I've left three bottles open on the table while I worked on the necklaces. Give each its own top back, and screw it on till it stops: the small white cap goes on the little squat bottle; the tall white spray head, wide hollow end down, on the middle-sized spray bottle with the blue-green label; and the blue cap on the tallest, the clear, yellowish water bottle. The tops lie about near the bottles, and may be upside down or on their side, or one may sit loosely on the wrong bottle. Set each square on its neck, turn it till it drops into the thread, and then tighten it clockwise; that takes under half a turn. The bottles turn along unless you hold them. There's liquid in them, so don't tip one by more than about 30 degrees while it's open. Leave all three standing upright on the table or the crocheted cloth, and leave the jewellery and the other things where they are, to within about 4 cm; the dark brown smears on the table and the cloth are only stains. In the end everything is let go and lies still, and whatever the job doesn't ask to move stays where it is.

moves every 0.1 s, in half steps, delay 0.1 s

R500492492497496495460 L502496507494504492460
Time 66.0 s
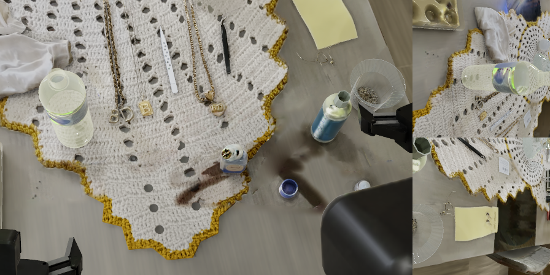C567 R584694356471557577593500536107e622687246 L452695299502558581600502495107e487664181

R501484484494492492460 L505490512486510483460
R504474487497492491460 L499480518489510486460e415524540
R503472484495492488476 L498476522488510484475e402524555
R502474478490490485489 L498480520479512479488
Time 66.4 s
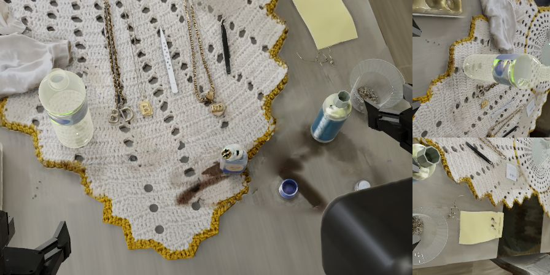C567 R583691353469561573591497541062e625688252 L454694300515564575599489490063e475668188

R511478478487490481500e626454610 L496472526481514480495
R510474472483488480500e640432619 L496470528485514481500
R518468474486490483500e635426601 L496480522491508487500
R519472470482492482500e636408597 L494480519491506489500
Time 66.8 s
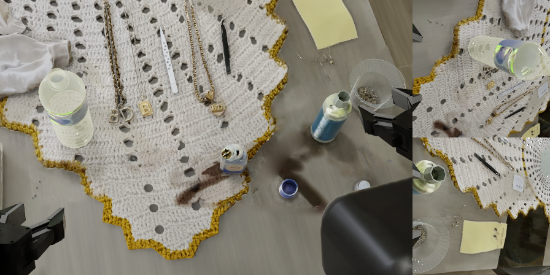C567 R580690349468565569588493547056e638683262 L456690304533570563594472483055e454671204

R518482468481492480500e625398591 L501482517482510482500
R512494474485492481500e596408570 L491482516484508485500e416434529
R501504484490492485500 L493484517485506487500
R487506480491492489500 L504484516484508485500
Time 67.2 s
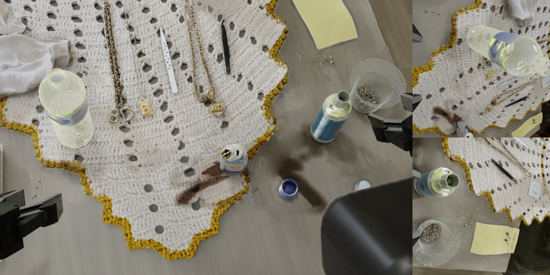C567 R582687344472575560584489553056e658667276 L456686307544572554589460480055e439660211

R489504482492492491500 L501482519483510487500e438424532
R486506483492494491500e530442546 L501482517483508489500e438408525
R488508486492496491500e529438550 L502486513482508490500
R489508482493492489500 L502486513482508490500
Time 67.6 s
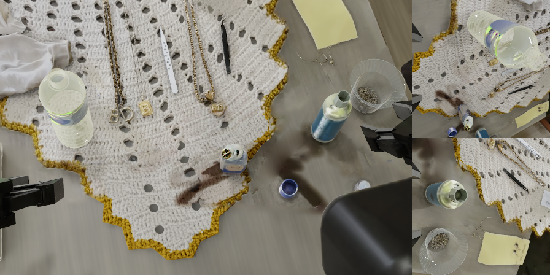C567 R579688340474580554581488557056e662659285 L457682310554572542584449480055e427646218

R489506486494494492500 L503486511485506494500e468422530
R488506490495496494500e502472534 L502484513486506498500e472420531
R488508490493496494500e502468536 L505484510484506497500
R489510488494496492500 L504482514484506497500
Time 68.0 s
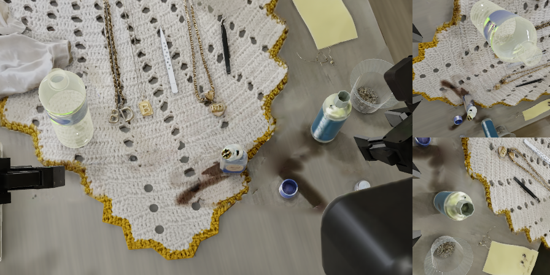C567 R577689337477584549578487561056e663653292 L459677313560574532580443482055e421631225

R486510490494496492500 L504482514484506499500
R486508490495496496500e494486527 L503486511487504500500
R486508492495496496500e495480530 L503484509488504499500
R490510491494496492500 L506480508485506495500
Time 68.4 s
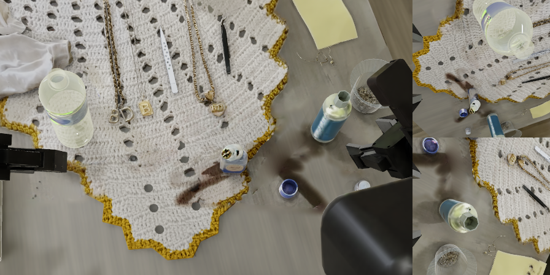C567 R574691335479587544576486563056e661652298 L460673315562575522578440484055e418618235

R483512489493496494500 L505478512484508497500
R481512488493496494500 L505480510484506499500
R488508492495498496500e494480527 L503488505490504499500
R489508495495498496500 L503488503488504497500
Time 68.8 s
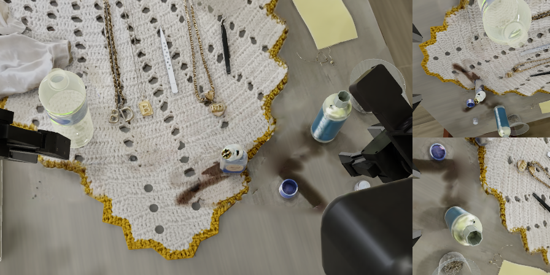C567 R572694332482590540574486566056e658652303 L462668317565575511576436487055e419607245

R488512492493496494500 L507480504483506493500
R479516487492494493500 L508474507481508492500
R485512494493496494500e485476537 L503482505485506495500
R485512494493496494500 L505482504485506494500
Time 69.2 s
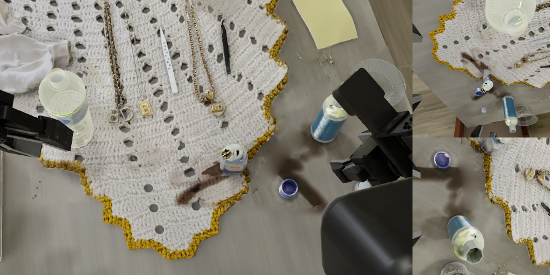C567 R569696330485593534572487568056e655649309 L463664318569572500572431491055e421599253

R483514493492494493500 L508478502483508489500e526456547
R478518489490494493500 L509476505483508489500e530452553
R487510494493496494500e483478530 L501488502488504497500
R487510496493496496500 L501488502489504495500
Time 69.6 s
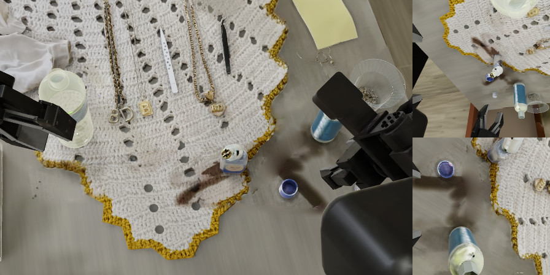C567 R565699328488595528569488572056e650647315 L465659319574566489566425495055e426592262

R483516495491496495500 L504480499484506489500
R478520491490496493500 L510476501483508487500e533468545
R485512494493496496500e479478527 L506488502488504492500e530466532
R488510497493496496500e481472528 L499492498488504497500
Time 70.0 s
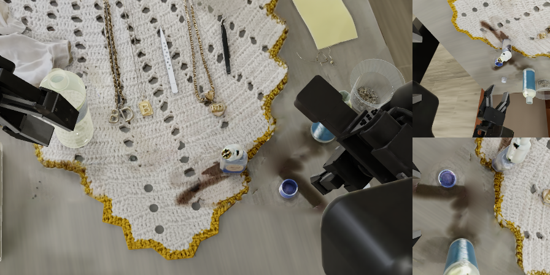C567 R562702326491597521566491574056e646646320 L467654319579557479559419500055e430589269

R490514499493496494500 L504484499486504490500
R482516497491496495500 L508484500487506488500
R485514494491496495500 L504488499488506490500e527480529
R487512496493498496500e478472525 L502496499495502496500e523476519
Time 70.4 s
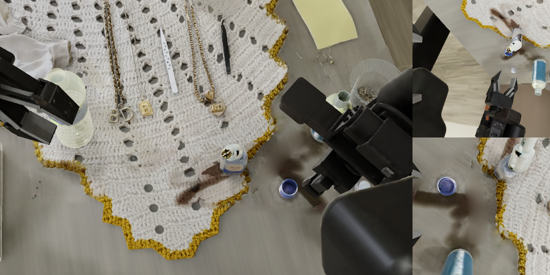C567 R559705325493599515564493576056e641643324 L468650319583549471552415505055e434586274

R488512497495498496500e479464527
R493510504497496495500
R490510499495496496500
R490510497494498498500
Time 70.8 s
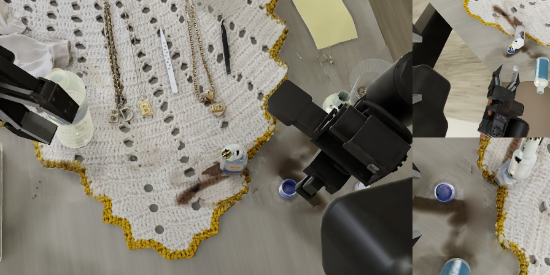C567 R557707325496599510563495578056e637639329 L468650319583548471552415507055e436583276

R492508498494498498500e482470518 Le512488508
R494508498e484462520 Le514486508
R496504505499498496500
R496506501
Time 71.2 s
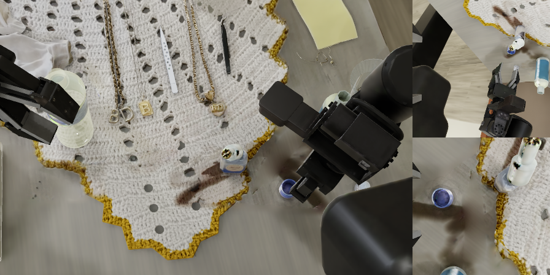C567 R555709324496600506562497579056e634635331 L468650319582548470552415506055e438582277

R494508500496498499500
R494508498494498498500e484478512
R492508498e481474515
R495506503499498498500
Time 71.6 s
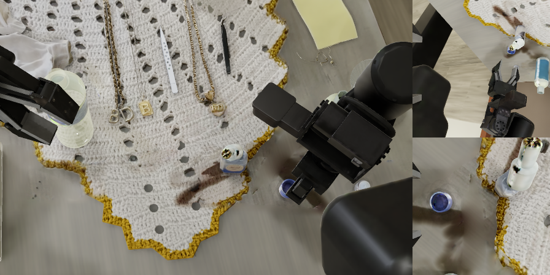C567 R554710324497600503561499579056e631634333 L468650319583548471552415507055e438582277

R494506500497498497500
R494506500496498499500 Le510492507
R494508500496498499500 Le510492507
R496508501e485486508
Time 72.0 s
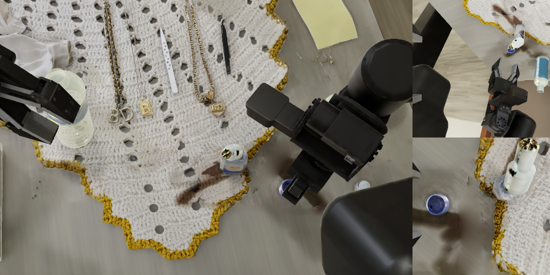C567 R553711324498600501560500580056e629632334 L468650319583548471552415506055e438581277

R497504497e488484507
hold
hold
hold
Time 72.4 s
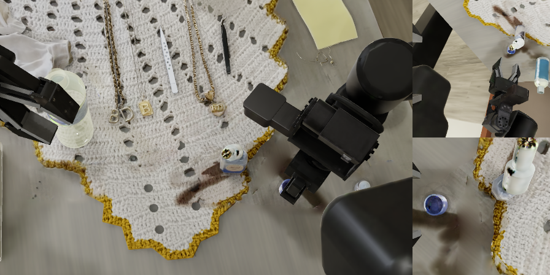C567 R552712324499600500560500580056e627630335 L468650319583548471552415506055e439581277

hold
hold
hold
R497518503
R493532508498498499500
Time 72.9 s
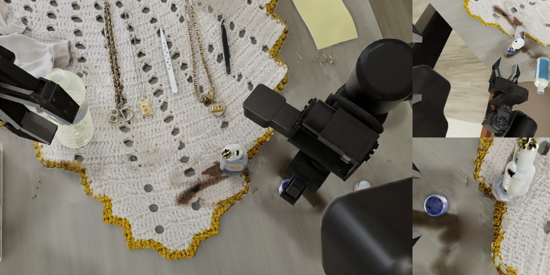C567 R552713324499600500560500580056e627631335 L468650319583548471552415506055e439581277

R494536507
R496522505
R500518500
R500518500
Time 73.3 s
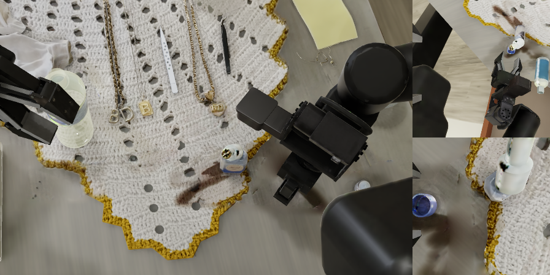C567 R551718325499600500559501581056e624633336 L468650319583548471552415506055e439580277

R501520498
R502516501
R501514502
R499514502
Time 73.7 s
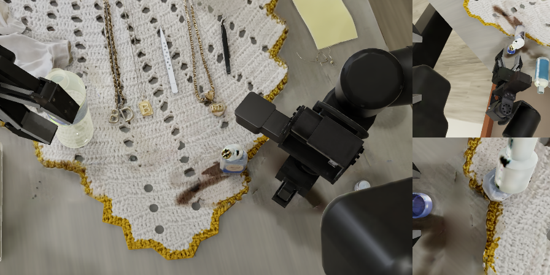C567 R551721325499600499559501581056e624635335 L468650319583548471552415506055e439580277

R500516500
R502514499
R502508501
hold
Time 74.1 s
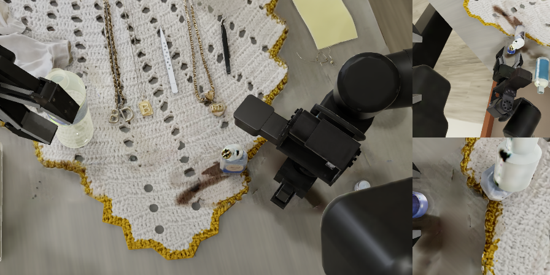C567 R551724325499600499559501581056e623636335 L468650319583548471552415506055e439580277

hold
hold
hold
R500500500500500500460
R500500500500500500460
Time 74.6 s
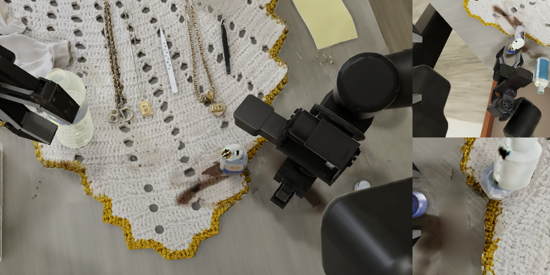C567 R551724325499600499559501581050e623636335 L468650319583548471552415506055e439580277

R500500500500500500460
R500500500500500500472
R500500500500500500472
R500500500500500500472
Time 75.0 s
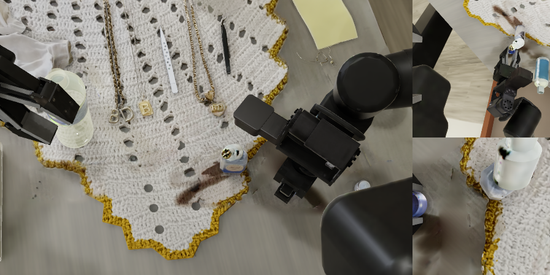C567 R551724325499600499559501581029e624636335 L468650319583548471552415506055e439580277

R488464499504498507490
R478430498508498517490
R462420501511498526490
R454432501514496531490
R451438496513494535490
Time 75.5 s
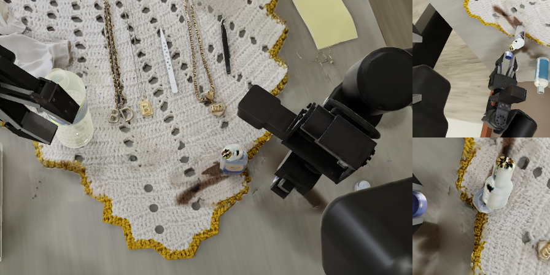C567 R545712325486599505557504582029e628633334 L468650319583548471552415506055e439580277

R454440495513496535490
R456442495515498534490e530514482
R454444493513496533490e526518483
R452448492513496533490
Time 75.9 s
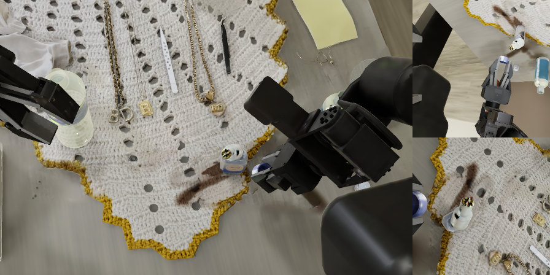C567 R534700324462591514552509585029e634633332 L468650319583548471552415506055e439580277

R454450495515496534490
R455454491513496533490
R456458493514496531490
R456462493516496532490
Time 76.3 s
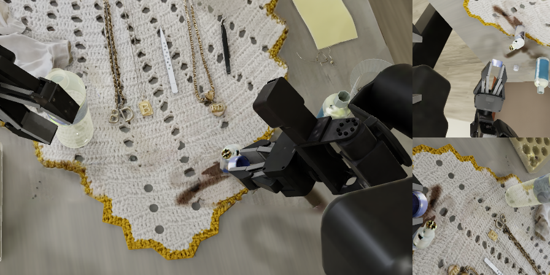C567 R524691324440577522547511588029e638637329 L468650319583548471552415506055e439580277

R456464493513498533490
R457468489513498533490
R457472491514496531490
R458478487512496529490
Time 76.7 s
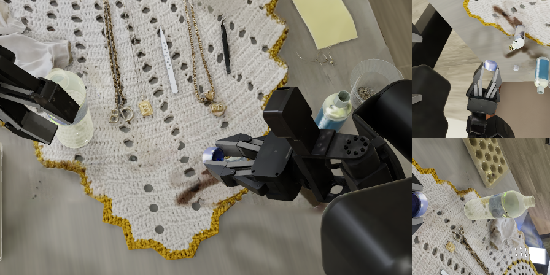C567 R514682323423557529542511590029e638643326 L468650319583548471552415506055e439580277

R455478489514498531490e490556478
R455480489514498531490e487560475
R455480489514498531490
R455476491514498531490
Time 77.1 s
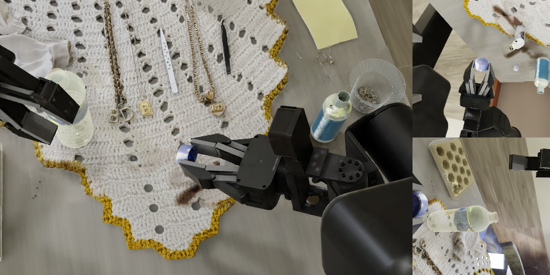C567 R504676322412533533538509592029e636653322 L468650319583548471552415506055e439580277

R455480489512498529490
R455476491514500529490
R455476491514500531490
R455478491514498531490
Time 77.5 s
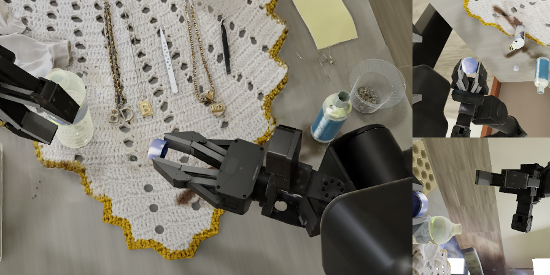C567 R494669321407507535535506593029e630662319 L468650319583548471552415506055e439580277

R456478493516500530490
R456476495516500530490e448550472
R454474493514500531490e443548468
R454472499514504531490
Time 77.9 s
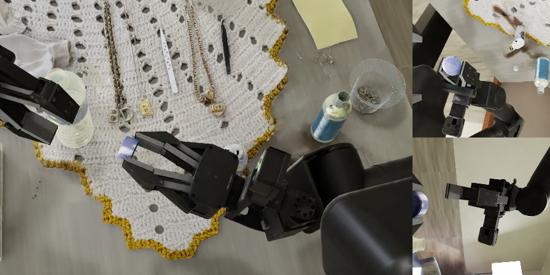C567 R485663319408481533534502594029e619670315 L468650319583548471552415506055e439580277

R453472497516502532490
R455470497516502532490
R454472499516502530490
R472484502508502517490
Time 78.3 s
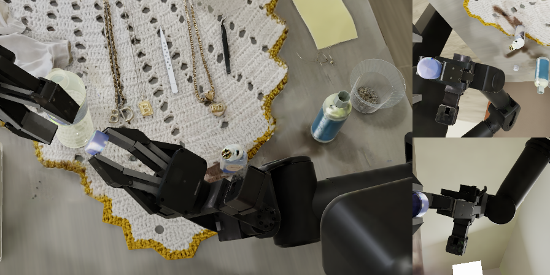C567 R476656318416456530535499594029e606677310 L468650319583548471552415506055e439580277

R490498505e485508487
R501498504
hold
hold
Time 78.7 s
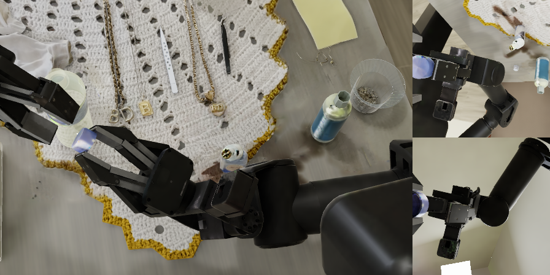C567 R473655318418452530535499593029e600679308 L468650319583548471552415506055e439580277

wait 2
L502502499
L506506495
L508506494
L508504494
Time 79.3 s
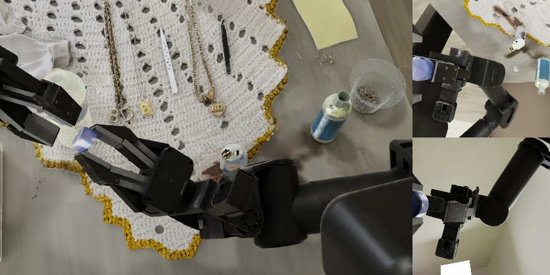C567 R473655318418451530536499593029e600679308 L469651318582548470552415506055e439580277

L507504496498500499500
L506504495
L506504495
L506504495
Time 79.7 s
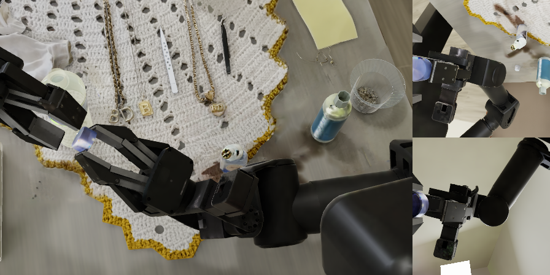C567 R473655318418451530536499593029e600679308 L470652317583548470552415507055e439581277

L506504495
L507504496
L507504496
L507504496
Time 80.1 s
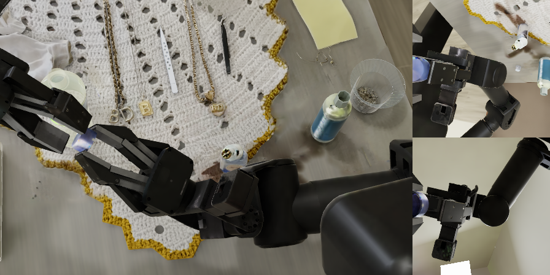C567 R473655318418451530536499593029e600679308 L471653317582548470552415507055e438581277

L507504496
L507504496
L503502497499500498460
L500500500499500498460
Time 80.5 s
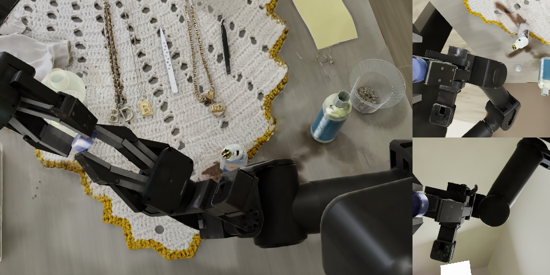C567 R473655318418451530536499593029e600679308 L473653316583548470552415507050e438581276

L500502500500500500460
L499502502502500501472
L499502502500500500472
L500500500500500500472
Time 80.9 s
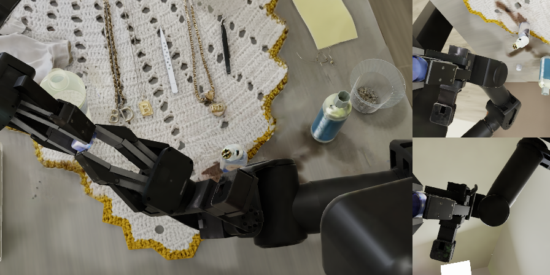C567 R473655318418452531536499593029e600679308 L473653316583547470551414507029e438581276

hold
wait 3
R501500498500500500526
R501500498500500500526
R500500500500500500522
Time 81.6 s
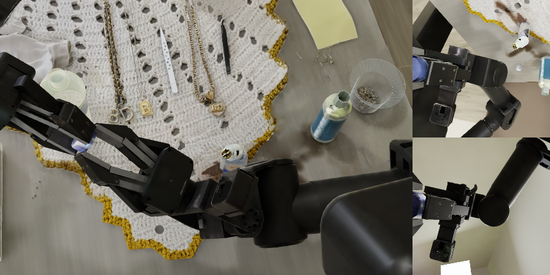C567 R473655318418451530535499593040e600679308 L473653316583547470552415507029e438581276

R499504502500500500507
R499504502
hold
hold
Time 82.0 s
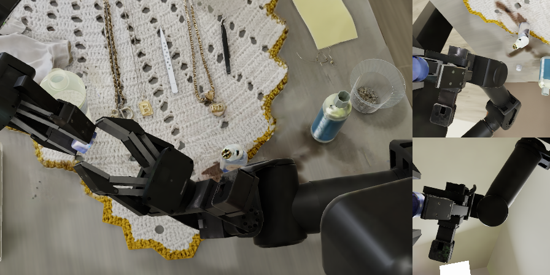C567 R473655318418451530535499594054e601679308 L473653316583547470552415507029e438581277

hold
R506510502499500496540 L491498508501500504490
R511518505498500491540 L481496515503500509490
R515522506498498491533 L475494520505500512490
R515520506498498491515 L476492518505500512490
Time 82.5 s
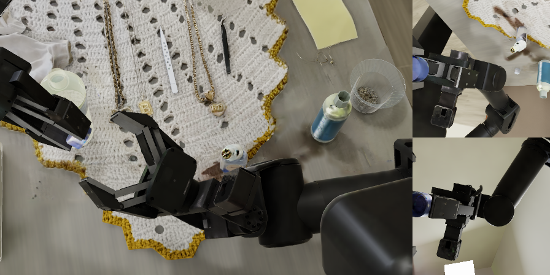C567 R474657319416454531535498594090e603679308 L471653318581551470555416505029e439580277

R512516503500500494505 L481496513502500509490
R505516510498498491500 L487502515503498511490
R499520518496498486500 L490508518506498516490
R499520525496498484500 L492508519507500519490
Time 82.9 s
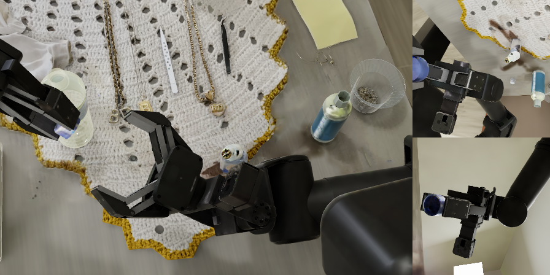C567 R475661320413461530534498594099e606678310 L467653321577558472561421504029e441579278

R498516520498496487500 L494506519507500519490e524478509
R498516522498498487500 L494506519507500519490e526476510
R498516522498498485500 L489508517506500521490
R498516522498496485500 L490506518507500519490
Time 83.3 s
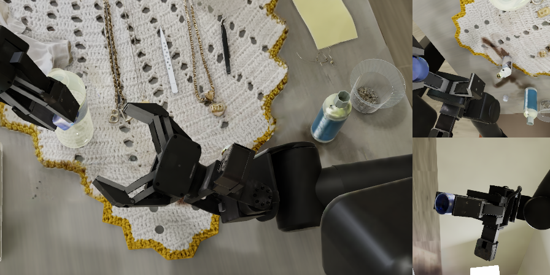C567 R474665324409471529531497595099e609675313 L466655324568569475571430500029e445575279

R499514525498498487500 L492506519508500517490
R499514525498498487500 L492506519508500517490
R497514524498496485500 L492506519507500519490
R498514527498496485500 L492506521507500519490
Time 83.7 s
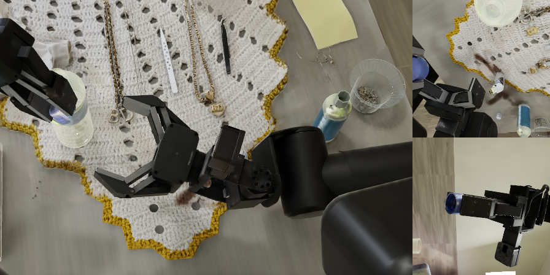C567 R473670328405482527528496596099e610672316 L465657328559578479579439496029e448573280

R499512525500498487500e508492507 L492506519507500519490
R499514525498498487500e507494506 L492506519507500519490e527482506
R499516525496496486500 L492506519507500519490
R498514527498496487500 L491508516507500519490
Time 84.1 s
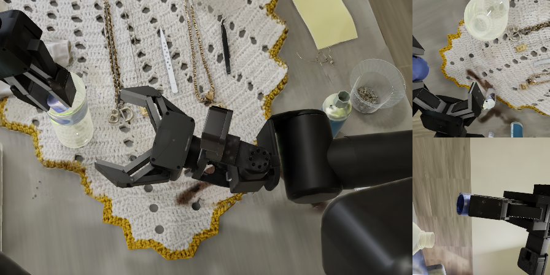C567 R472674332403493524525496597099e611669319 L464658332548586483587451494029e452570281

R498514529498498487500 L491508516507500519490
R498516529498498487500 L493508517505500518490
R498516529498496487500 L493508517505502518490
R498516529498496487500 L491508516507502519490
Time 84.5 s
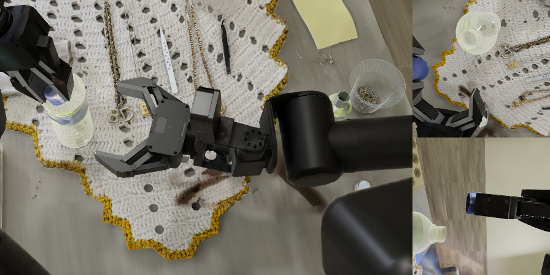C567 R471677336402504521521496598099e611666322 L462660335536592487593463492029e456567282

R500514529500496487500 L493506517508500517490
R501508519500498492500 L495502509503500509490
R501506519500500494500 L496504507503500509490
R499512518498498491500 L495506511504500514490e498500499
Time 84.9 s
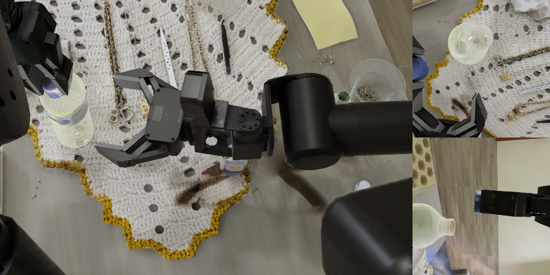C567 R471680340402512518518496598099e611663324 L461662338527596491596472490029e459566283

R498510520498496491500 L495504511504500514490e498502501
R497506518498496491500 L499504512503500509490
R497506516498498491500 L497504512503500509490
R498504514500498494500 L497504510503500509490
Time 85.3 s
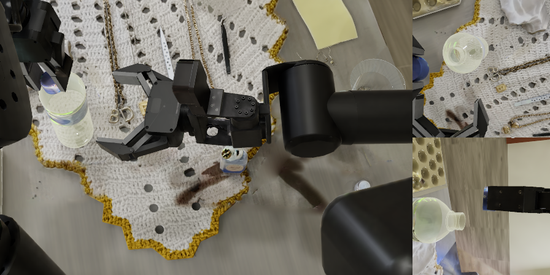C567 R471684343403519515515497599099e610661326 L460663340518598494598481490029e459566283

R497502512 L496504505502500507490
R499504512499500496500 L496504505502500507490e492504500
R497504510497498495500 L496504507502500507490e488506499
R497502512499498496500 L500502506503500505490
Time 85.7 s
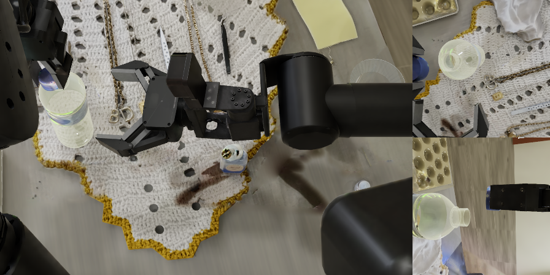C567 R470685345404523514513497599099e609660327 L459664341512599496599487489029e460565283

R499502512499498496500 L500502508502500507490
R499502510 L498502508502502507490
R499502512499498496500e496500501 L496504507502500507490e494504500
R497504510 L496504505502500507490e492504500
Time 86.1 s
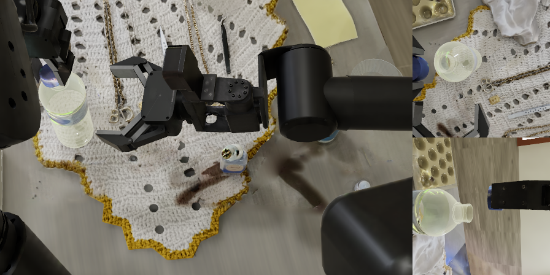C567 R470686346404526512511498599099e608658328 L459664343508600498599492489029e460565284

R497500512499500498500 L501504504503500505490
R498506508499498496500 L500502506
R499504510499498496500 L498502506502500507490
R499502510499498496500 L496502507502500507490
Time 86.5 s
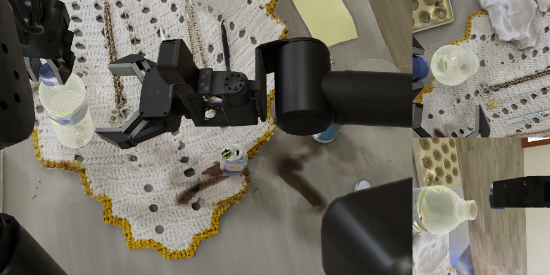C567 R470688348405529510510498600099e607658328 L459665344504600500599496489029e460566283

R497502510 L496502505503500505490e492506500
R498498506 L497502503e488506499
hold
hold
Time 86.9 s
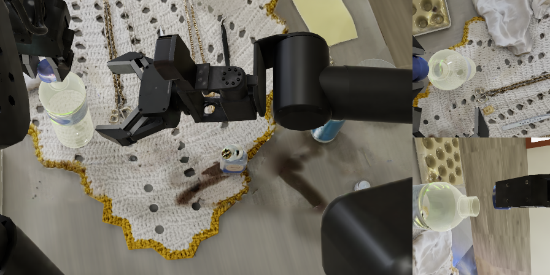C567 R469688349405531509509499600099e606657329 L458665345501600502599499489029e459566283

hold
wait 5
R477508506
R453518509
R464512502
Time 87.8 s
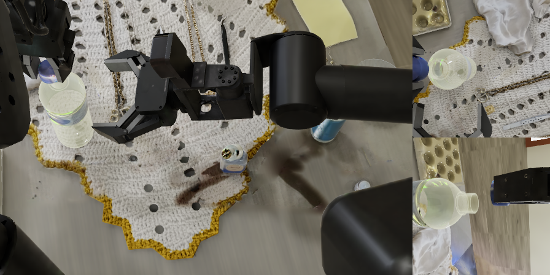C567 R467689350405530510509498600099e604657329 L458665345501600501599499489029e459566283

R471514500
R466518502
R461516497
R478512498
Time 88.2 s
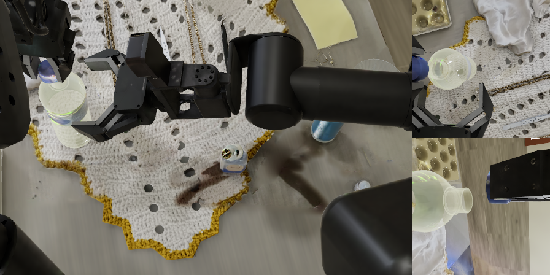C567 R459691351405530510509498600099e596658328 L458665345501600501599499489029e459566283

R484512497
R482512497
R481512494
R484510497
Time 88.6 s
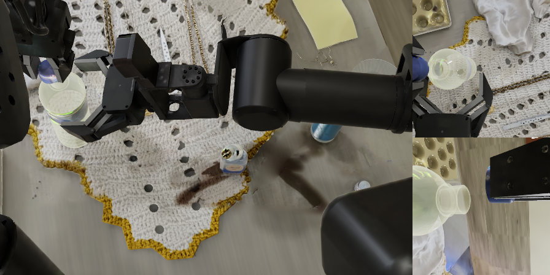C567 R456692351405530510510498600099e591659327 L458665345501600501599499489029e459566283

R486510498
R487508496
R487508496
R487510496
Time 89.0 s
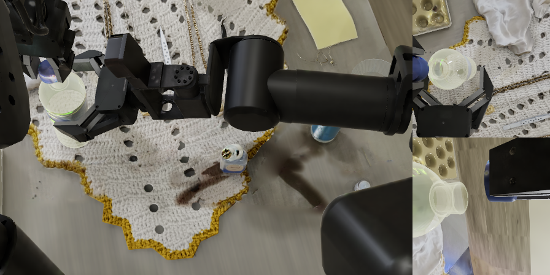C567 R453693352405530510510498600099e588659326 L458665345501600501599499489029e459566283

R491508495
R496506493
R498504493
R499504496
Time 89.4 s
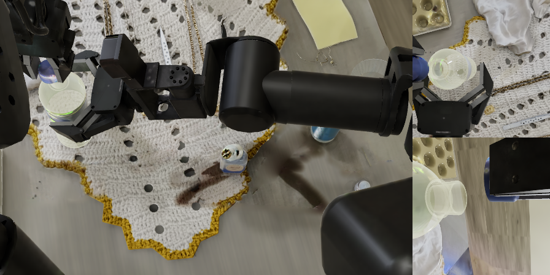C567 R452694352405530510509498600099e587659326 L458665345501600501599499489029e459566283

R499504496
R499504496
R499504496
R499502496
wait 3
R498500499501500498460
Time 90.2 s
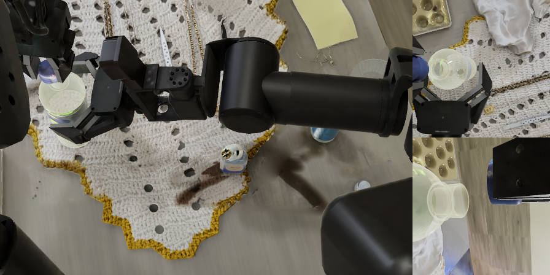C567 R452694351405531509509499600099e587659326 L458665345501600501599499489029e459566283

R500500500501500498460
R500498500500500500460
R499500502500500500460
R501500502500500500460
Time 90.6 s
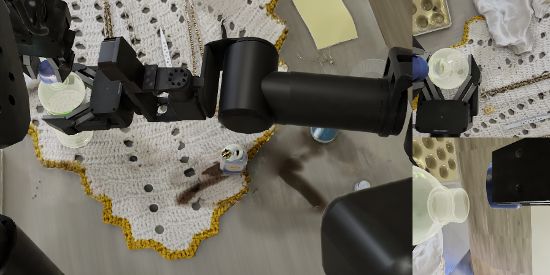C567 R452694351405531509509498600065e587659326 L458665345501600501599499489029e459566283

R501500502500500500460
R499500502500500500460
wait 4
L500500506
L501504511
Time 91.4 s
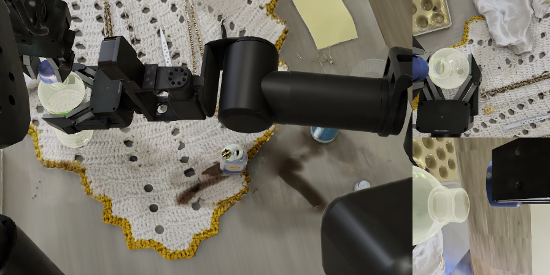C567 R452694351405531509509498600065e587659326 L458665345502600501599499489029e459566284

L500506513
L499510510499500502490
L499514510
L499514510e485520510
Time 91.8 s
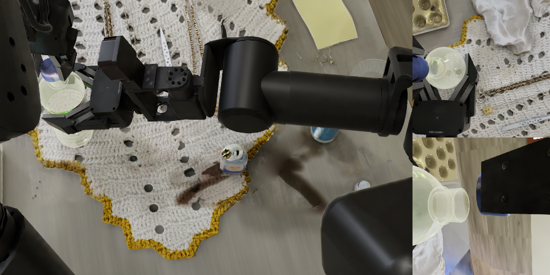C567 R452694351405531509509498600065e587659326 L459667346501600500599499489029e460568286

L499512510e481520507
L502514507
L501516504
L499518502
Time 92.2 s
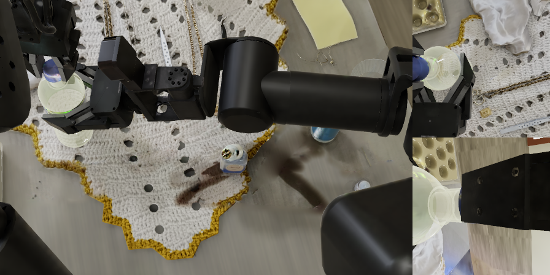C567 R452694351405531509509498600065e587659326 L459670348500600500599500489029e458570287

L498518499
L498516499
L499518498
L499518498
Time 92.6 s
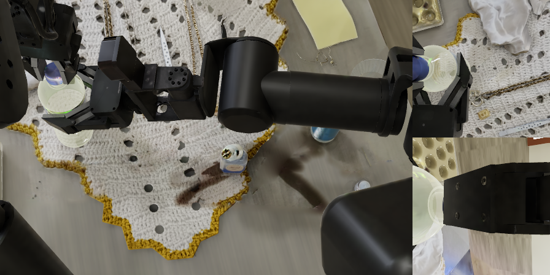C567 R452694351405531509509498600065e587659326 L459673348500600501599500489029e457571288

L501518498
L499518498e486516504
L499516498e485516502
L499512496
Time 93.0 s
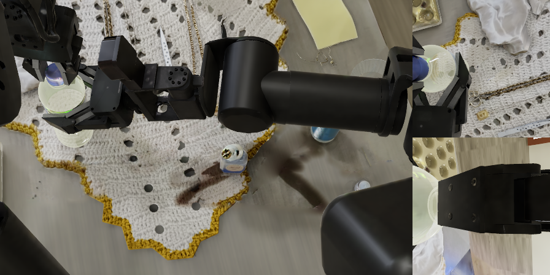C567 R452694351405531509509499600065e587659326 L459674348500600502599500489029e456572288

L499510496
L499508496
L499508496
L499508496498528499490
L499506498498558499490
L501508496498566499490
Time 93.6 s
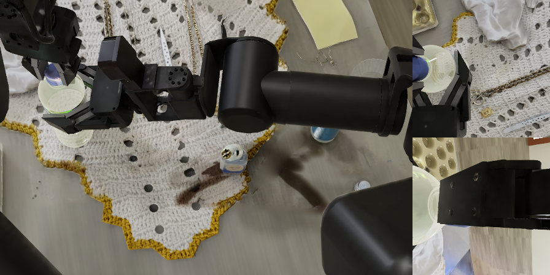C567 R452694351405531509509498600065e587659326 L458674348501600501597500474029e454573287

L501508496498566499490
L501508496498568499490
L499508496499570498490
L499508496501570498490e469506472
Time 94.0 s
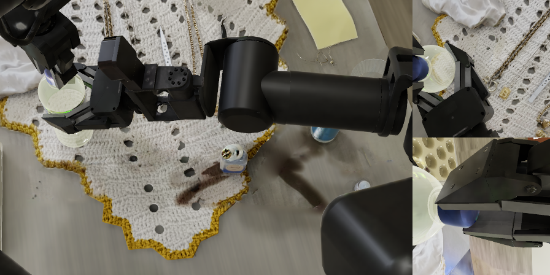C567 R452694351405531509509498600064e587659326 L458674348501600500572499430029e449575284

L500508494500570500490
L500506494498568499490
L499506496499568498490
L499506496499568498490
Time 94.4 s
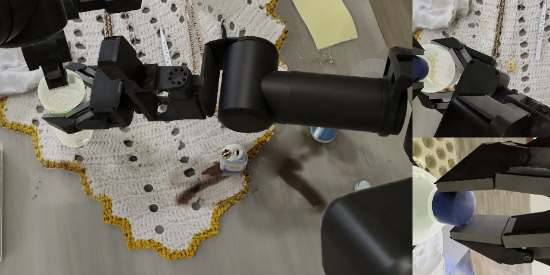C567 R452694351405531509509498600064e587659326 L457675348500600499526499404029e444576279

L499508496499568498490
L499508496499568498490e470528489
L499510496499568498490e471534493
L499512496499568498490
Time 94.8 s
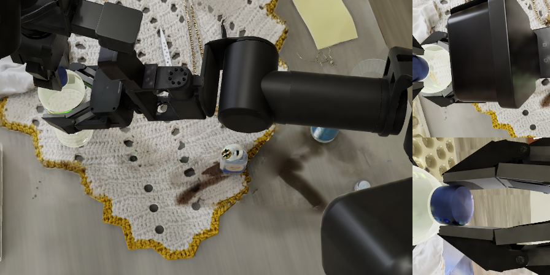C567 R452694351405531509509498600064e587659326 L457675349500600499474499403029e440579277

L499512496498568499490
L500510494498568499490
L500508494496568499490
L500510494496568499490
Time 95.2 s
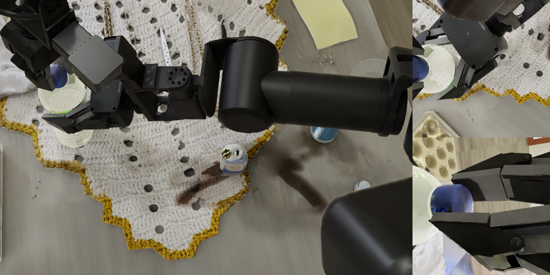C567 R452694351405531509509498600064e587659326 L456675350499600500430499429029e438584278

L499512496498568499490e504534530
L500500500500500500490
L500500500500500500471
L499500496500518500471
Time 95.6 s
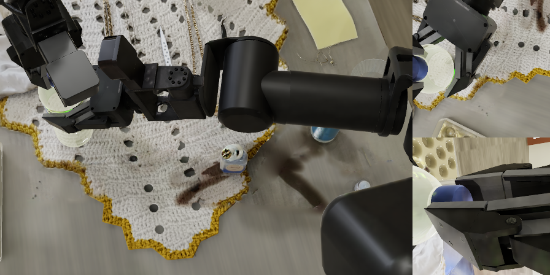C567 R452694351405531509509499600064e587659326 L457675350499600500413499450029e438587282

L499500498498508499471
hold
L499500498500522500490
L499504498500544500490
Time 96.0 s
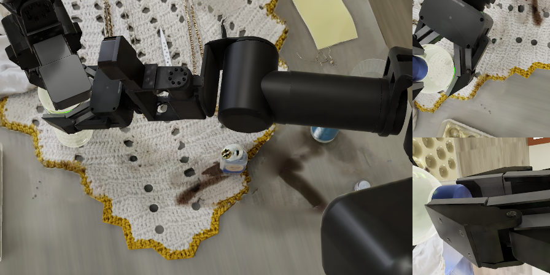C567 R452694351405531509509498600064e587659326 L457675350499600500409499458030e438588282

L500500500500500500490
L500500500500500500490
L499500498500512500490
L499500498500506500490
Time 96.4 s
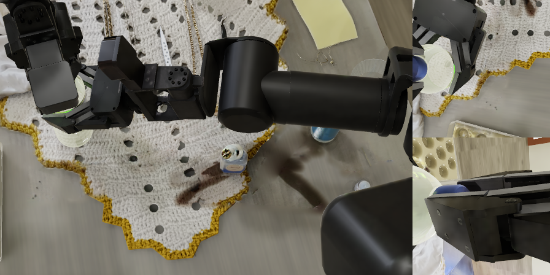C567 R452694351405531509509498600064e587659326 L457675350499600500405499468029e438589283

L500500500
hold
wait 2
L498500499500516500490
L498500499500532500490
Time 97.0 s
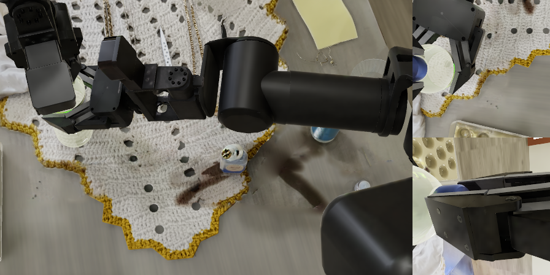C567 R452694351405531509509498600064e587659326 L457675350499600501404499472029e439589284

R502500501500500500536 L500500500499522502526
R502500501500500500536 L500500500499506502526
R500500500500500500531 L498500499500500500523
R502502501500502500512 L498500499500500500507
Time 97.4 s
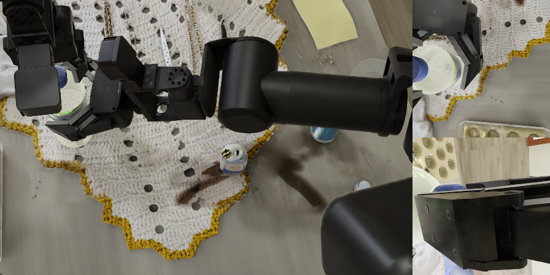C567 R452694351405531509509498600093e587659326 L457675350499600501401499483050e439590285

hold
hold
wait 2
R511496499 L500496500
R521492498 L502490499
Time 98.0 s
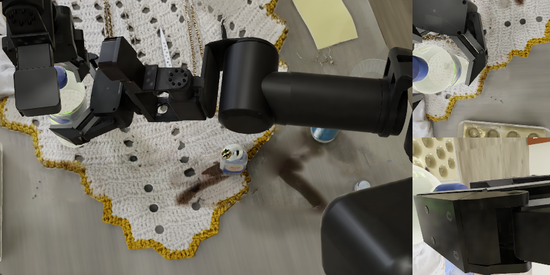C567 R452694351405531509509498600100e587659326 L457675350499600501401499484054e439590285

R527492500 L504486499500498500500
R527490500 L504486499501496498500
R528488498 L505486497
R528486498 L504486499502498501500
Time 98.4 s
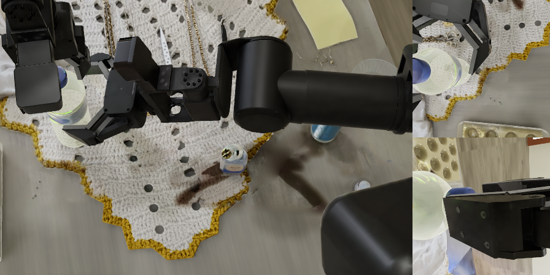C567 R458693350405531509509499600100e593659327 L458673350500600501402500482054e439589285

R527486500 L504488499
R523488501 L504490499502498499500
R523496499499504496480 L509492497503494497500
R526502495496506493480 L512492493503492497500
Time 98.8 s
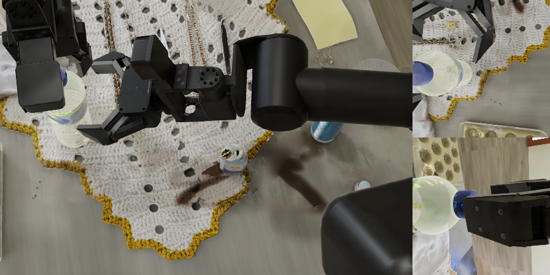C567 R463691350406532510510499599097e599658328 L459670350500600502402501480054e439587283

R526500495496506493486 L514492494503492497500
R526500497498508491500 L516494494503492497500
R525500495498508491500 L514494494503492497500
R523506494498510491500 L517494492505490497500
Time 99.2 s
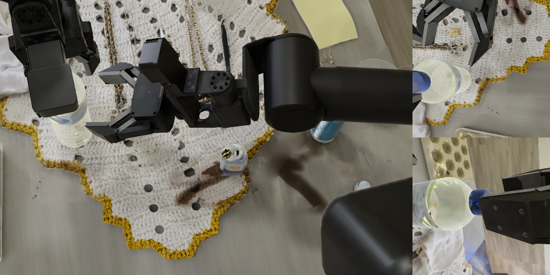C567 R469693349409539514515501599080e603657329 L462669349503600505403504475054e437586280

R520514496498514487500 L519494491506490495500
R519516491496516486500 L522492490504490495500
R513508491497512491500 L517494492503492497500
R513512491497512491500 L517496492503492497500
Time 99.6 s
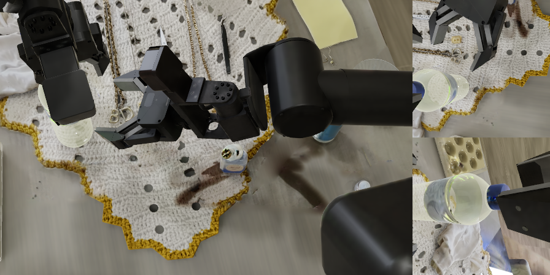C567 R473696348415547522525501597080e605657329 L466668347505600508406507468054e435585275

R516516494497516489500 L519496491504488495500
R516518488498516487500 L524496490504488493500
R508510488498510491500 L517496492504492495500
R510506488500510494500 L517500492503492497500
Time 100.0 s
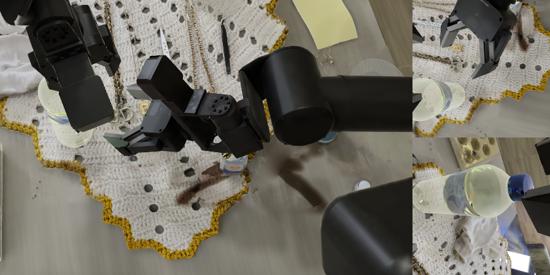C567 R478700347422555530536500593080e604659328 L469667346508599511409512461054e433585272

R517510491498516491500 L519502491504490495500
R519512487498518491500 L522504488504490493500
R512506489500512494500 L517502491502492494500
R514502488500512494500 L517504491501492496500
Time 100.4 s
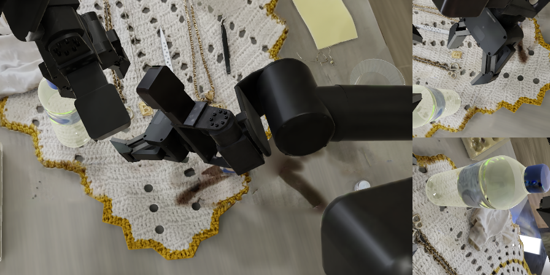C567 R482702346430560539547497588080e604661326 L473668344511598515412516456054e431585268

R521500492502516494500 L519508493502490494500
R523500486500514494500 L520510489502492494500
R525502487500514494500 L519508491502492494500
R512498493501510498500 L512504493501494496500
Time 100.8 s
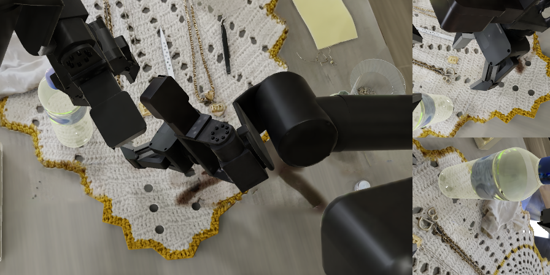C567 R487703344438563546556494583080e604664324 L477669343513598517416520450054e430586267

R513498491501508498500 L511506493501494496500
R523494494503512497500 L514510494501494496500
R526492491503512497500 L517514492501494496500
R528494491503514497500 L515514492502492494500e491514495
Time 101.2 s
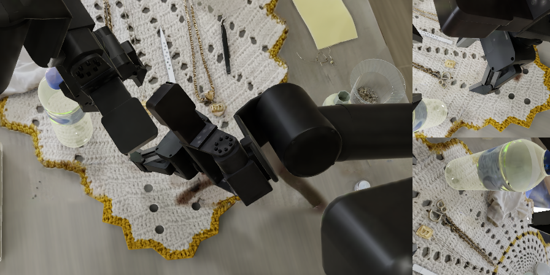C567 R491703343444564552562491578080e604666323 L479670342515597519418523447054e429587265

R527494493502514499500 L515514490500492494500e490516493
R517498492500508500500 L512508493
R518494495501508498500 L512508493499498496500
R523490494502510499500 L512512495501496496500
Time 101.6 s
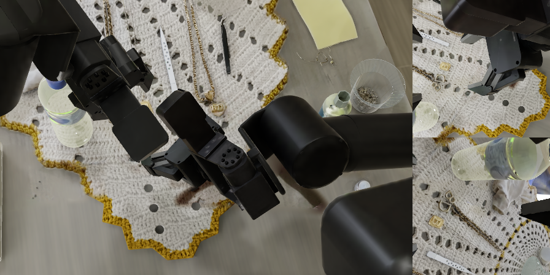C567 R496702342449564558568489572080e606668321 L482673341517596520421526444054e428589265

R525488493504510499500 L512516493501494496500
R527490493504510499500 L513516491499494496500
R525490493502510499500 L513516491499494496500
R527492493502510499500 L513516491499494496500
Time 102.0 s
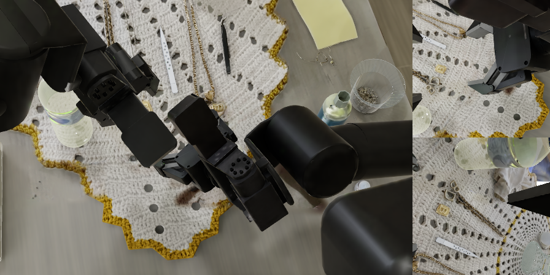C567 R502700340455563563573486567080e608669319 L484675340519596522425529441054e427590264

R520492496502508501500e507516483 L511512493
R520492496504508501500e510516482 L511512493499496498500
R523488494504508501500 L510512495499496496500
R525488493504508499500 L512514493499496496500
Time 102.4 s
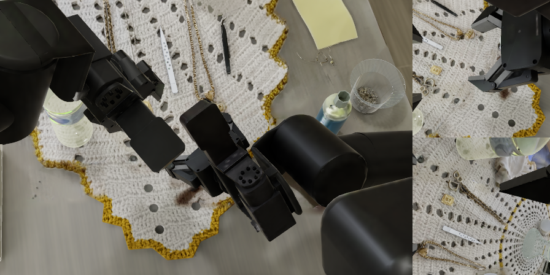C567 R506698339459562567577484562080e610672317 L486677339521595522427530439054e427591264

R526488495504508499500 L511516493501494496500
R527488493504508501500 L513516491499496496500
R527488493504510501500e503556428 L513516491499496496500
R525488493502508501500e487586381 L512514493499494496500
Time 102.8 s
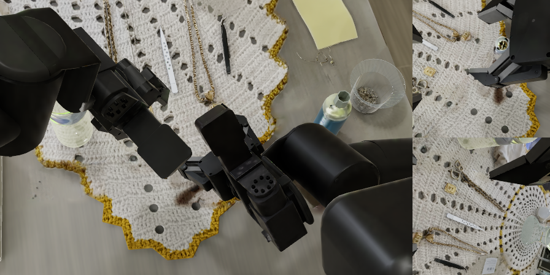C567 R512695339463559572580481556080e612674313 L488680338523594523430533436054e426592265

R516498488495508503500 L508510494
R518496495499510504500 L508510494501498498500
R524492497504508501500 L510512495501496498500
R527492493501508502500 L512514493499494496500
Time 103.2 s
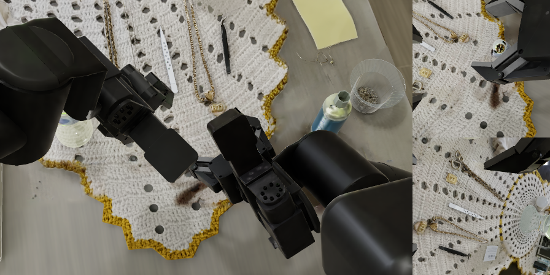C567 R516694338467558575583481552080e611685297 L490682337525594525433535435054e426593265

R528492496503510503500 L514514494499494496500
R526492495504510501500e501518448 L515514492
R527492493504510501500e501516448 L515512492501496496500
R527492493503510503500 L514512494501496496500
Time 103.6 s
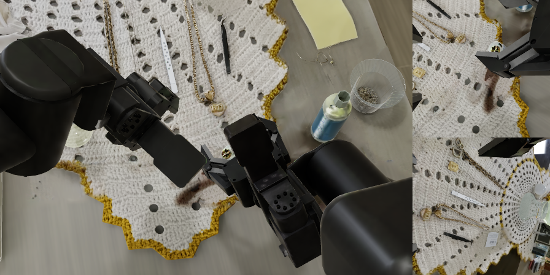C567 R522692337472555579587479545080e612688288 L493685337526593526436537432054e426594266

R516496496 L508508494
R519500499501506502500e501508461 L508508494499498498500
R527498502503508503500e505510449 L512510495499496496500
R528500496501510504500 L514512494499494496500
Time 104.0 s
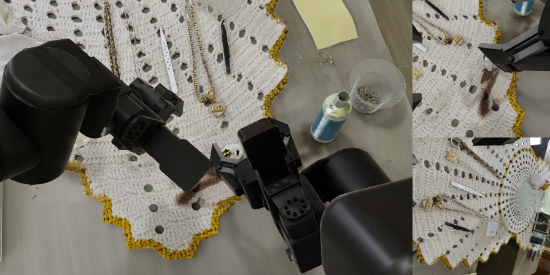C567 R527692337475553581589480541080e614690282 L494687336528592527439538431054e426595267

R530500498503510503500 L514512494501494496500
R532502499504510501500 L516512494501496496500
R528502496503508503500e510504447 L517512492499496496500
R526500497503508503500e506506439 L514512494
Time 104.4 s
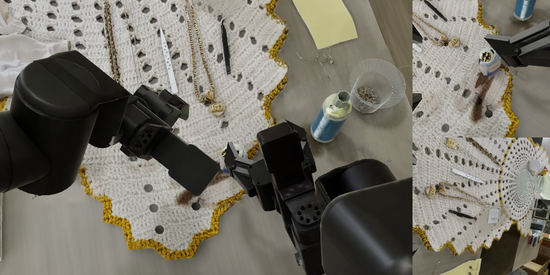C567 R533692337479550584592480534080e618690276 L497689335529591529443541429054e426597268

R528506496501510504500 L514510494501496496500
R529506502503508503500 L514510494501496496500
R529508500503508503500e522496463 L515512492499496496500
R527508500503508503500e516496455 L514512494499496496500
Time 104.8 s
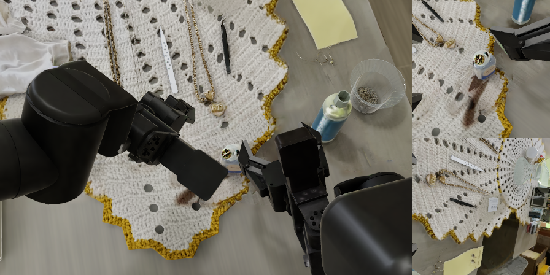C567 R539692337483547587594482528080e621690268 L500691335531590530446543428054e426598269

R530510498503510505500 L516510494499496496500
R530508503503510503500 L516510494501496496500
R527510500503508503500 L514510494501496496500
R527510502503506503500e519492464 L515512492499496498500
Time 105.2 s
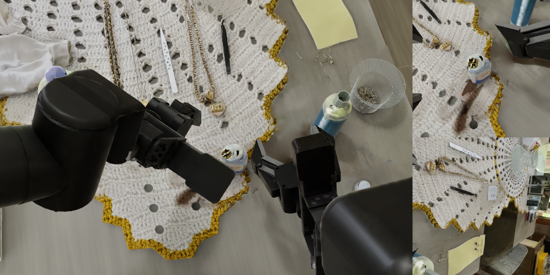C567 R544693338488544589597484521080e626689261 L503693334533589532450545426054e427599271

R527516502503506503500e516490461 L514510494499496498500
R529514502503510505500 L516510494501496496500
R528516504503508503500 L516510494501496496500
R527516506503508503500 L515510492499496496500
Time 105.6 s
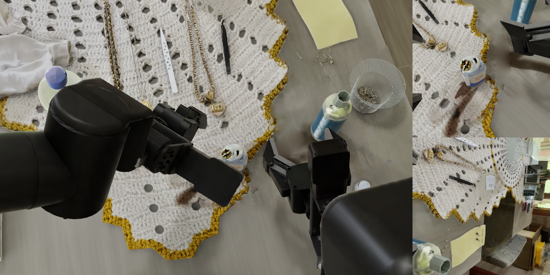C567 R550696338491541591598487516080e630687256 L505695334534588534454547425054e427601273

R529516507503508503500 L514510494499496496500
R528516504503508503500e514490475 L514510494501496496500
R520512502e505494476 L512506495
R518514501499506502500 L512506493499498498500
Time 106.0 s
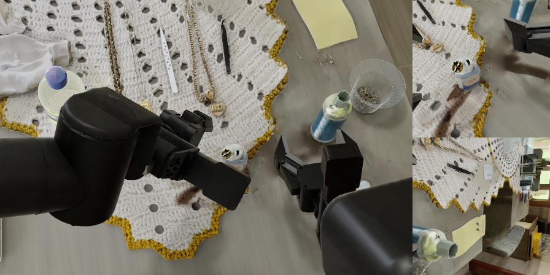C567 R555698339494538592599489511080e634685253 L508696333536586536458549424054e428603275

R521512508503506505500 L512508495501496496500
R523516507503506503500 L514510494
R524518505503506503500 L512510493499498498500
R519514506503506503500 L512506495499498496500e501514504
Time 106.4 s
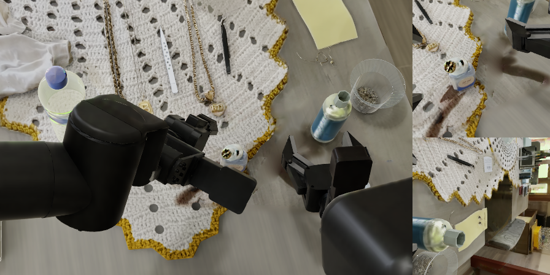C567 R558701340497536593599492507080e636683251 L510698332537585537461550423054e428604277

R519514506 L509506497
R517512505501504502500 L509506497501496498500
R515510505501506502500 L509504497
R514510502 L510504495499498498500
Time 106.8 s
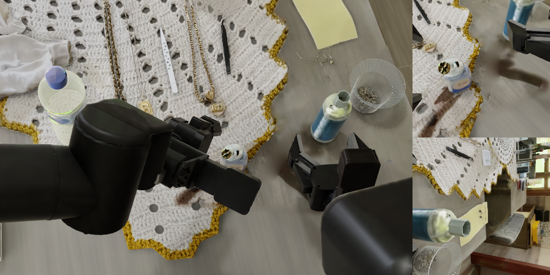C567 R562703341499535594600494503080e638682249 L512699332537585538463551422054e429606278

R513508504502504501500 L507504496
R512508503503504503500 L505504497
R508506502 L505504497
R508506502 L507504498501498498500
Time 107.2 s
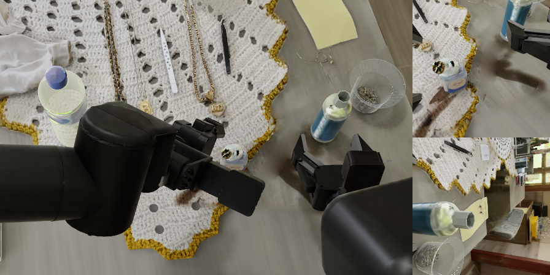C567 R564704342500533594600496501080e638681248 L513700332538584538465551422054e429607279

R509506505 L507504496
R512508503502502501500 L510506495501498498500
R510506503 L510506495501498496500
R510508503502504501500 L510506495
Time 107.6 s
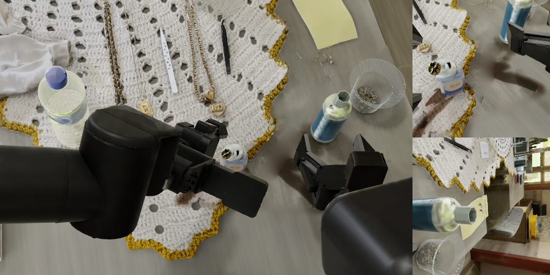C567 R565705342501533594600497500080e639681248 L514700332539583540467553422054e429609280

R510506503 L509506497499498498500
R510508503 L509506497501496498500
R510506503501502502500 L509506497
R510506503 L512506493499498498500
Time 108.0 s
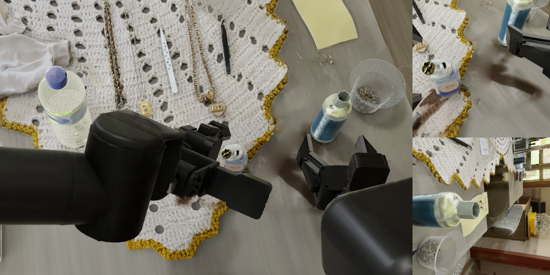C567 R567706343502532595600498499080e639681248 L516701331539582541470554421054e430610281

R508506502500502500500 L509504497
R505504504 L505502497
R504502501
hold
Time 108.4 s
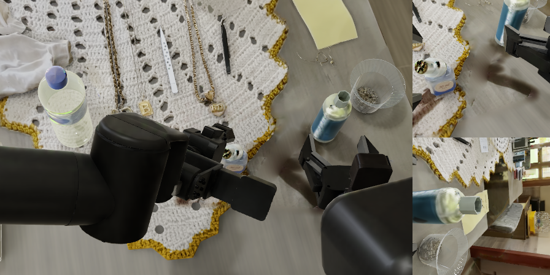C567 R568707343503531595600498498080e640680248 L518702331540582541471554421054e431611282

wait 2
R502502513 L506508500
R501506523 L512512503
R502506528 L511514505
R501504525 L508512507
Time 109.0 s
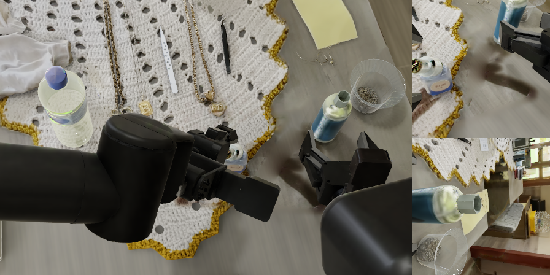C567 R568708346503532595600498498080e639681249 L519703331540582541471554421054e432612284

R501504523 L507512506
R502504521 L507512506
R501506519 L506512508
R499504516 L505510506
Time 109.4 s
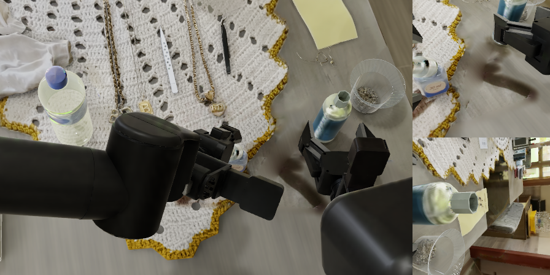C567 R568709350503532595600498498080e638682251 L521706332540582541471554421054e433614286

R500504515 L503508505
R500504515 L503508505
R501504511 L503508505
R501502511 L503506505
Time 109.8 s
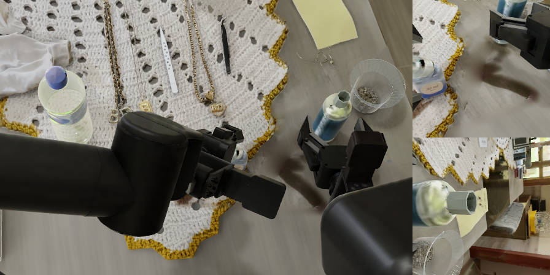C567 R569710353503531595600498498080e637683252 L522707333540582541471554421054e435615288

R499502510 L501506504
R499502510 L501506504
R499504510 L503506505
R501502511 L503506505
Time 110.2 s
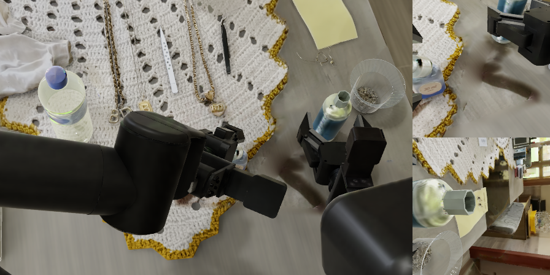C567 R569711354503531595600498498080e637683253 L522709333540582541471554421054e435616289

R501502511 L501506504
R499502512 L501506504
R499504512 L503506505
R499502510 L503506505
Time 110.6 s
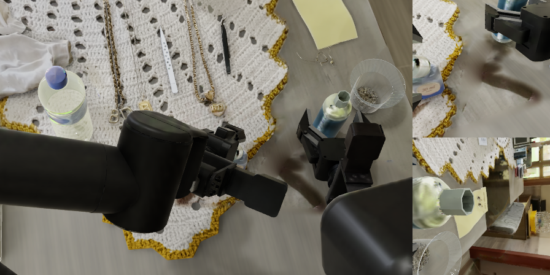C567 R569711356503531595600498498080e636684254 L523710334540582541471554421054e436617290

R501502511 L503506505
R500502508 L503506505
R500502506 L501502502
hold
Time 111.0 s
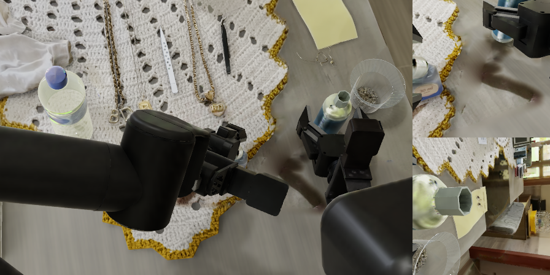C567 R569712358503531595600498498080e636684255 L523711335540582541471554421054e437617291

hold
hold
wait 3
R500500500499502502460 L500500500502500499460
R500500500499502502460 L500500500502500499460
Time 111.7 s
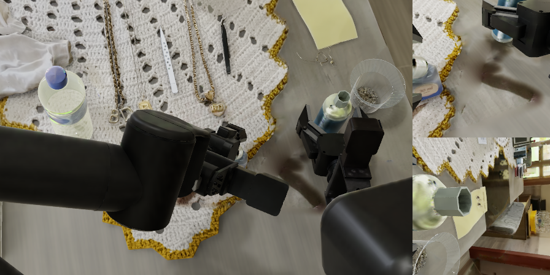C567 R569712358503532595600498497075e636684255 L524711335540582541471554421048e437617291

R500500500500500500460 L499502498500500500460
R501500498500500500460 L501502498500500500474
R501500498500500500460 L501502498500500500474
R500500500500500500460 L501500498500500500474
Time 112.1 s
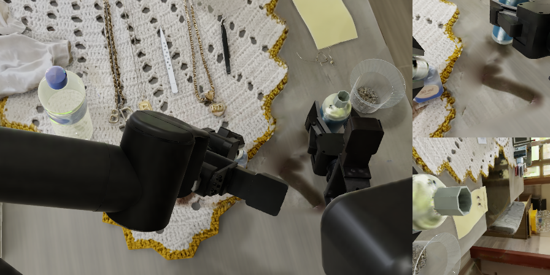C567 R569712358503532595600499497045e635684255 L523711335540581542471555421027e437618291

R500500500500500500460
L499496498
L497490497
L494486498
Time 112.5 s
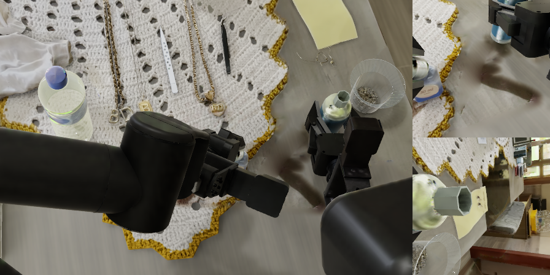C567 R569712358503532595600499497045e635684255 L524710334540582541471554421027e437617290

L496486501
L498490501
L498490501
L498488501
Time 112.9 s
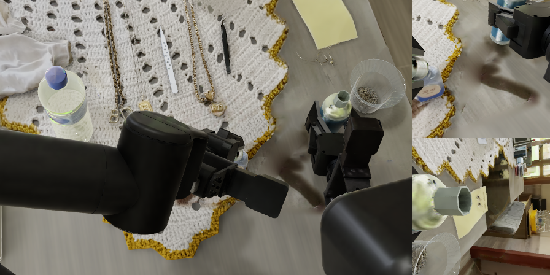C567 R569712358503532595600499497045e635684255 L523708334540582541471554421027e436616289

L498488501
L498488501
L498488501
L497486503
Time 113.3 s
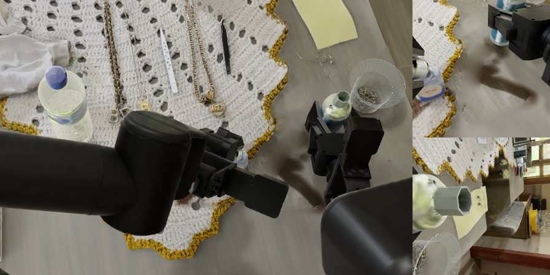C567 R569712358503532595600499497045e635684255 L523707333540582541471554421027e435615288

L497486503
L498486501
L498488499
L498488501
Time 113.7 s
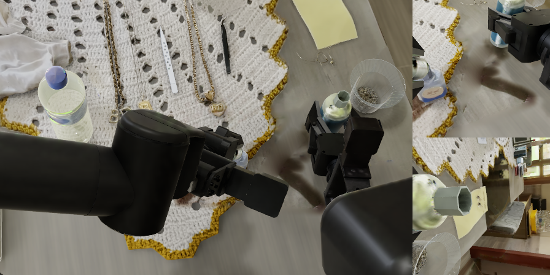C567 R569712358503532595600499497045e635684255 L522705333540582541471554421027e434614288

L498488501
L499492504
L499496504
L499498504
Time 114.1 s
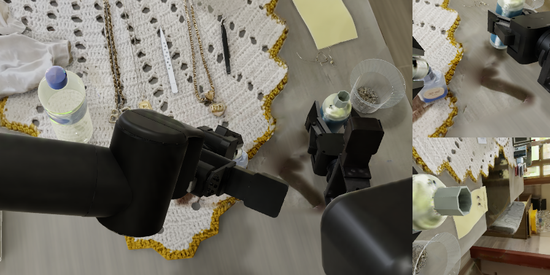C567 R569712358503532595600499497045e635684255 L522703333540582541471554421027e434613287

L499498504
L499496504
L499498504
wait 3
R480482475498490499490 L512480487490504512490
R458462450496480499490 L523460473481508523490
R460468453498482501490 L530452484491510516490
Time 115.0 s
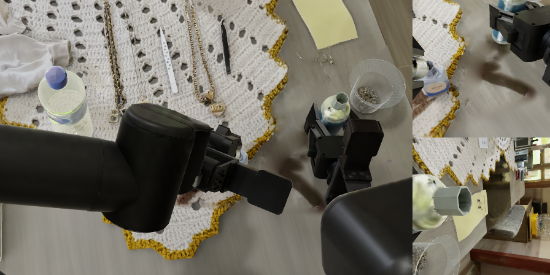C567 R566710355499533595600498502045e637684255 L522702331535587535467547418027e436611289

R474488469498488501490 L518466495498506508490
R480498475498490499490 L509480492493504508490
R480496475498490501490 L511478493493504508490
R478496475498490501490 L509476497496504507490
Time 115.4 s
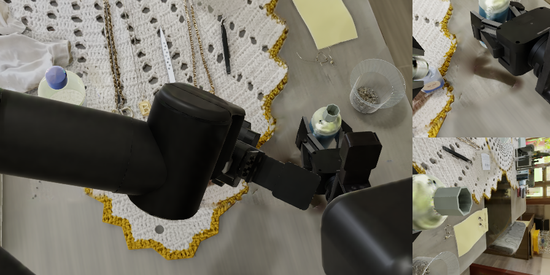C567 R561707349491534594599498511045e640682254 L525695328530591529460539417027e441605293

R478496477500492500490 L507478496496502507490
R478496477500490500490 L507480496496502507490
R484498483498492499490 L507486498
R486496483500494500490 L505482497498502506490
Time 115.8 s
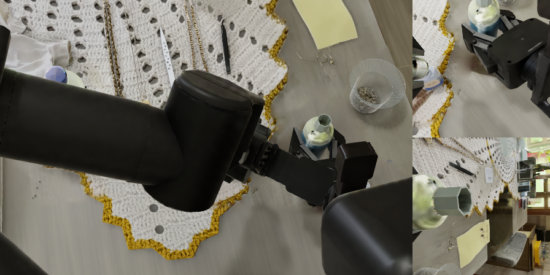C567 R557707345485535592599498517046e641681253 L527691327526593525457535416027e444601295

R482496478499492502490 L506478493494502507490
R478500475499490502490 L511472497496504505490
R480498475500490500490 L509474498496504507490
R480500475500490500490 L507474496496504507490
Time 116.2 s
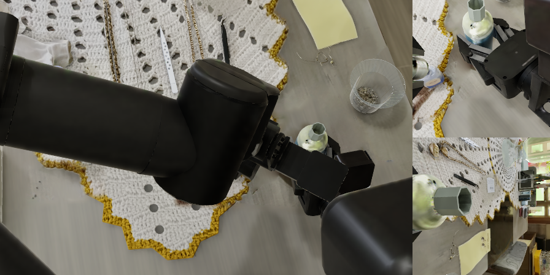C567 R554707341480535591598498522046e642680253 L528687326522595521454529416027e447597296

R478498475499490502490e500498487 L509472497496502507490
R478498475499490502490e500498487 L507472496494502507490
R486498483 L506480500
R486500485500494500490 L507490498497502503490
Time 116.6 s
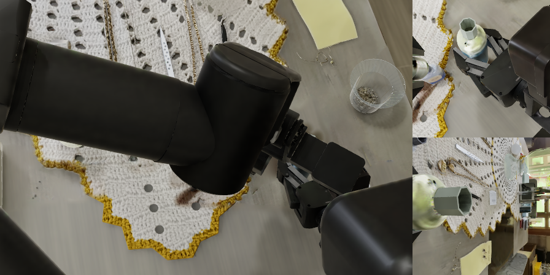C567 R550707336474535590596499528046e643680251 L529682325518597517452524416027e450593297

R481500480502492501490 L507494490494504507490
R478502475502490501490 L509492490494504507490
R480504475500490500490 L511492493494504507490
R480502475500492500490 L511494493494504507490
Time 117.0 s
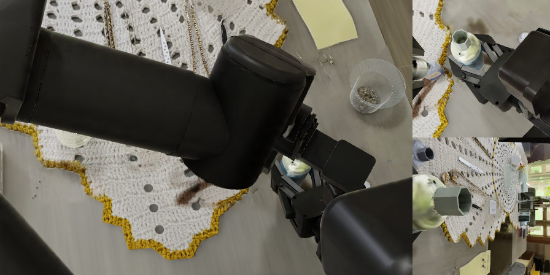C567 R547707332469534589594499534046e643679251 L530680323514598513449518416027e453591298

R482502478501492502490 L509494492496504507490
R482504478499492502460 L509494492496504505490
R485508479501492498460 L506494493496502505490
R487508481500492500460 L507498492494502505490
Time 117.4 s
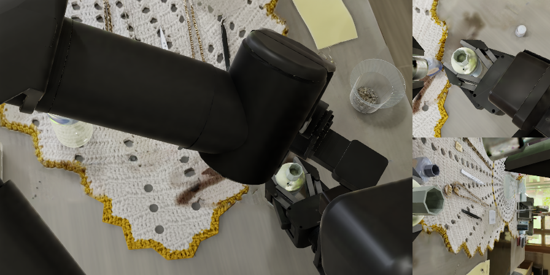C567 R543707328464533587592499538044e643679251 L532679321510599509447513416027e457589300

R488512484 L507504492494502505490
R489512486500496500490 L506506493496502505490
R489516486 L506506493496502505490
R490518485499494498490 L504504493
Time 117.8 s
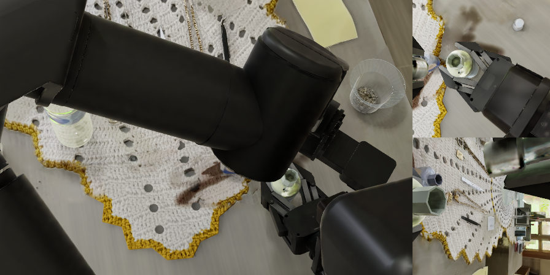C567 R542707327462531587591499541044e644679251 L533680320507600506445508417027e460588301

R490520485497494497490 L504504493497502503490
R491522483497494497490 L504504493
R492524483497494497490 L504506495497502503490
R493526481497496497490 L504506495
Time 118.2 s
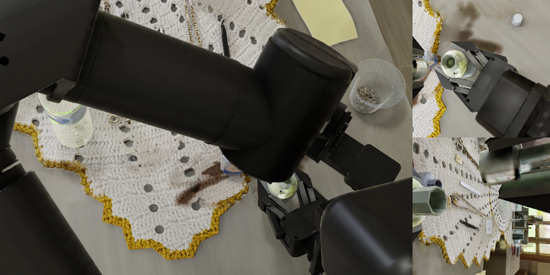C567 R540707326459530587590499543043e643679251 L534680319505600504444506417027e462588302

R493528481495496496490 L504506493495502503490
R492530479495494496490 L504504493
R492532479495494496490 L504504495497502503490
R492534477493494494490 L504506495e506512508
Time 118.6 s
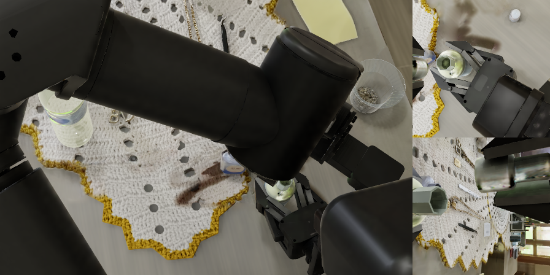C567 R539707325458528587590500544043e643679251 L534681318503600501443503418027e463588303

R492536477493494494490 L504506495497502503490e503514509
R491538474493494494490 L505504491
R491540474493494494490 L504504495497502503490
R493540475492494493490 L501502496
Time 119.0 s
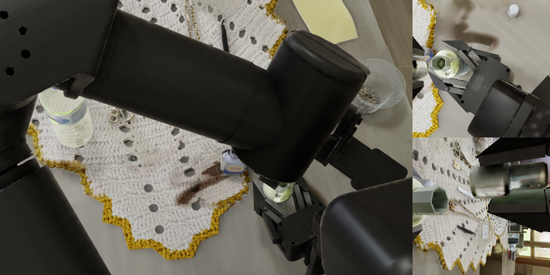C567 R538707324457526586590500545043e643679251 L535681317501600500443500418027e465589304

R496540478492494493490
R498540479492494493490
R498540479492496493490
R500540479492496493490
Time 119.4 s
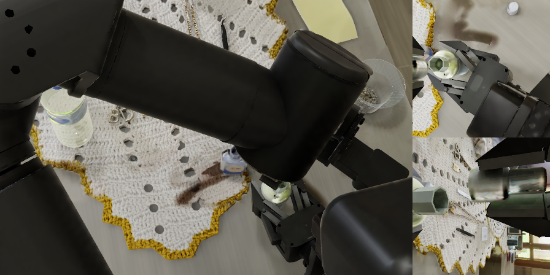C567 R537707324456526586589500545043e643679251 L535682317500600499442499418027e465589305

R500540479490496493490
R498538479490496491490
R500538479492496491490
R500538479492496493490
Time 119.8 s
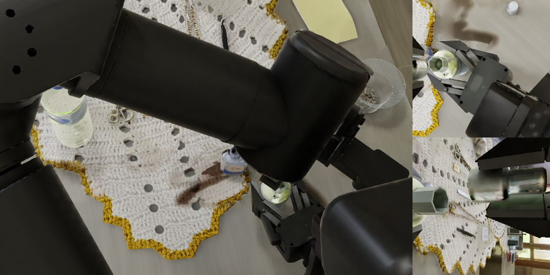C567 R537707324456526586589500545043e643679251 L535682317500600499442499418027e465589305

R500538479492496493490
R499538481492496493490
R499538481492496493490
R499520489495498496490
R500504500500500500490
R500506500
R499508498
R499508498
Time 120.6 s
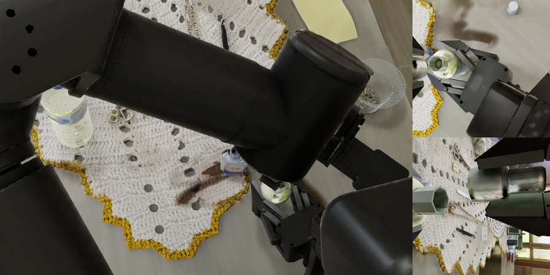C567 R537707324456526586589500545043e643679251 L535682317500600499442499418027e466589305

R499508498
R499508496
R499508496
R499508498
R499508498
R501506498 L508502500
R501506496 L515506498
R501506496 L511508499
R501506498 L507512498
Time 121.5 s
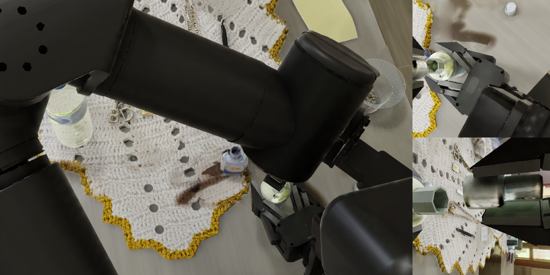C567 R537707324456525586589500545043e643679252 L537682316500600499442499419027e467590306

R501506498 L506516500
R501506496 L507518498e505526512
R501506498 L504514499e499526510
R501506498 L503516497
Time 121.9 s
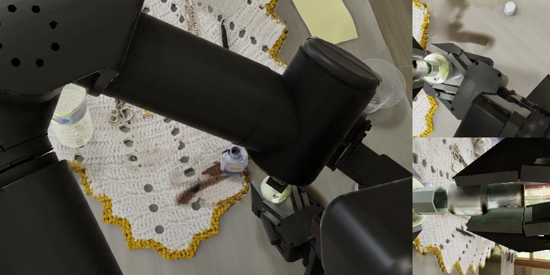C567 R537707324456525586589500545043e643679252 L538685317500600499442499418027e468593307

R501506498 L501516498
R501506498 L500518500
R501506496 L500518500
R501506496 L500520500
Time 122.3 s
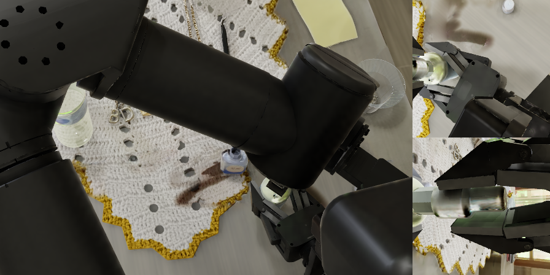C567 R537707324456525586589500545043e643679252 L538688316500600499442499419027e469596308

R501506498 L501516498
R501506498 L501516498e494526505
R501506498 L501516498e494528507
R501506496 L501518498
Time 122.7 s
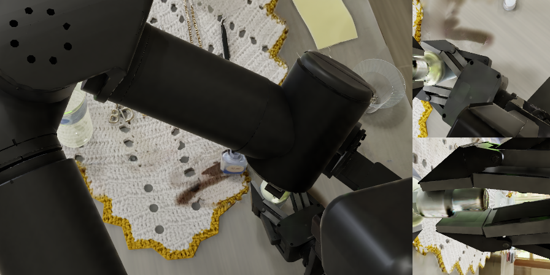C567 R537707324456525586589500545043e643679252 L538692316500600499442499419027e469599310

R501506496 L501514498
R499506496 L499514498
R499506496 L499510498
R499506496 L499506498
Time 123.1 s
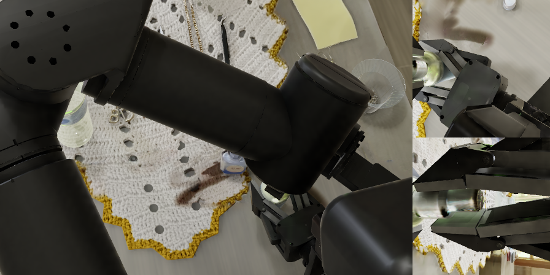C567 R537707324456526586589500545043e643679252 L538692316500600499442499418027e469601310

R499506496 L499504498e494510500
R499506496 L498502499e494510500
R499506496
R499506496
R499506496 L499504498
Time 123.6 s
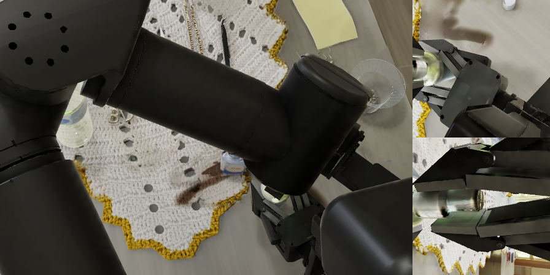C567 R537707324456526586589500545043e643679252 L538692316500600499442499419027e468601310

R499506496 L499506498500528500490
R499506496 L499506498500558500490
R499506496 L496506499500568500490
R499506496 L496504499500568500490
R499506496 L496504499500566500490e483500493
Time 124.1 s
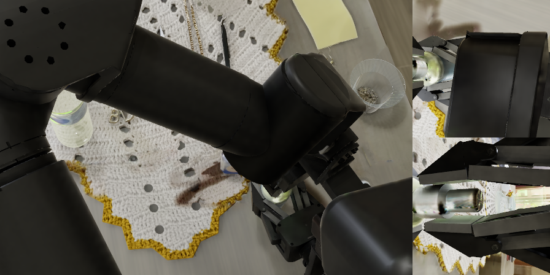C567 R538707324457526586589500545043e643679251 L538692317499600499414499448027e467596308

R499506496 L496504499498566499490e486512498
R499506498 L496506499498566499490
R499506496 L496508499498566499490
R499506496 L498510499499566502490
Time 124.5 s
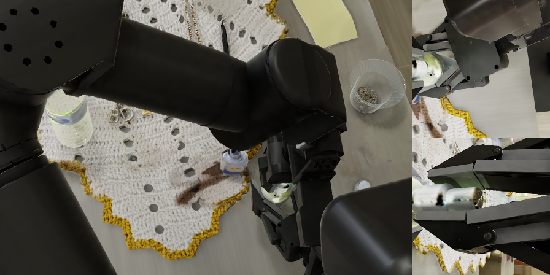C567 R538707324456526586589500545043e643679251 L539693318500600500400500497027e465596307

R499506498 L498508499499566502490e511524512
R499506496 L498508499500566500490e511532514
R499506496 L500508500498564499490
R499506496 L500508500498566501490
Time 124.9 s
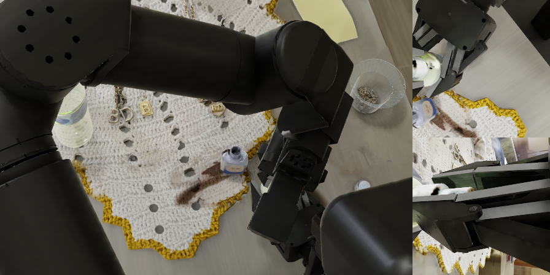C567 R537707324456525586589500545043e643679252 L539694318499600500411499546027e468599309

R499506496 L500508500499566502490
R499506496 L498508499500566500490e521538514
R501506496 L500508500500568500490e516550515
R501506496 L501506498500566500490
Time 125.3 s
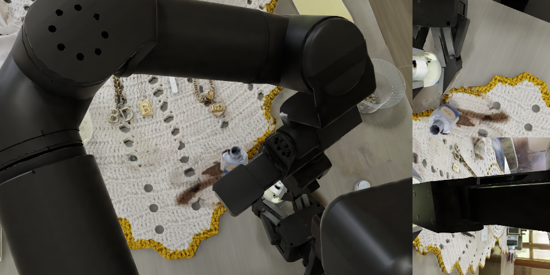C567 R537707324456526586589500545043e643679252 L540694318499600501445499584027e474603312

R499506496 L501506498500566500490
R499506496 L501504498500564500490
R501506496 L501504498500562500490
R501506496 L501506498500558500490e499520502
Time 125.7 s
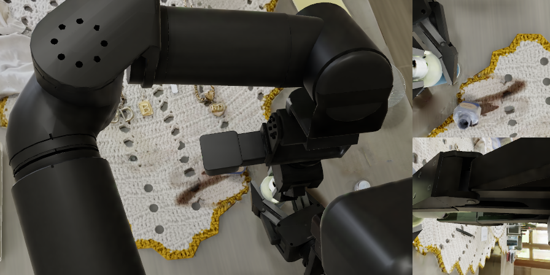C567 R537707324456525586589500545043e643679252 L540694318500600501491499600027e477612314

R501506496 L501504498500558500490e491464495
R501506496 L499502498502562501490
R499506496 L500500500500500500490
R499506496 L500500500500500500490
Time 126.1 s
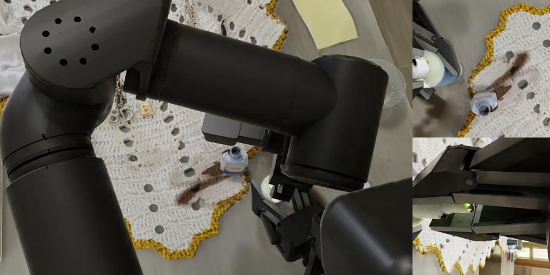C567 R537707324456525586589500545043e643679252 L541694317500600501521499598027e476610314

R501506496 L504500499496510499490
R499506496 L501500498502508499490
R499506496
R499506496
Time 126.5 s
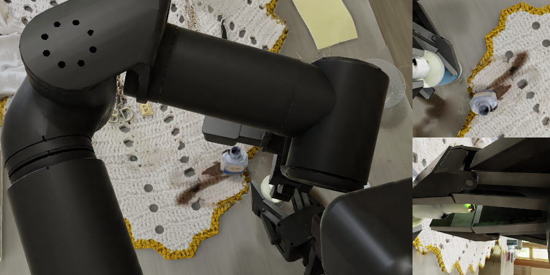C567 R537707324456525586589500545043e643679252 L541694317500600501523499597027e476611314

R499506496 L500500500500518500490
R499506496 L500502500500536500490
R499506496 L500500500500500500490
R499506496 L500500500500500500490
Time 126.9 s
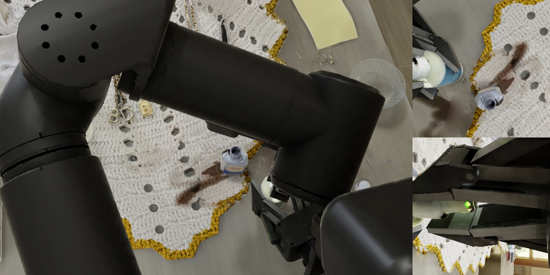C567 R537707324456525586589500545043e643679252 L541694317501600500533500594027e475606313

R501506496 L504500499498510499490
R499506496 L500500500500506500490
R499506496
R499506496
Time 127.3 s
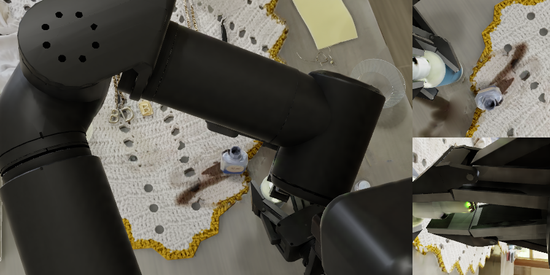C567 R537707324456525586589500545043e643679252 L541694317500600500535500594027e475605313

R499506496
R499506496 L502500501501516498490
R499506496 L502500501501532498490
R499506496498500499537 L500500500502524499526
R499506496498500499537 L498500501502506501525
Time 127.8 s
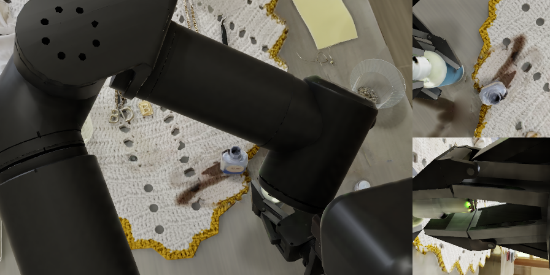C567 R538707324456526586589500545045e643679252 L542694317501600499547500589029e475602312

R499504496498500499532 L498500501500500500522
R498494501501500502513 L498500499500500500507
R498494501
hold
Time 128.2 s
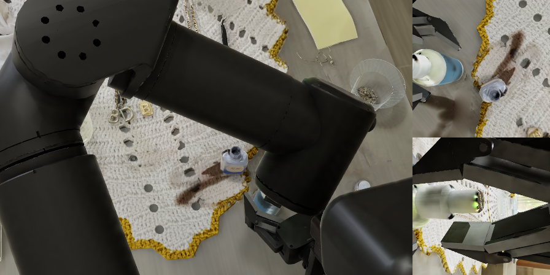C567 R537708323456527586589500545079e643679251 L542694317501600500548500588052e474601312

hold
hold
R503498497500496500500 L500488500
R506496493500492500500 L500476500
R509494490501490498500 L499470502
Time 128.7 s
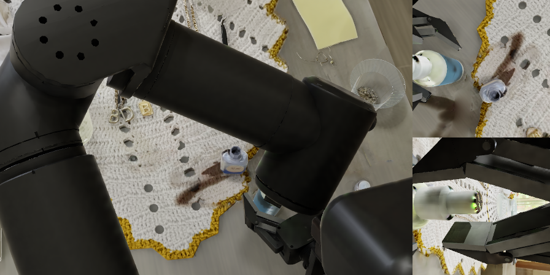C567 R537707323454526585588500547079e644679252 L542693317501600500548500588052e474600311

R509494490501490498500 L499470502501498498500
R511496493500490500500 L499470502
R511496493500490500500 L499470502
R511494493501490498500 L499470502
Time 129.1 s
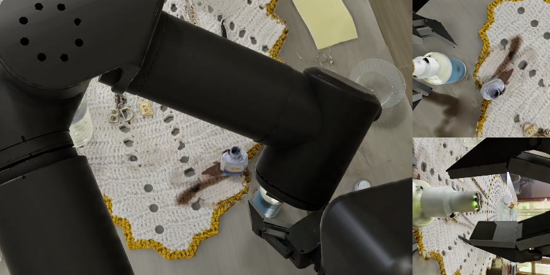C567 R539706321448527581584500554079e649676254 L541687317502600500547500588052e472596310

R507496496500492500500 L499480502
R511494493500490500500 L493494508496496493522e470514495
R514492488500484500500 L483504514493490488522e450526492
R519492487500482500500 L479508515491486487515
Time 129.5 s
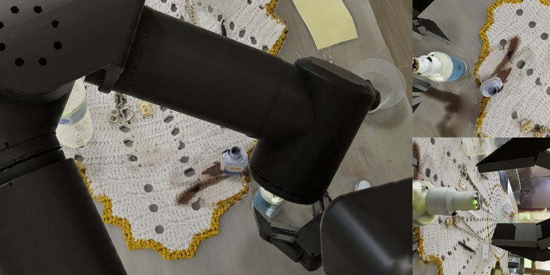C567 R540705318442527577580501560079e653672256 L540683319505600499545499589064e469596308

R520492487502482499500 L481508515491488487500
R512494493502490499500 L488506511494494492500
R512496495501490498500 L488508511493492494500
R514494494501486498500 L485510514493490489500
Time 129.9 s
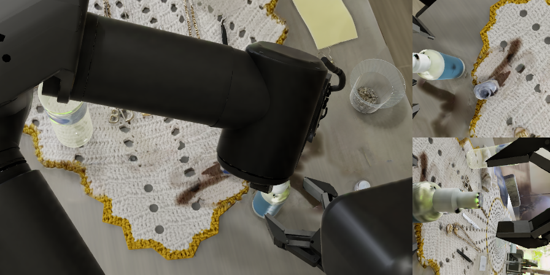C567 R542704316434527570573500568079e660666260 L537685321512599494539501592073e460599305

R521494494503484497500 L480514519493488488500
R519494493503484497500 L480516517493488489500
R514496496503490497500 L486512511493492494500
R513498500507490492469 L486512512492488491500
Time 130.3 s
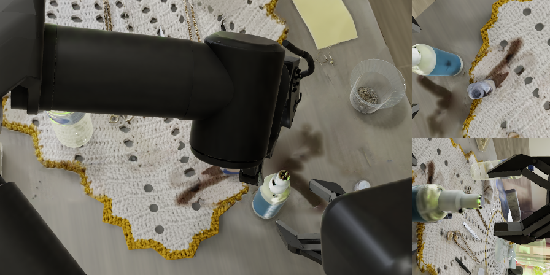C567 R545703314427527563565498576079e665659264 L533687324520598491532502595073e453603303

R512498501508488486469 L485512514491484489500
R515498506511486483479 L481516515491480489500
R509494505509490490495 L489512509494488492500
R512496508511490484500 L488512511492480493500
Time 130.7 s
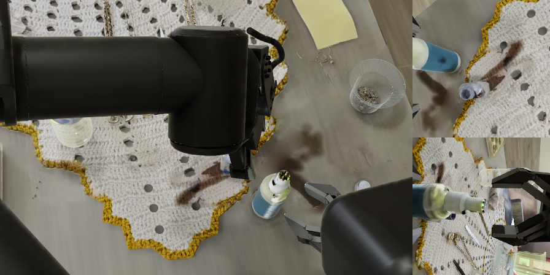C567 R548703314425531559558488581050e668654268 L530689327528595488522506597073e448608300

R514500508516486475500 L486514512488470490500
R514496515519484472500 L485516514488466490500
R512498514519484472500 L488516511488464492500
R512496516521484473500 L491514508488464492500
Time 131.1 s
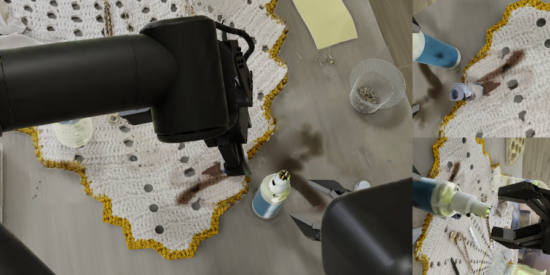C567 R550704315425538555546471584050e670650273 L527692329536592487502513599073e444612298

R512498516521484473500 L491512508488466492500e488514490
R509498517519484472500 L494512507487466494500e492512493
R510498515518484474500 L493512508487464496500
R509498513518484474500 L496510507487464494500
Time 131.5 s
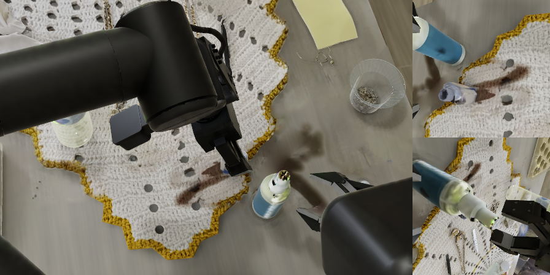C567 R553704318428546552528451583050e671647277 L526694331543590489477522595073e442616296

R511502512517484472500 L496510505487466494500
R509498511516482474500 L497510503485466494500
R509500511516482474500 L497510503485464495500
R509500511516482474500 L495510503487464496500
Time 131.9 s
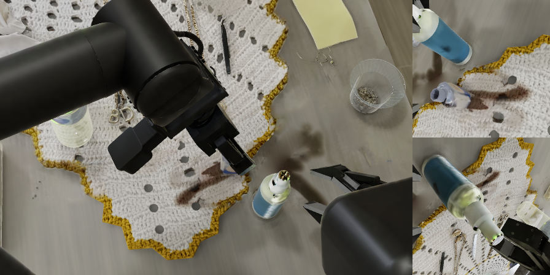C567 R555705321432554549506438578050e671646280 L525696331549587492455533583073e440621294

R508500509516480475500 L498510501487466494500
R508500507516480475500 L499510502485466494500
R512504508514480473500 L499510502483466493500e489506486
R511504505514478475500 L498510501485466494500e488504486
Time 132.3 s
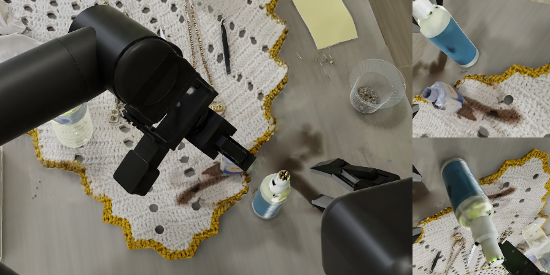C567 R557706323436562546482430569050e670645283 L525698331554584496438543566073e437624291

R513502506514478475500 L495512503485466495500
R515506505514478475500 L498510499483468495500
R513504506514478475500 L498512499483466493500
R515506505512476474500 L498512501483466493500
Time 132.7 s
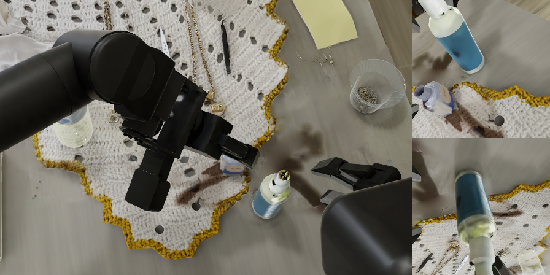C567 R559706323441569542458429557050e671644285 L524699331558581500427552543073e434626287

R513504504513476477500 L499514496481468492500
R515504506514476475500e503488503 L499512496482470490500
R514506502512474474500 L497512497480470490500
R515504506511474476500 L499512498480470490500
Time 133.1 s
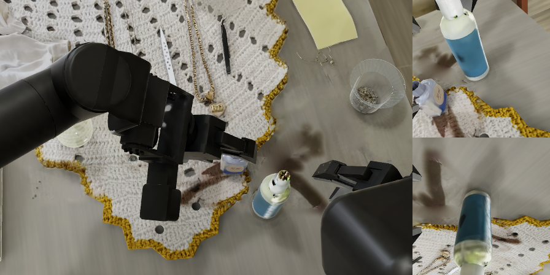C567 R561707323447576538437435541050e671641287 L524701331563578504423561518073e431629282

R517502507511476476500 L498514499480470490500
R516500509513474479500 L497514497478470489500
R513502504511472478500 L497514497478470489500
R516502509511474478500 L497514497478472489500
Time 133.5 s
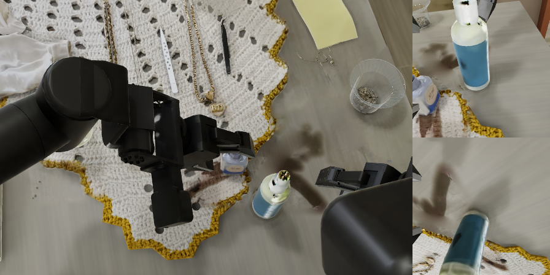C567 R563708322452582533420444523050e671639288 L523703331568573507427568491073e429632278

R514500508510472480500 L497512497478472489500
R516500511511472478500 L496514499479472487500
R516500511511472478500 L496514499477474487500
R512498510510472482500 L494514498477474487500
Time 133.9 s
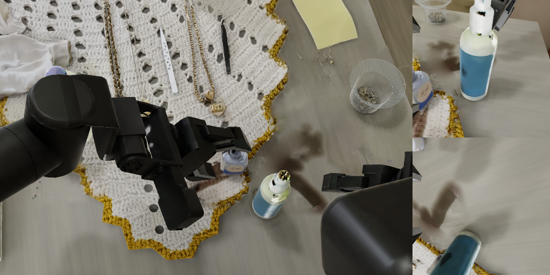C567 R566709322460587528410457501050e671637291 L523705331572568510438571466073e427635273

R511498512508470481500 L491516502476474489500
R511500512508470481500 L494516500474474488500
R509498513508470481500 L493516502475474486500
R509500511505470483500 L491516502475476486500
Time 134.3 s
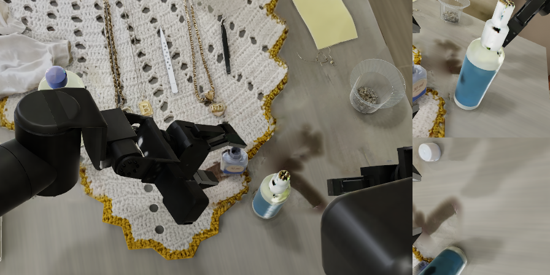C567 R569710322466591524407471478050e669637294 L522707331577563512454568443073e426637270

R509498513507470483500 L491518502475476486500
R511500512507470483500 L491516503475476486500
R507498511505468485500 L491518502473478486500
R511500512503468484500 L491516503473478486500
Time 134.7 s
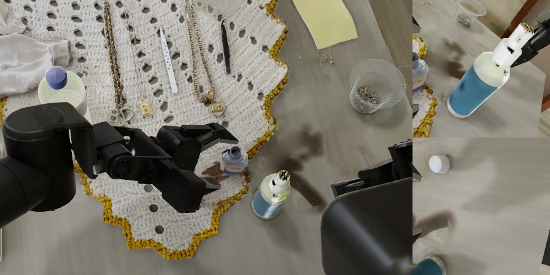C567 R571711322473594519412484456050e666640298 L521709331581556514472560425073e426639268

R509500511503468484500 L491518502473478486500
R509502511502468486500 L491518503473480486500
R507500511502468486500 L489518503471480485500
R512502510500468485500e471522527 L491516502472482483500
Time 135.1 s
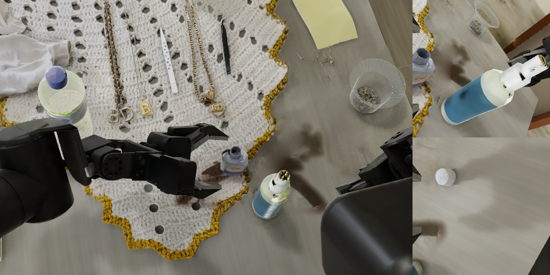C567 R574712323480597515424494436050e662643304 L520711331585550517491545411073e426642266

R508502509500470487500e469520526 L494516498474484484500
R503500509500482492500 L496514499484490491500
R504500507500484494500 L496512499485492494500e504502507
R507502504498478491500 L498510501480490490500e504504507
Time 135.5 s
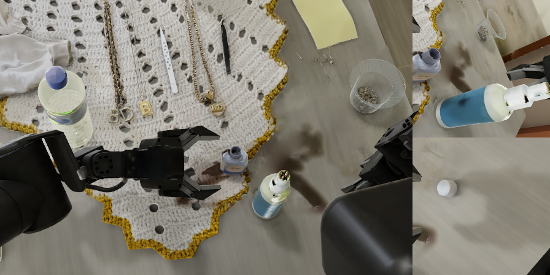C567 R575712324486598511437500423050e656646309 L519714331588544518504531405073e427644266

R507500506498478491500 L495512503482492490500
R505500506498480493500 L496512501483492489500
R507502506498480493500 L496512501481490488500
R507502506498478491500 L496512501480492490500
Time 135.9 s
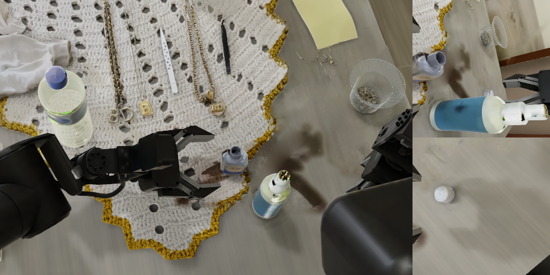C567 R577713324490599507450501414050e652647313 L518715332590539519513517402073e428645266

R505500504500486494500 L498510499487496494500
R505500506499486496500 L498510501489494495500
R507502504496478493500e482480526 L496510501484492491500
R505502506496478493500e481476530 L496512499482494490500
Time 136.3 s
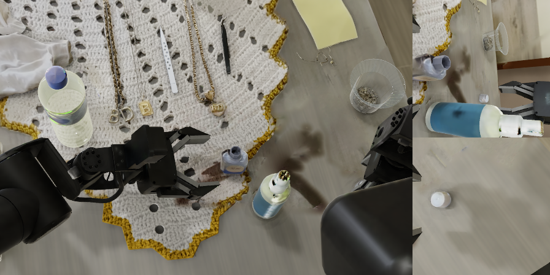C567 R578713324494600504462502408050e649647317 L517716332592535519519505402073e428647266

R510498509498478491500 L498508499491496495500
R510500507497474491500 L500504500
R505502506496478493500
R501500504499490498500
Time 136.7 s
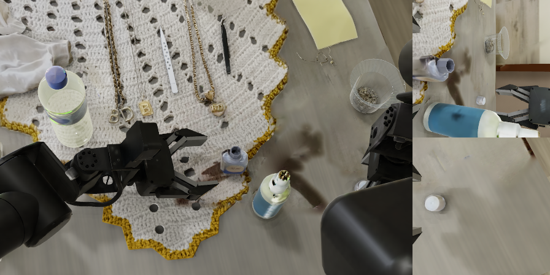C567 R580714325500600501479501402050e644644322 L517717332592533520521499402073e429648266

R503496505
hold
hold
hold
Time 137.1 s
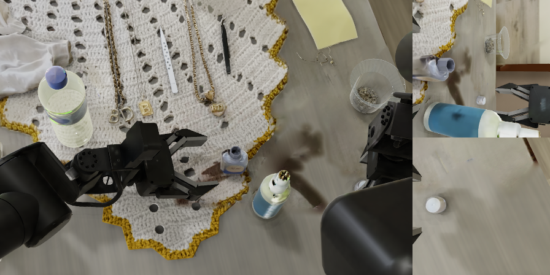C567 R580713325500600500481501402050e643642324 L517717332592533520521499402073e429648266

hold
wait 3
R502510499 L512504501
R505518497 L522508504
R506518495 L524510503
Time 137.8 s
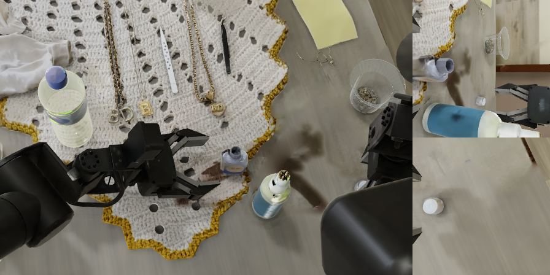C567 R581715326501600501482501402050e644642323 L518717332592533520521499402073e429648267

R505514497 L520510504
R504514499e506486502 L517510505
R502512499e505482504 L515508505
R504508501 L512506503
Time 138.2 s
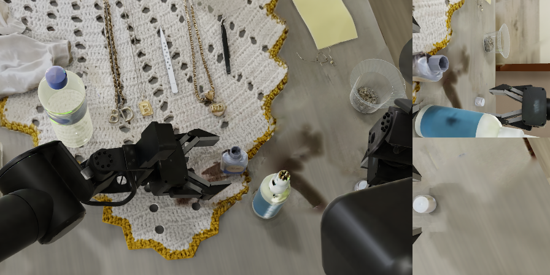C567 R582718325500600500481500402050e645642322 L523719333592533520521499402073e431650269

R502508501 L512506503
R501510498 L512506503
R498510499e502478509 L512506503
R498508499e500470513 L509506505
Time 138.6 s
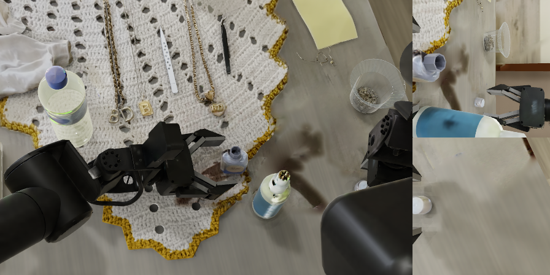C567 R582720325500600500481500402050e645642322 L525720333592533520521499402073e432651270

R503506503 L507506504
R502506501 L507504504
R501508498 L510504503
R501508498e498480508 L510504503
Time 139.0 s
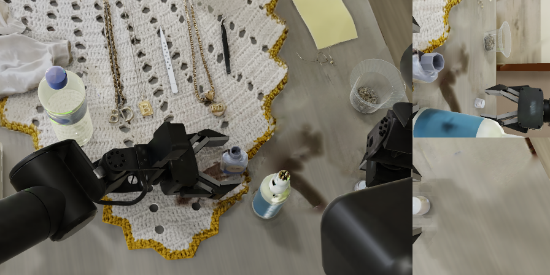C567 R582722325500600501482501402050e645638324 L527721334592533520521499402073e433652271

R501508498e497474510 L509504505
R503506503 L507504504
R501508502 L509504505
R500508500 L509504505
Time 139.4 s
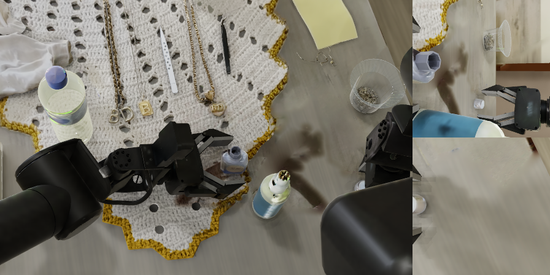C567 R583723325500600501482501402050e645635325 L529721334592533520521499402073e434653272

R499508498e496484507 L509504505
R499508498e495480509 L505504504
hold
hold
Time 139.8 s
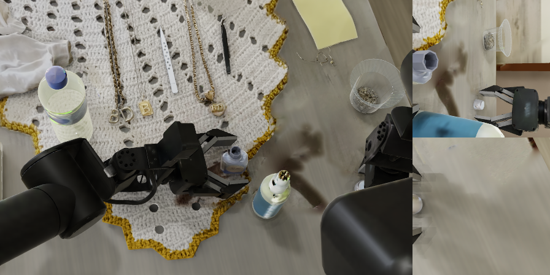C567 R583725325501600500481501402050e645634326 L530722334592533520521499402073e435653273

hold
R496500501
hold
hold
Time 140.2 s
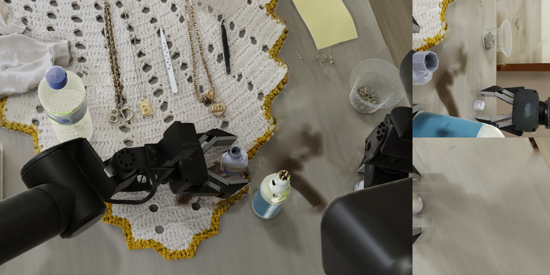C567 R583725325500600500481501402050e645633326 L530722335592533520521499402073e435653273

hold
hold
R500500500500500500460 L500500500500502500460
R500500500500500500460 L500500500500502500460
R500500500500500500463 L500498500500500500460
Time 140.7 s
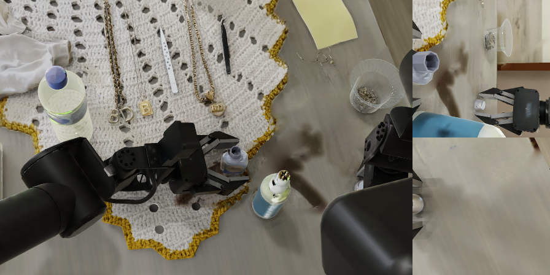C567 R582725325500600501482501402030e644633326 L530722335592533519521499402053e435653273

R500500500500500500477 L500498500500500500460
R500500500500500500477 L500498500500500500467
R500500500500500500477 L500498500500500500467
L500500500500500500467
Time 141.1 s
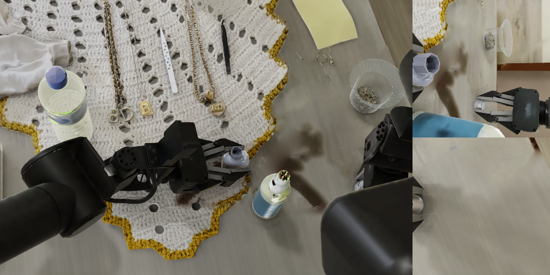C567 R582725325500600501482501402023e644633326 L530722335592533519521499402034e435653273

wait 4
R489474501500492500490
R479448502500482500490
R464454510502472501490
R457474510502464501490e452468534
R454484507502462501490e448464535
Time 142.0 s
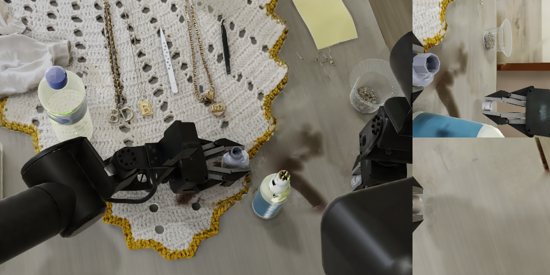C567 R578718325501600500496500400023e639630330 L530722335592533519521499402034e435653273

R458484508502462501490
R458484508500462500490
R457484506500464500490
R458484508502464499490e448438522
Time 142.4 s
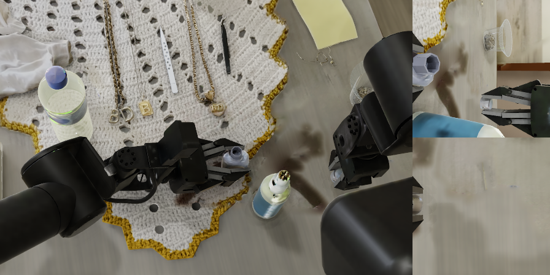C567 R568715327500600500523500403023e629624335 L530722335592533519521499402034e435653273

R460484509502462499490e446426520
R463480518502462499490
R462482514501462498490
R462482514502464499490
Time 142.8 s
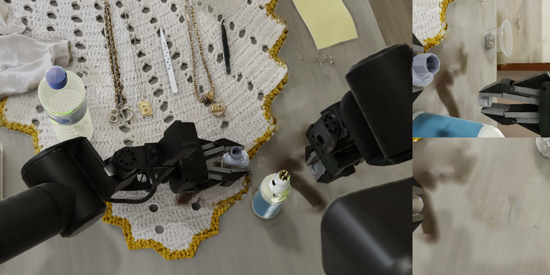C567 R559711329499600500549500413023e619612338 L530722335592533519521499402034e435653273

R462482514502464499490
R462484514502464499490
R462484516502464499490
R461486513501464498490
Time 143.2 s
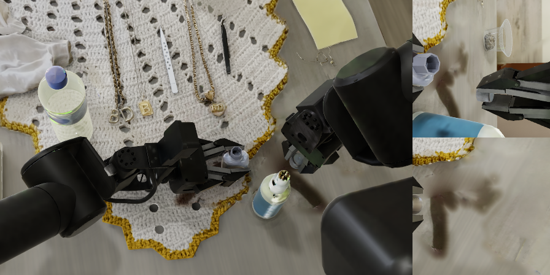C567 R550708331499600500571501429023e611603339 L530722335592533519521499402034e435653273

R461488511501464498490
R462490508502464501490
R462490508502466501490
R461490505501466498490
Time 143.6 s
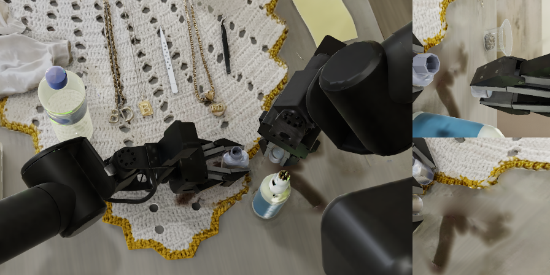C567 R542705333499600500587501451023e605597338 L530722335592533519521499402034e435653273

R459492505501464498490
R476496503502480501490
R482496503502484501490
R477496501500478500490
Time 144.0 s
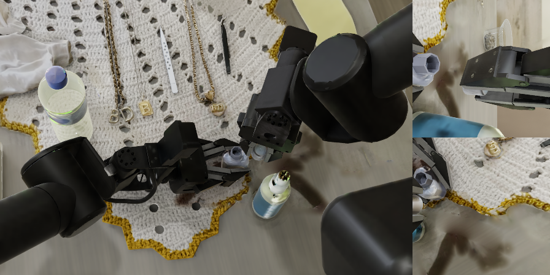C567 R535704333499600501595501470023e600595337 L530722335592533519521499402034e435653273

R474496503500478500490e493514504
R487498502500490500490e503520505
R487500496498492501490
R485498500500490500490
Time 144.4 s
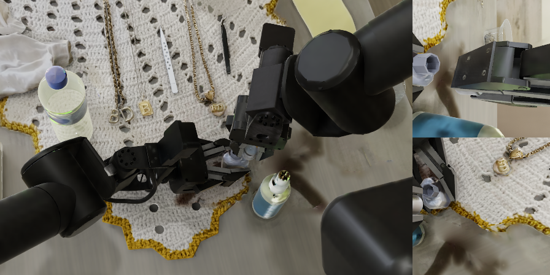C567 R531703333500600500598500482023e598596338 L530722335592533519521499402034e435653273

R485498502500490500490
R486498498500488500490
R485498500502490501490
R488498499500490500490e498508501
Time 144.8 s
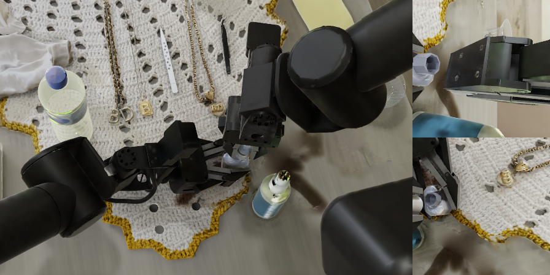C567 R528703333500600500600500490023e597597338 L530722335592533519521499402034e435653273

R489496501500492500490e501510502
R494498500
hold
hold
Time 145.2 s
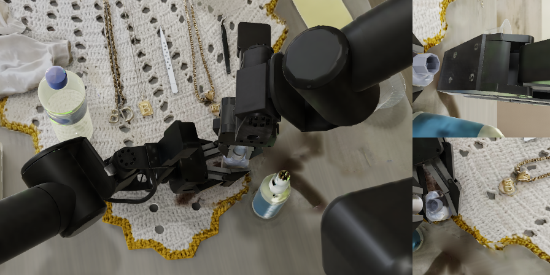C567 R527703333500600501600500495023e595597338 L530722335592533519521499402034e435653273

hold
Re488478492
Re470454483
R503500505e459444475
R503500505e455444470
R503500505
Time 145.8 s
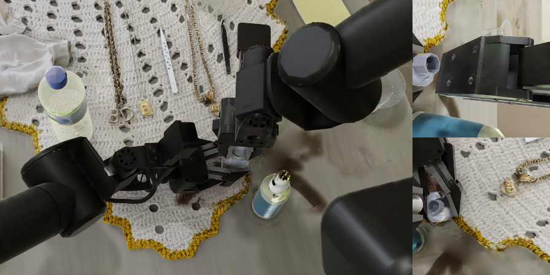C567 R526703333500600500600501495023e591591335 L530722335592533519521499402034e435653273

R501498504
hold
hold
hold
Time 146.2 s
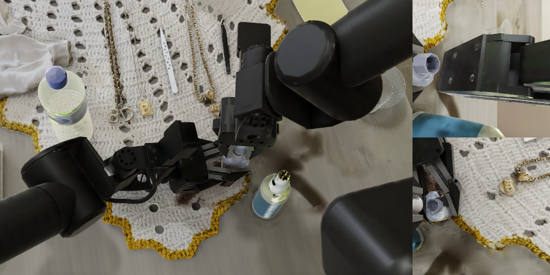C567 R527702333500600501600500495023e589588334 L530722335592533519521499402034e435653273

hold
hold
hold
hold
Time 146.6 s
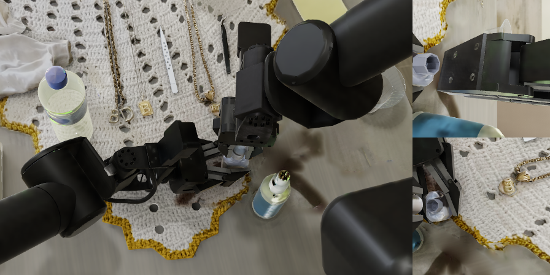C567 R527702333500600501600500495023e588587333 L530722335592533519521499402034e435653273

hold
R502502507
R502506513
R503514518e527536521
R504520514e532550524
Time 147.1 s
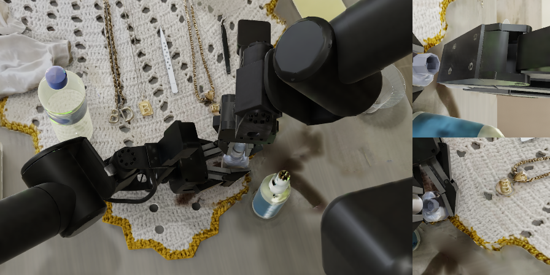C567 R527703335500600501600500495023e588588333 L530722335592533519521499402034e435653273

R499526502
R497524497
R498522499
R501518498e514532510
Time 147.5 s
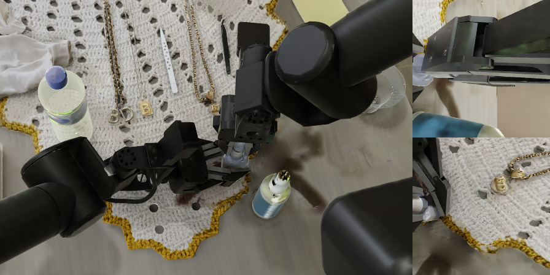C567 R527708336500600501600501495023e591595336 L530722335592533519521499402034e435653273

R500518500e517534511
R499520498
R498516499
R498512499
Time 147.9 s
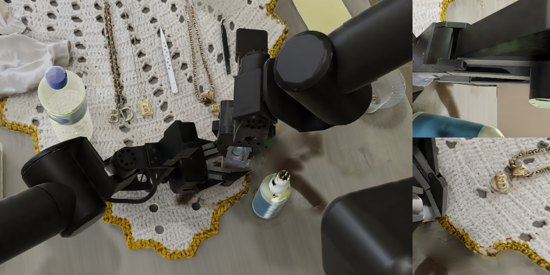C567 R527711336500600501600500495023e592600338 L530722335592533519521499402034e435653273

R500512500
R500508500
R500502500e510508503
R500500500e510506503
R501500498
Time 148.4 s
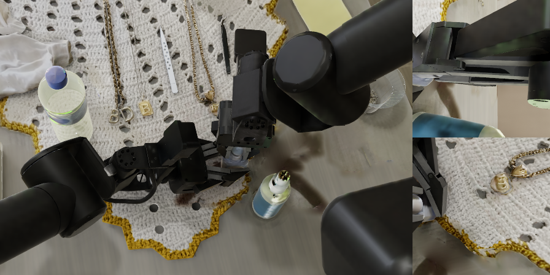C567 R527711336500600501600500495023e592601338 L530722335592534519521499402034e435653273

R501500498499530502490
R500502500499560502490
R501506498499568502490
R499506498499568502490e506556508
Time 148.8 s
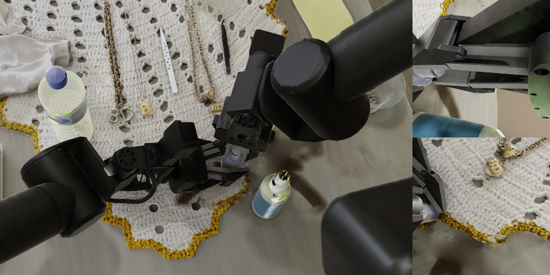C567 R527711336500600501594501467023e593604339 L530722335592534519521499402034e435653273

R499506498499568502490e504568507
R497506495498570501490 L501500498500500500470
R495506496498570501490 L501500498498500499473
R492508498499570502490 L500500500498500499473
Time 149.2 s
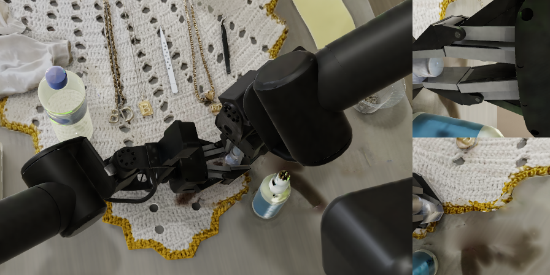C567 R527712336500600501565501424023e592617340 L530722335592533519521499402028e435653273

R492508498499568502490 L501500498500500500473
R493510496497566503490
R495508496497564503490
R494502498498564501490
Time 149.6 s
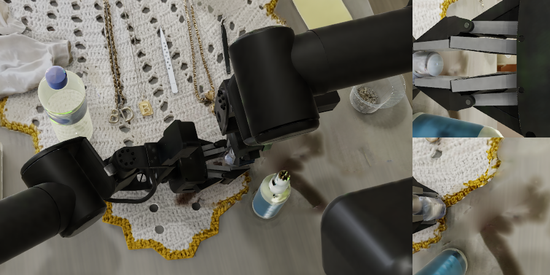C567 R527713336500600501525501403023e590631338 L530722335592534520521499402028e435653273

R496502501498570501490e494498498
R493504502498590501490
R495504503498598499490
R496500505499604498490e531472509
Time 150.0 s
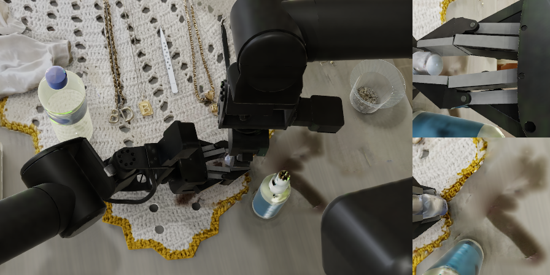C567 R526713335499600501496501400023e590631338 L530722335592533519521499402028e435653273

R500496506497606495490e543476511
R500500500500500500490 L503500503
R500500500500500500490 L503500503
R496496499499522498490
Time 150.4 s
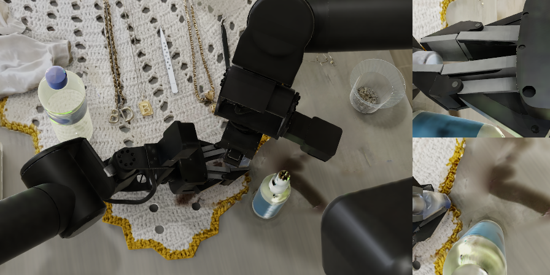C567 R525712336499600501461500408024e594628339 L530722334592533519521499402028e435653273

R500498500498512501490
hold
hold
hold
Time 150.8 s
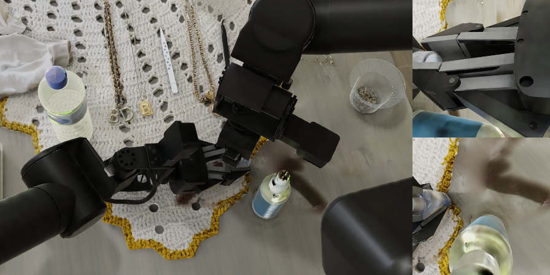C567 R526712336500600500455500411023e595628339 L530722334592533519521499402028e435653273

R498498499500532500490
R498500499500562500490
R500500500500500500490
R500500500500500500490
R497498503501520498490
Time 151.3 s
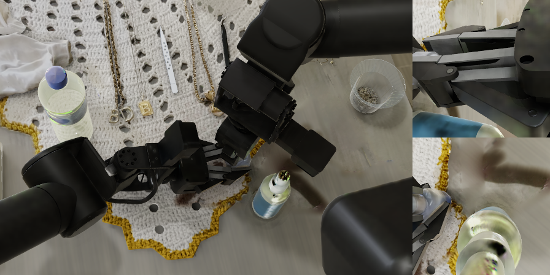C567 R525712336500600501440501420023e598629339 L530722335592533519521499402028e435653273

R501500498499510502490 L499504498
L499502496
hold
hold
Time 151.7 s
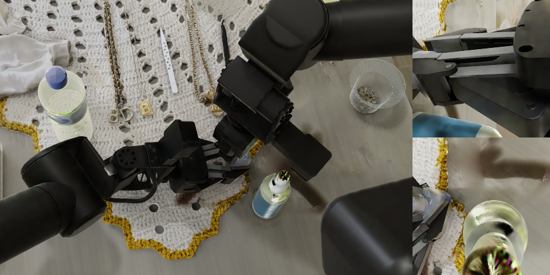C567 R525712337500600502435501424023e599629339 L530722335592533519521499402028e435653273

hold
R500500500498516499490
R500500500498532499490
R500500500500522500526 L499502502500500500540
R500500500499506502526 L499502502500500500540
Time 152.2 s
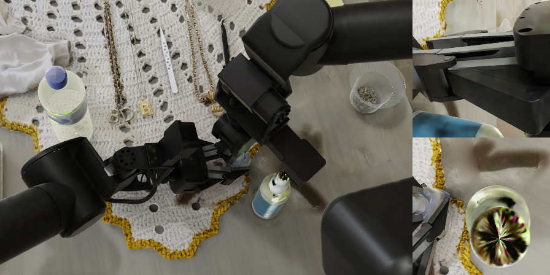C567 R525712337500600501426501433025e601630339 L530722335592533519521499402030e435653273

R500500500500500500521 L499500502500500500540
R502502501501500498506 L499500502500500500522
L499500502500500500509
hold
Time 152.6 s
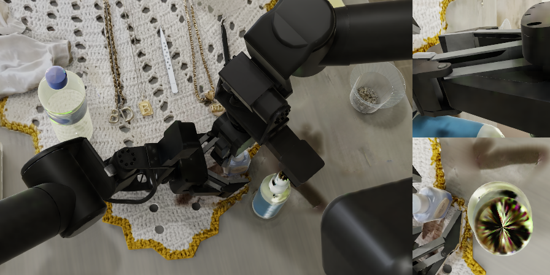C567 R525712337500600501425501434048e601630339 L530722335592533519521499402072e435653273

hold
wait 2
R502490501500498500500 L490494497
R500478500 L478490496
R499472502500496500500 L470488495
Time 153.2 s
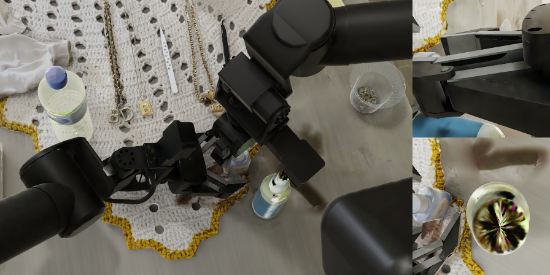C567 R525711336500600501425501433048e601630339 L529722334592533519521499402073e434653273

R499470504 L473490494
R499470504 L475490493
R499472502501498502500 L475490493
R501476502 L476492495
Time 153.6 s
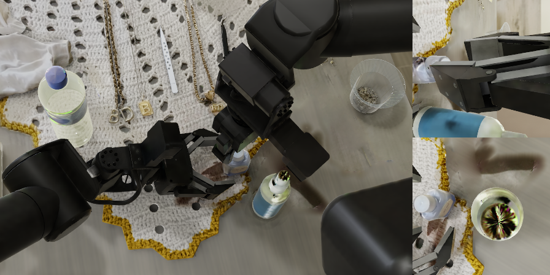C567 R525706336501600501427501432048e601627340 L523720333592533519521499402073e432651270

R501484502 L487494496
R499462502500486500500 L467472492
R499434502500474500500 L444448485
R494450507503484503500 L456464495
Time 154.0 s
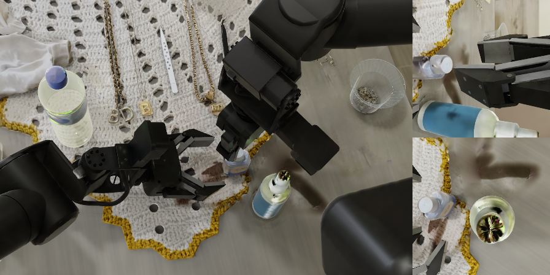C567 R526700336501600500432501427048e602624340 L518715331593533519520498402073e429648267

R496482507 L488488499
hold
hold
hold
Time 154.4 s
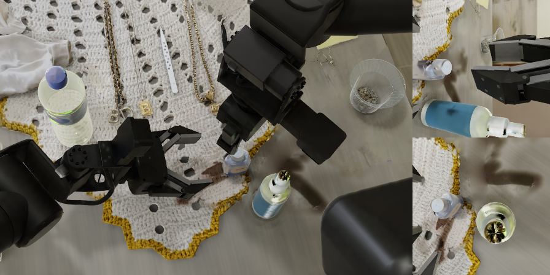C567 R525695336500600502435501424048e601621340 L514712331592533519521499402073e426645264

hold
hold
hold
hold
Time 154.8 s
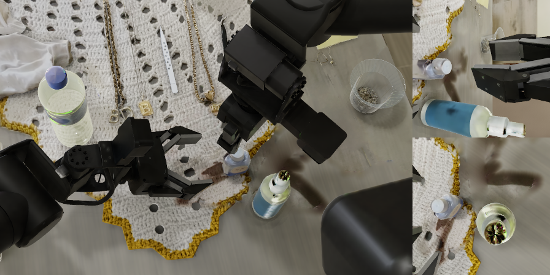C567 R525696337500600502435501424048e601621340 L514712331592533519521499402073e426645264

hold
hold
hold
hold
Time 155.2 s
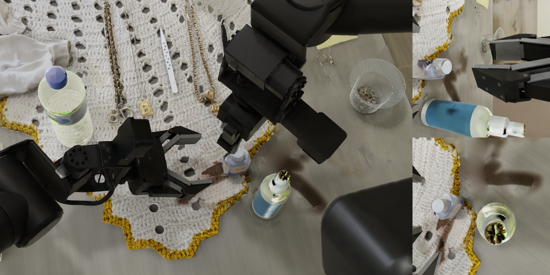C567 R525695337499600502435501424048e601621340 L514712331592533519521499402073e426645264

hold
hold
hold
hold
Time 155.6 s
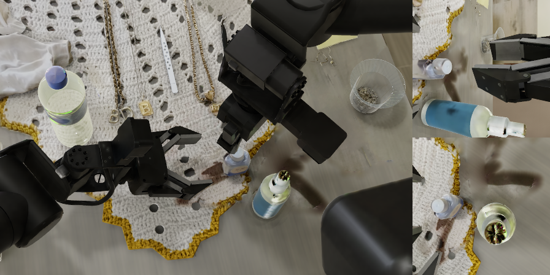C567 R525695337499600502435501424048e601621340 L514712331592533519521499402073e426645264

done
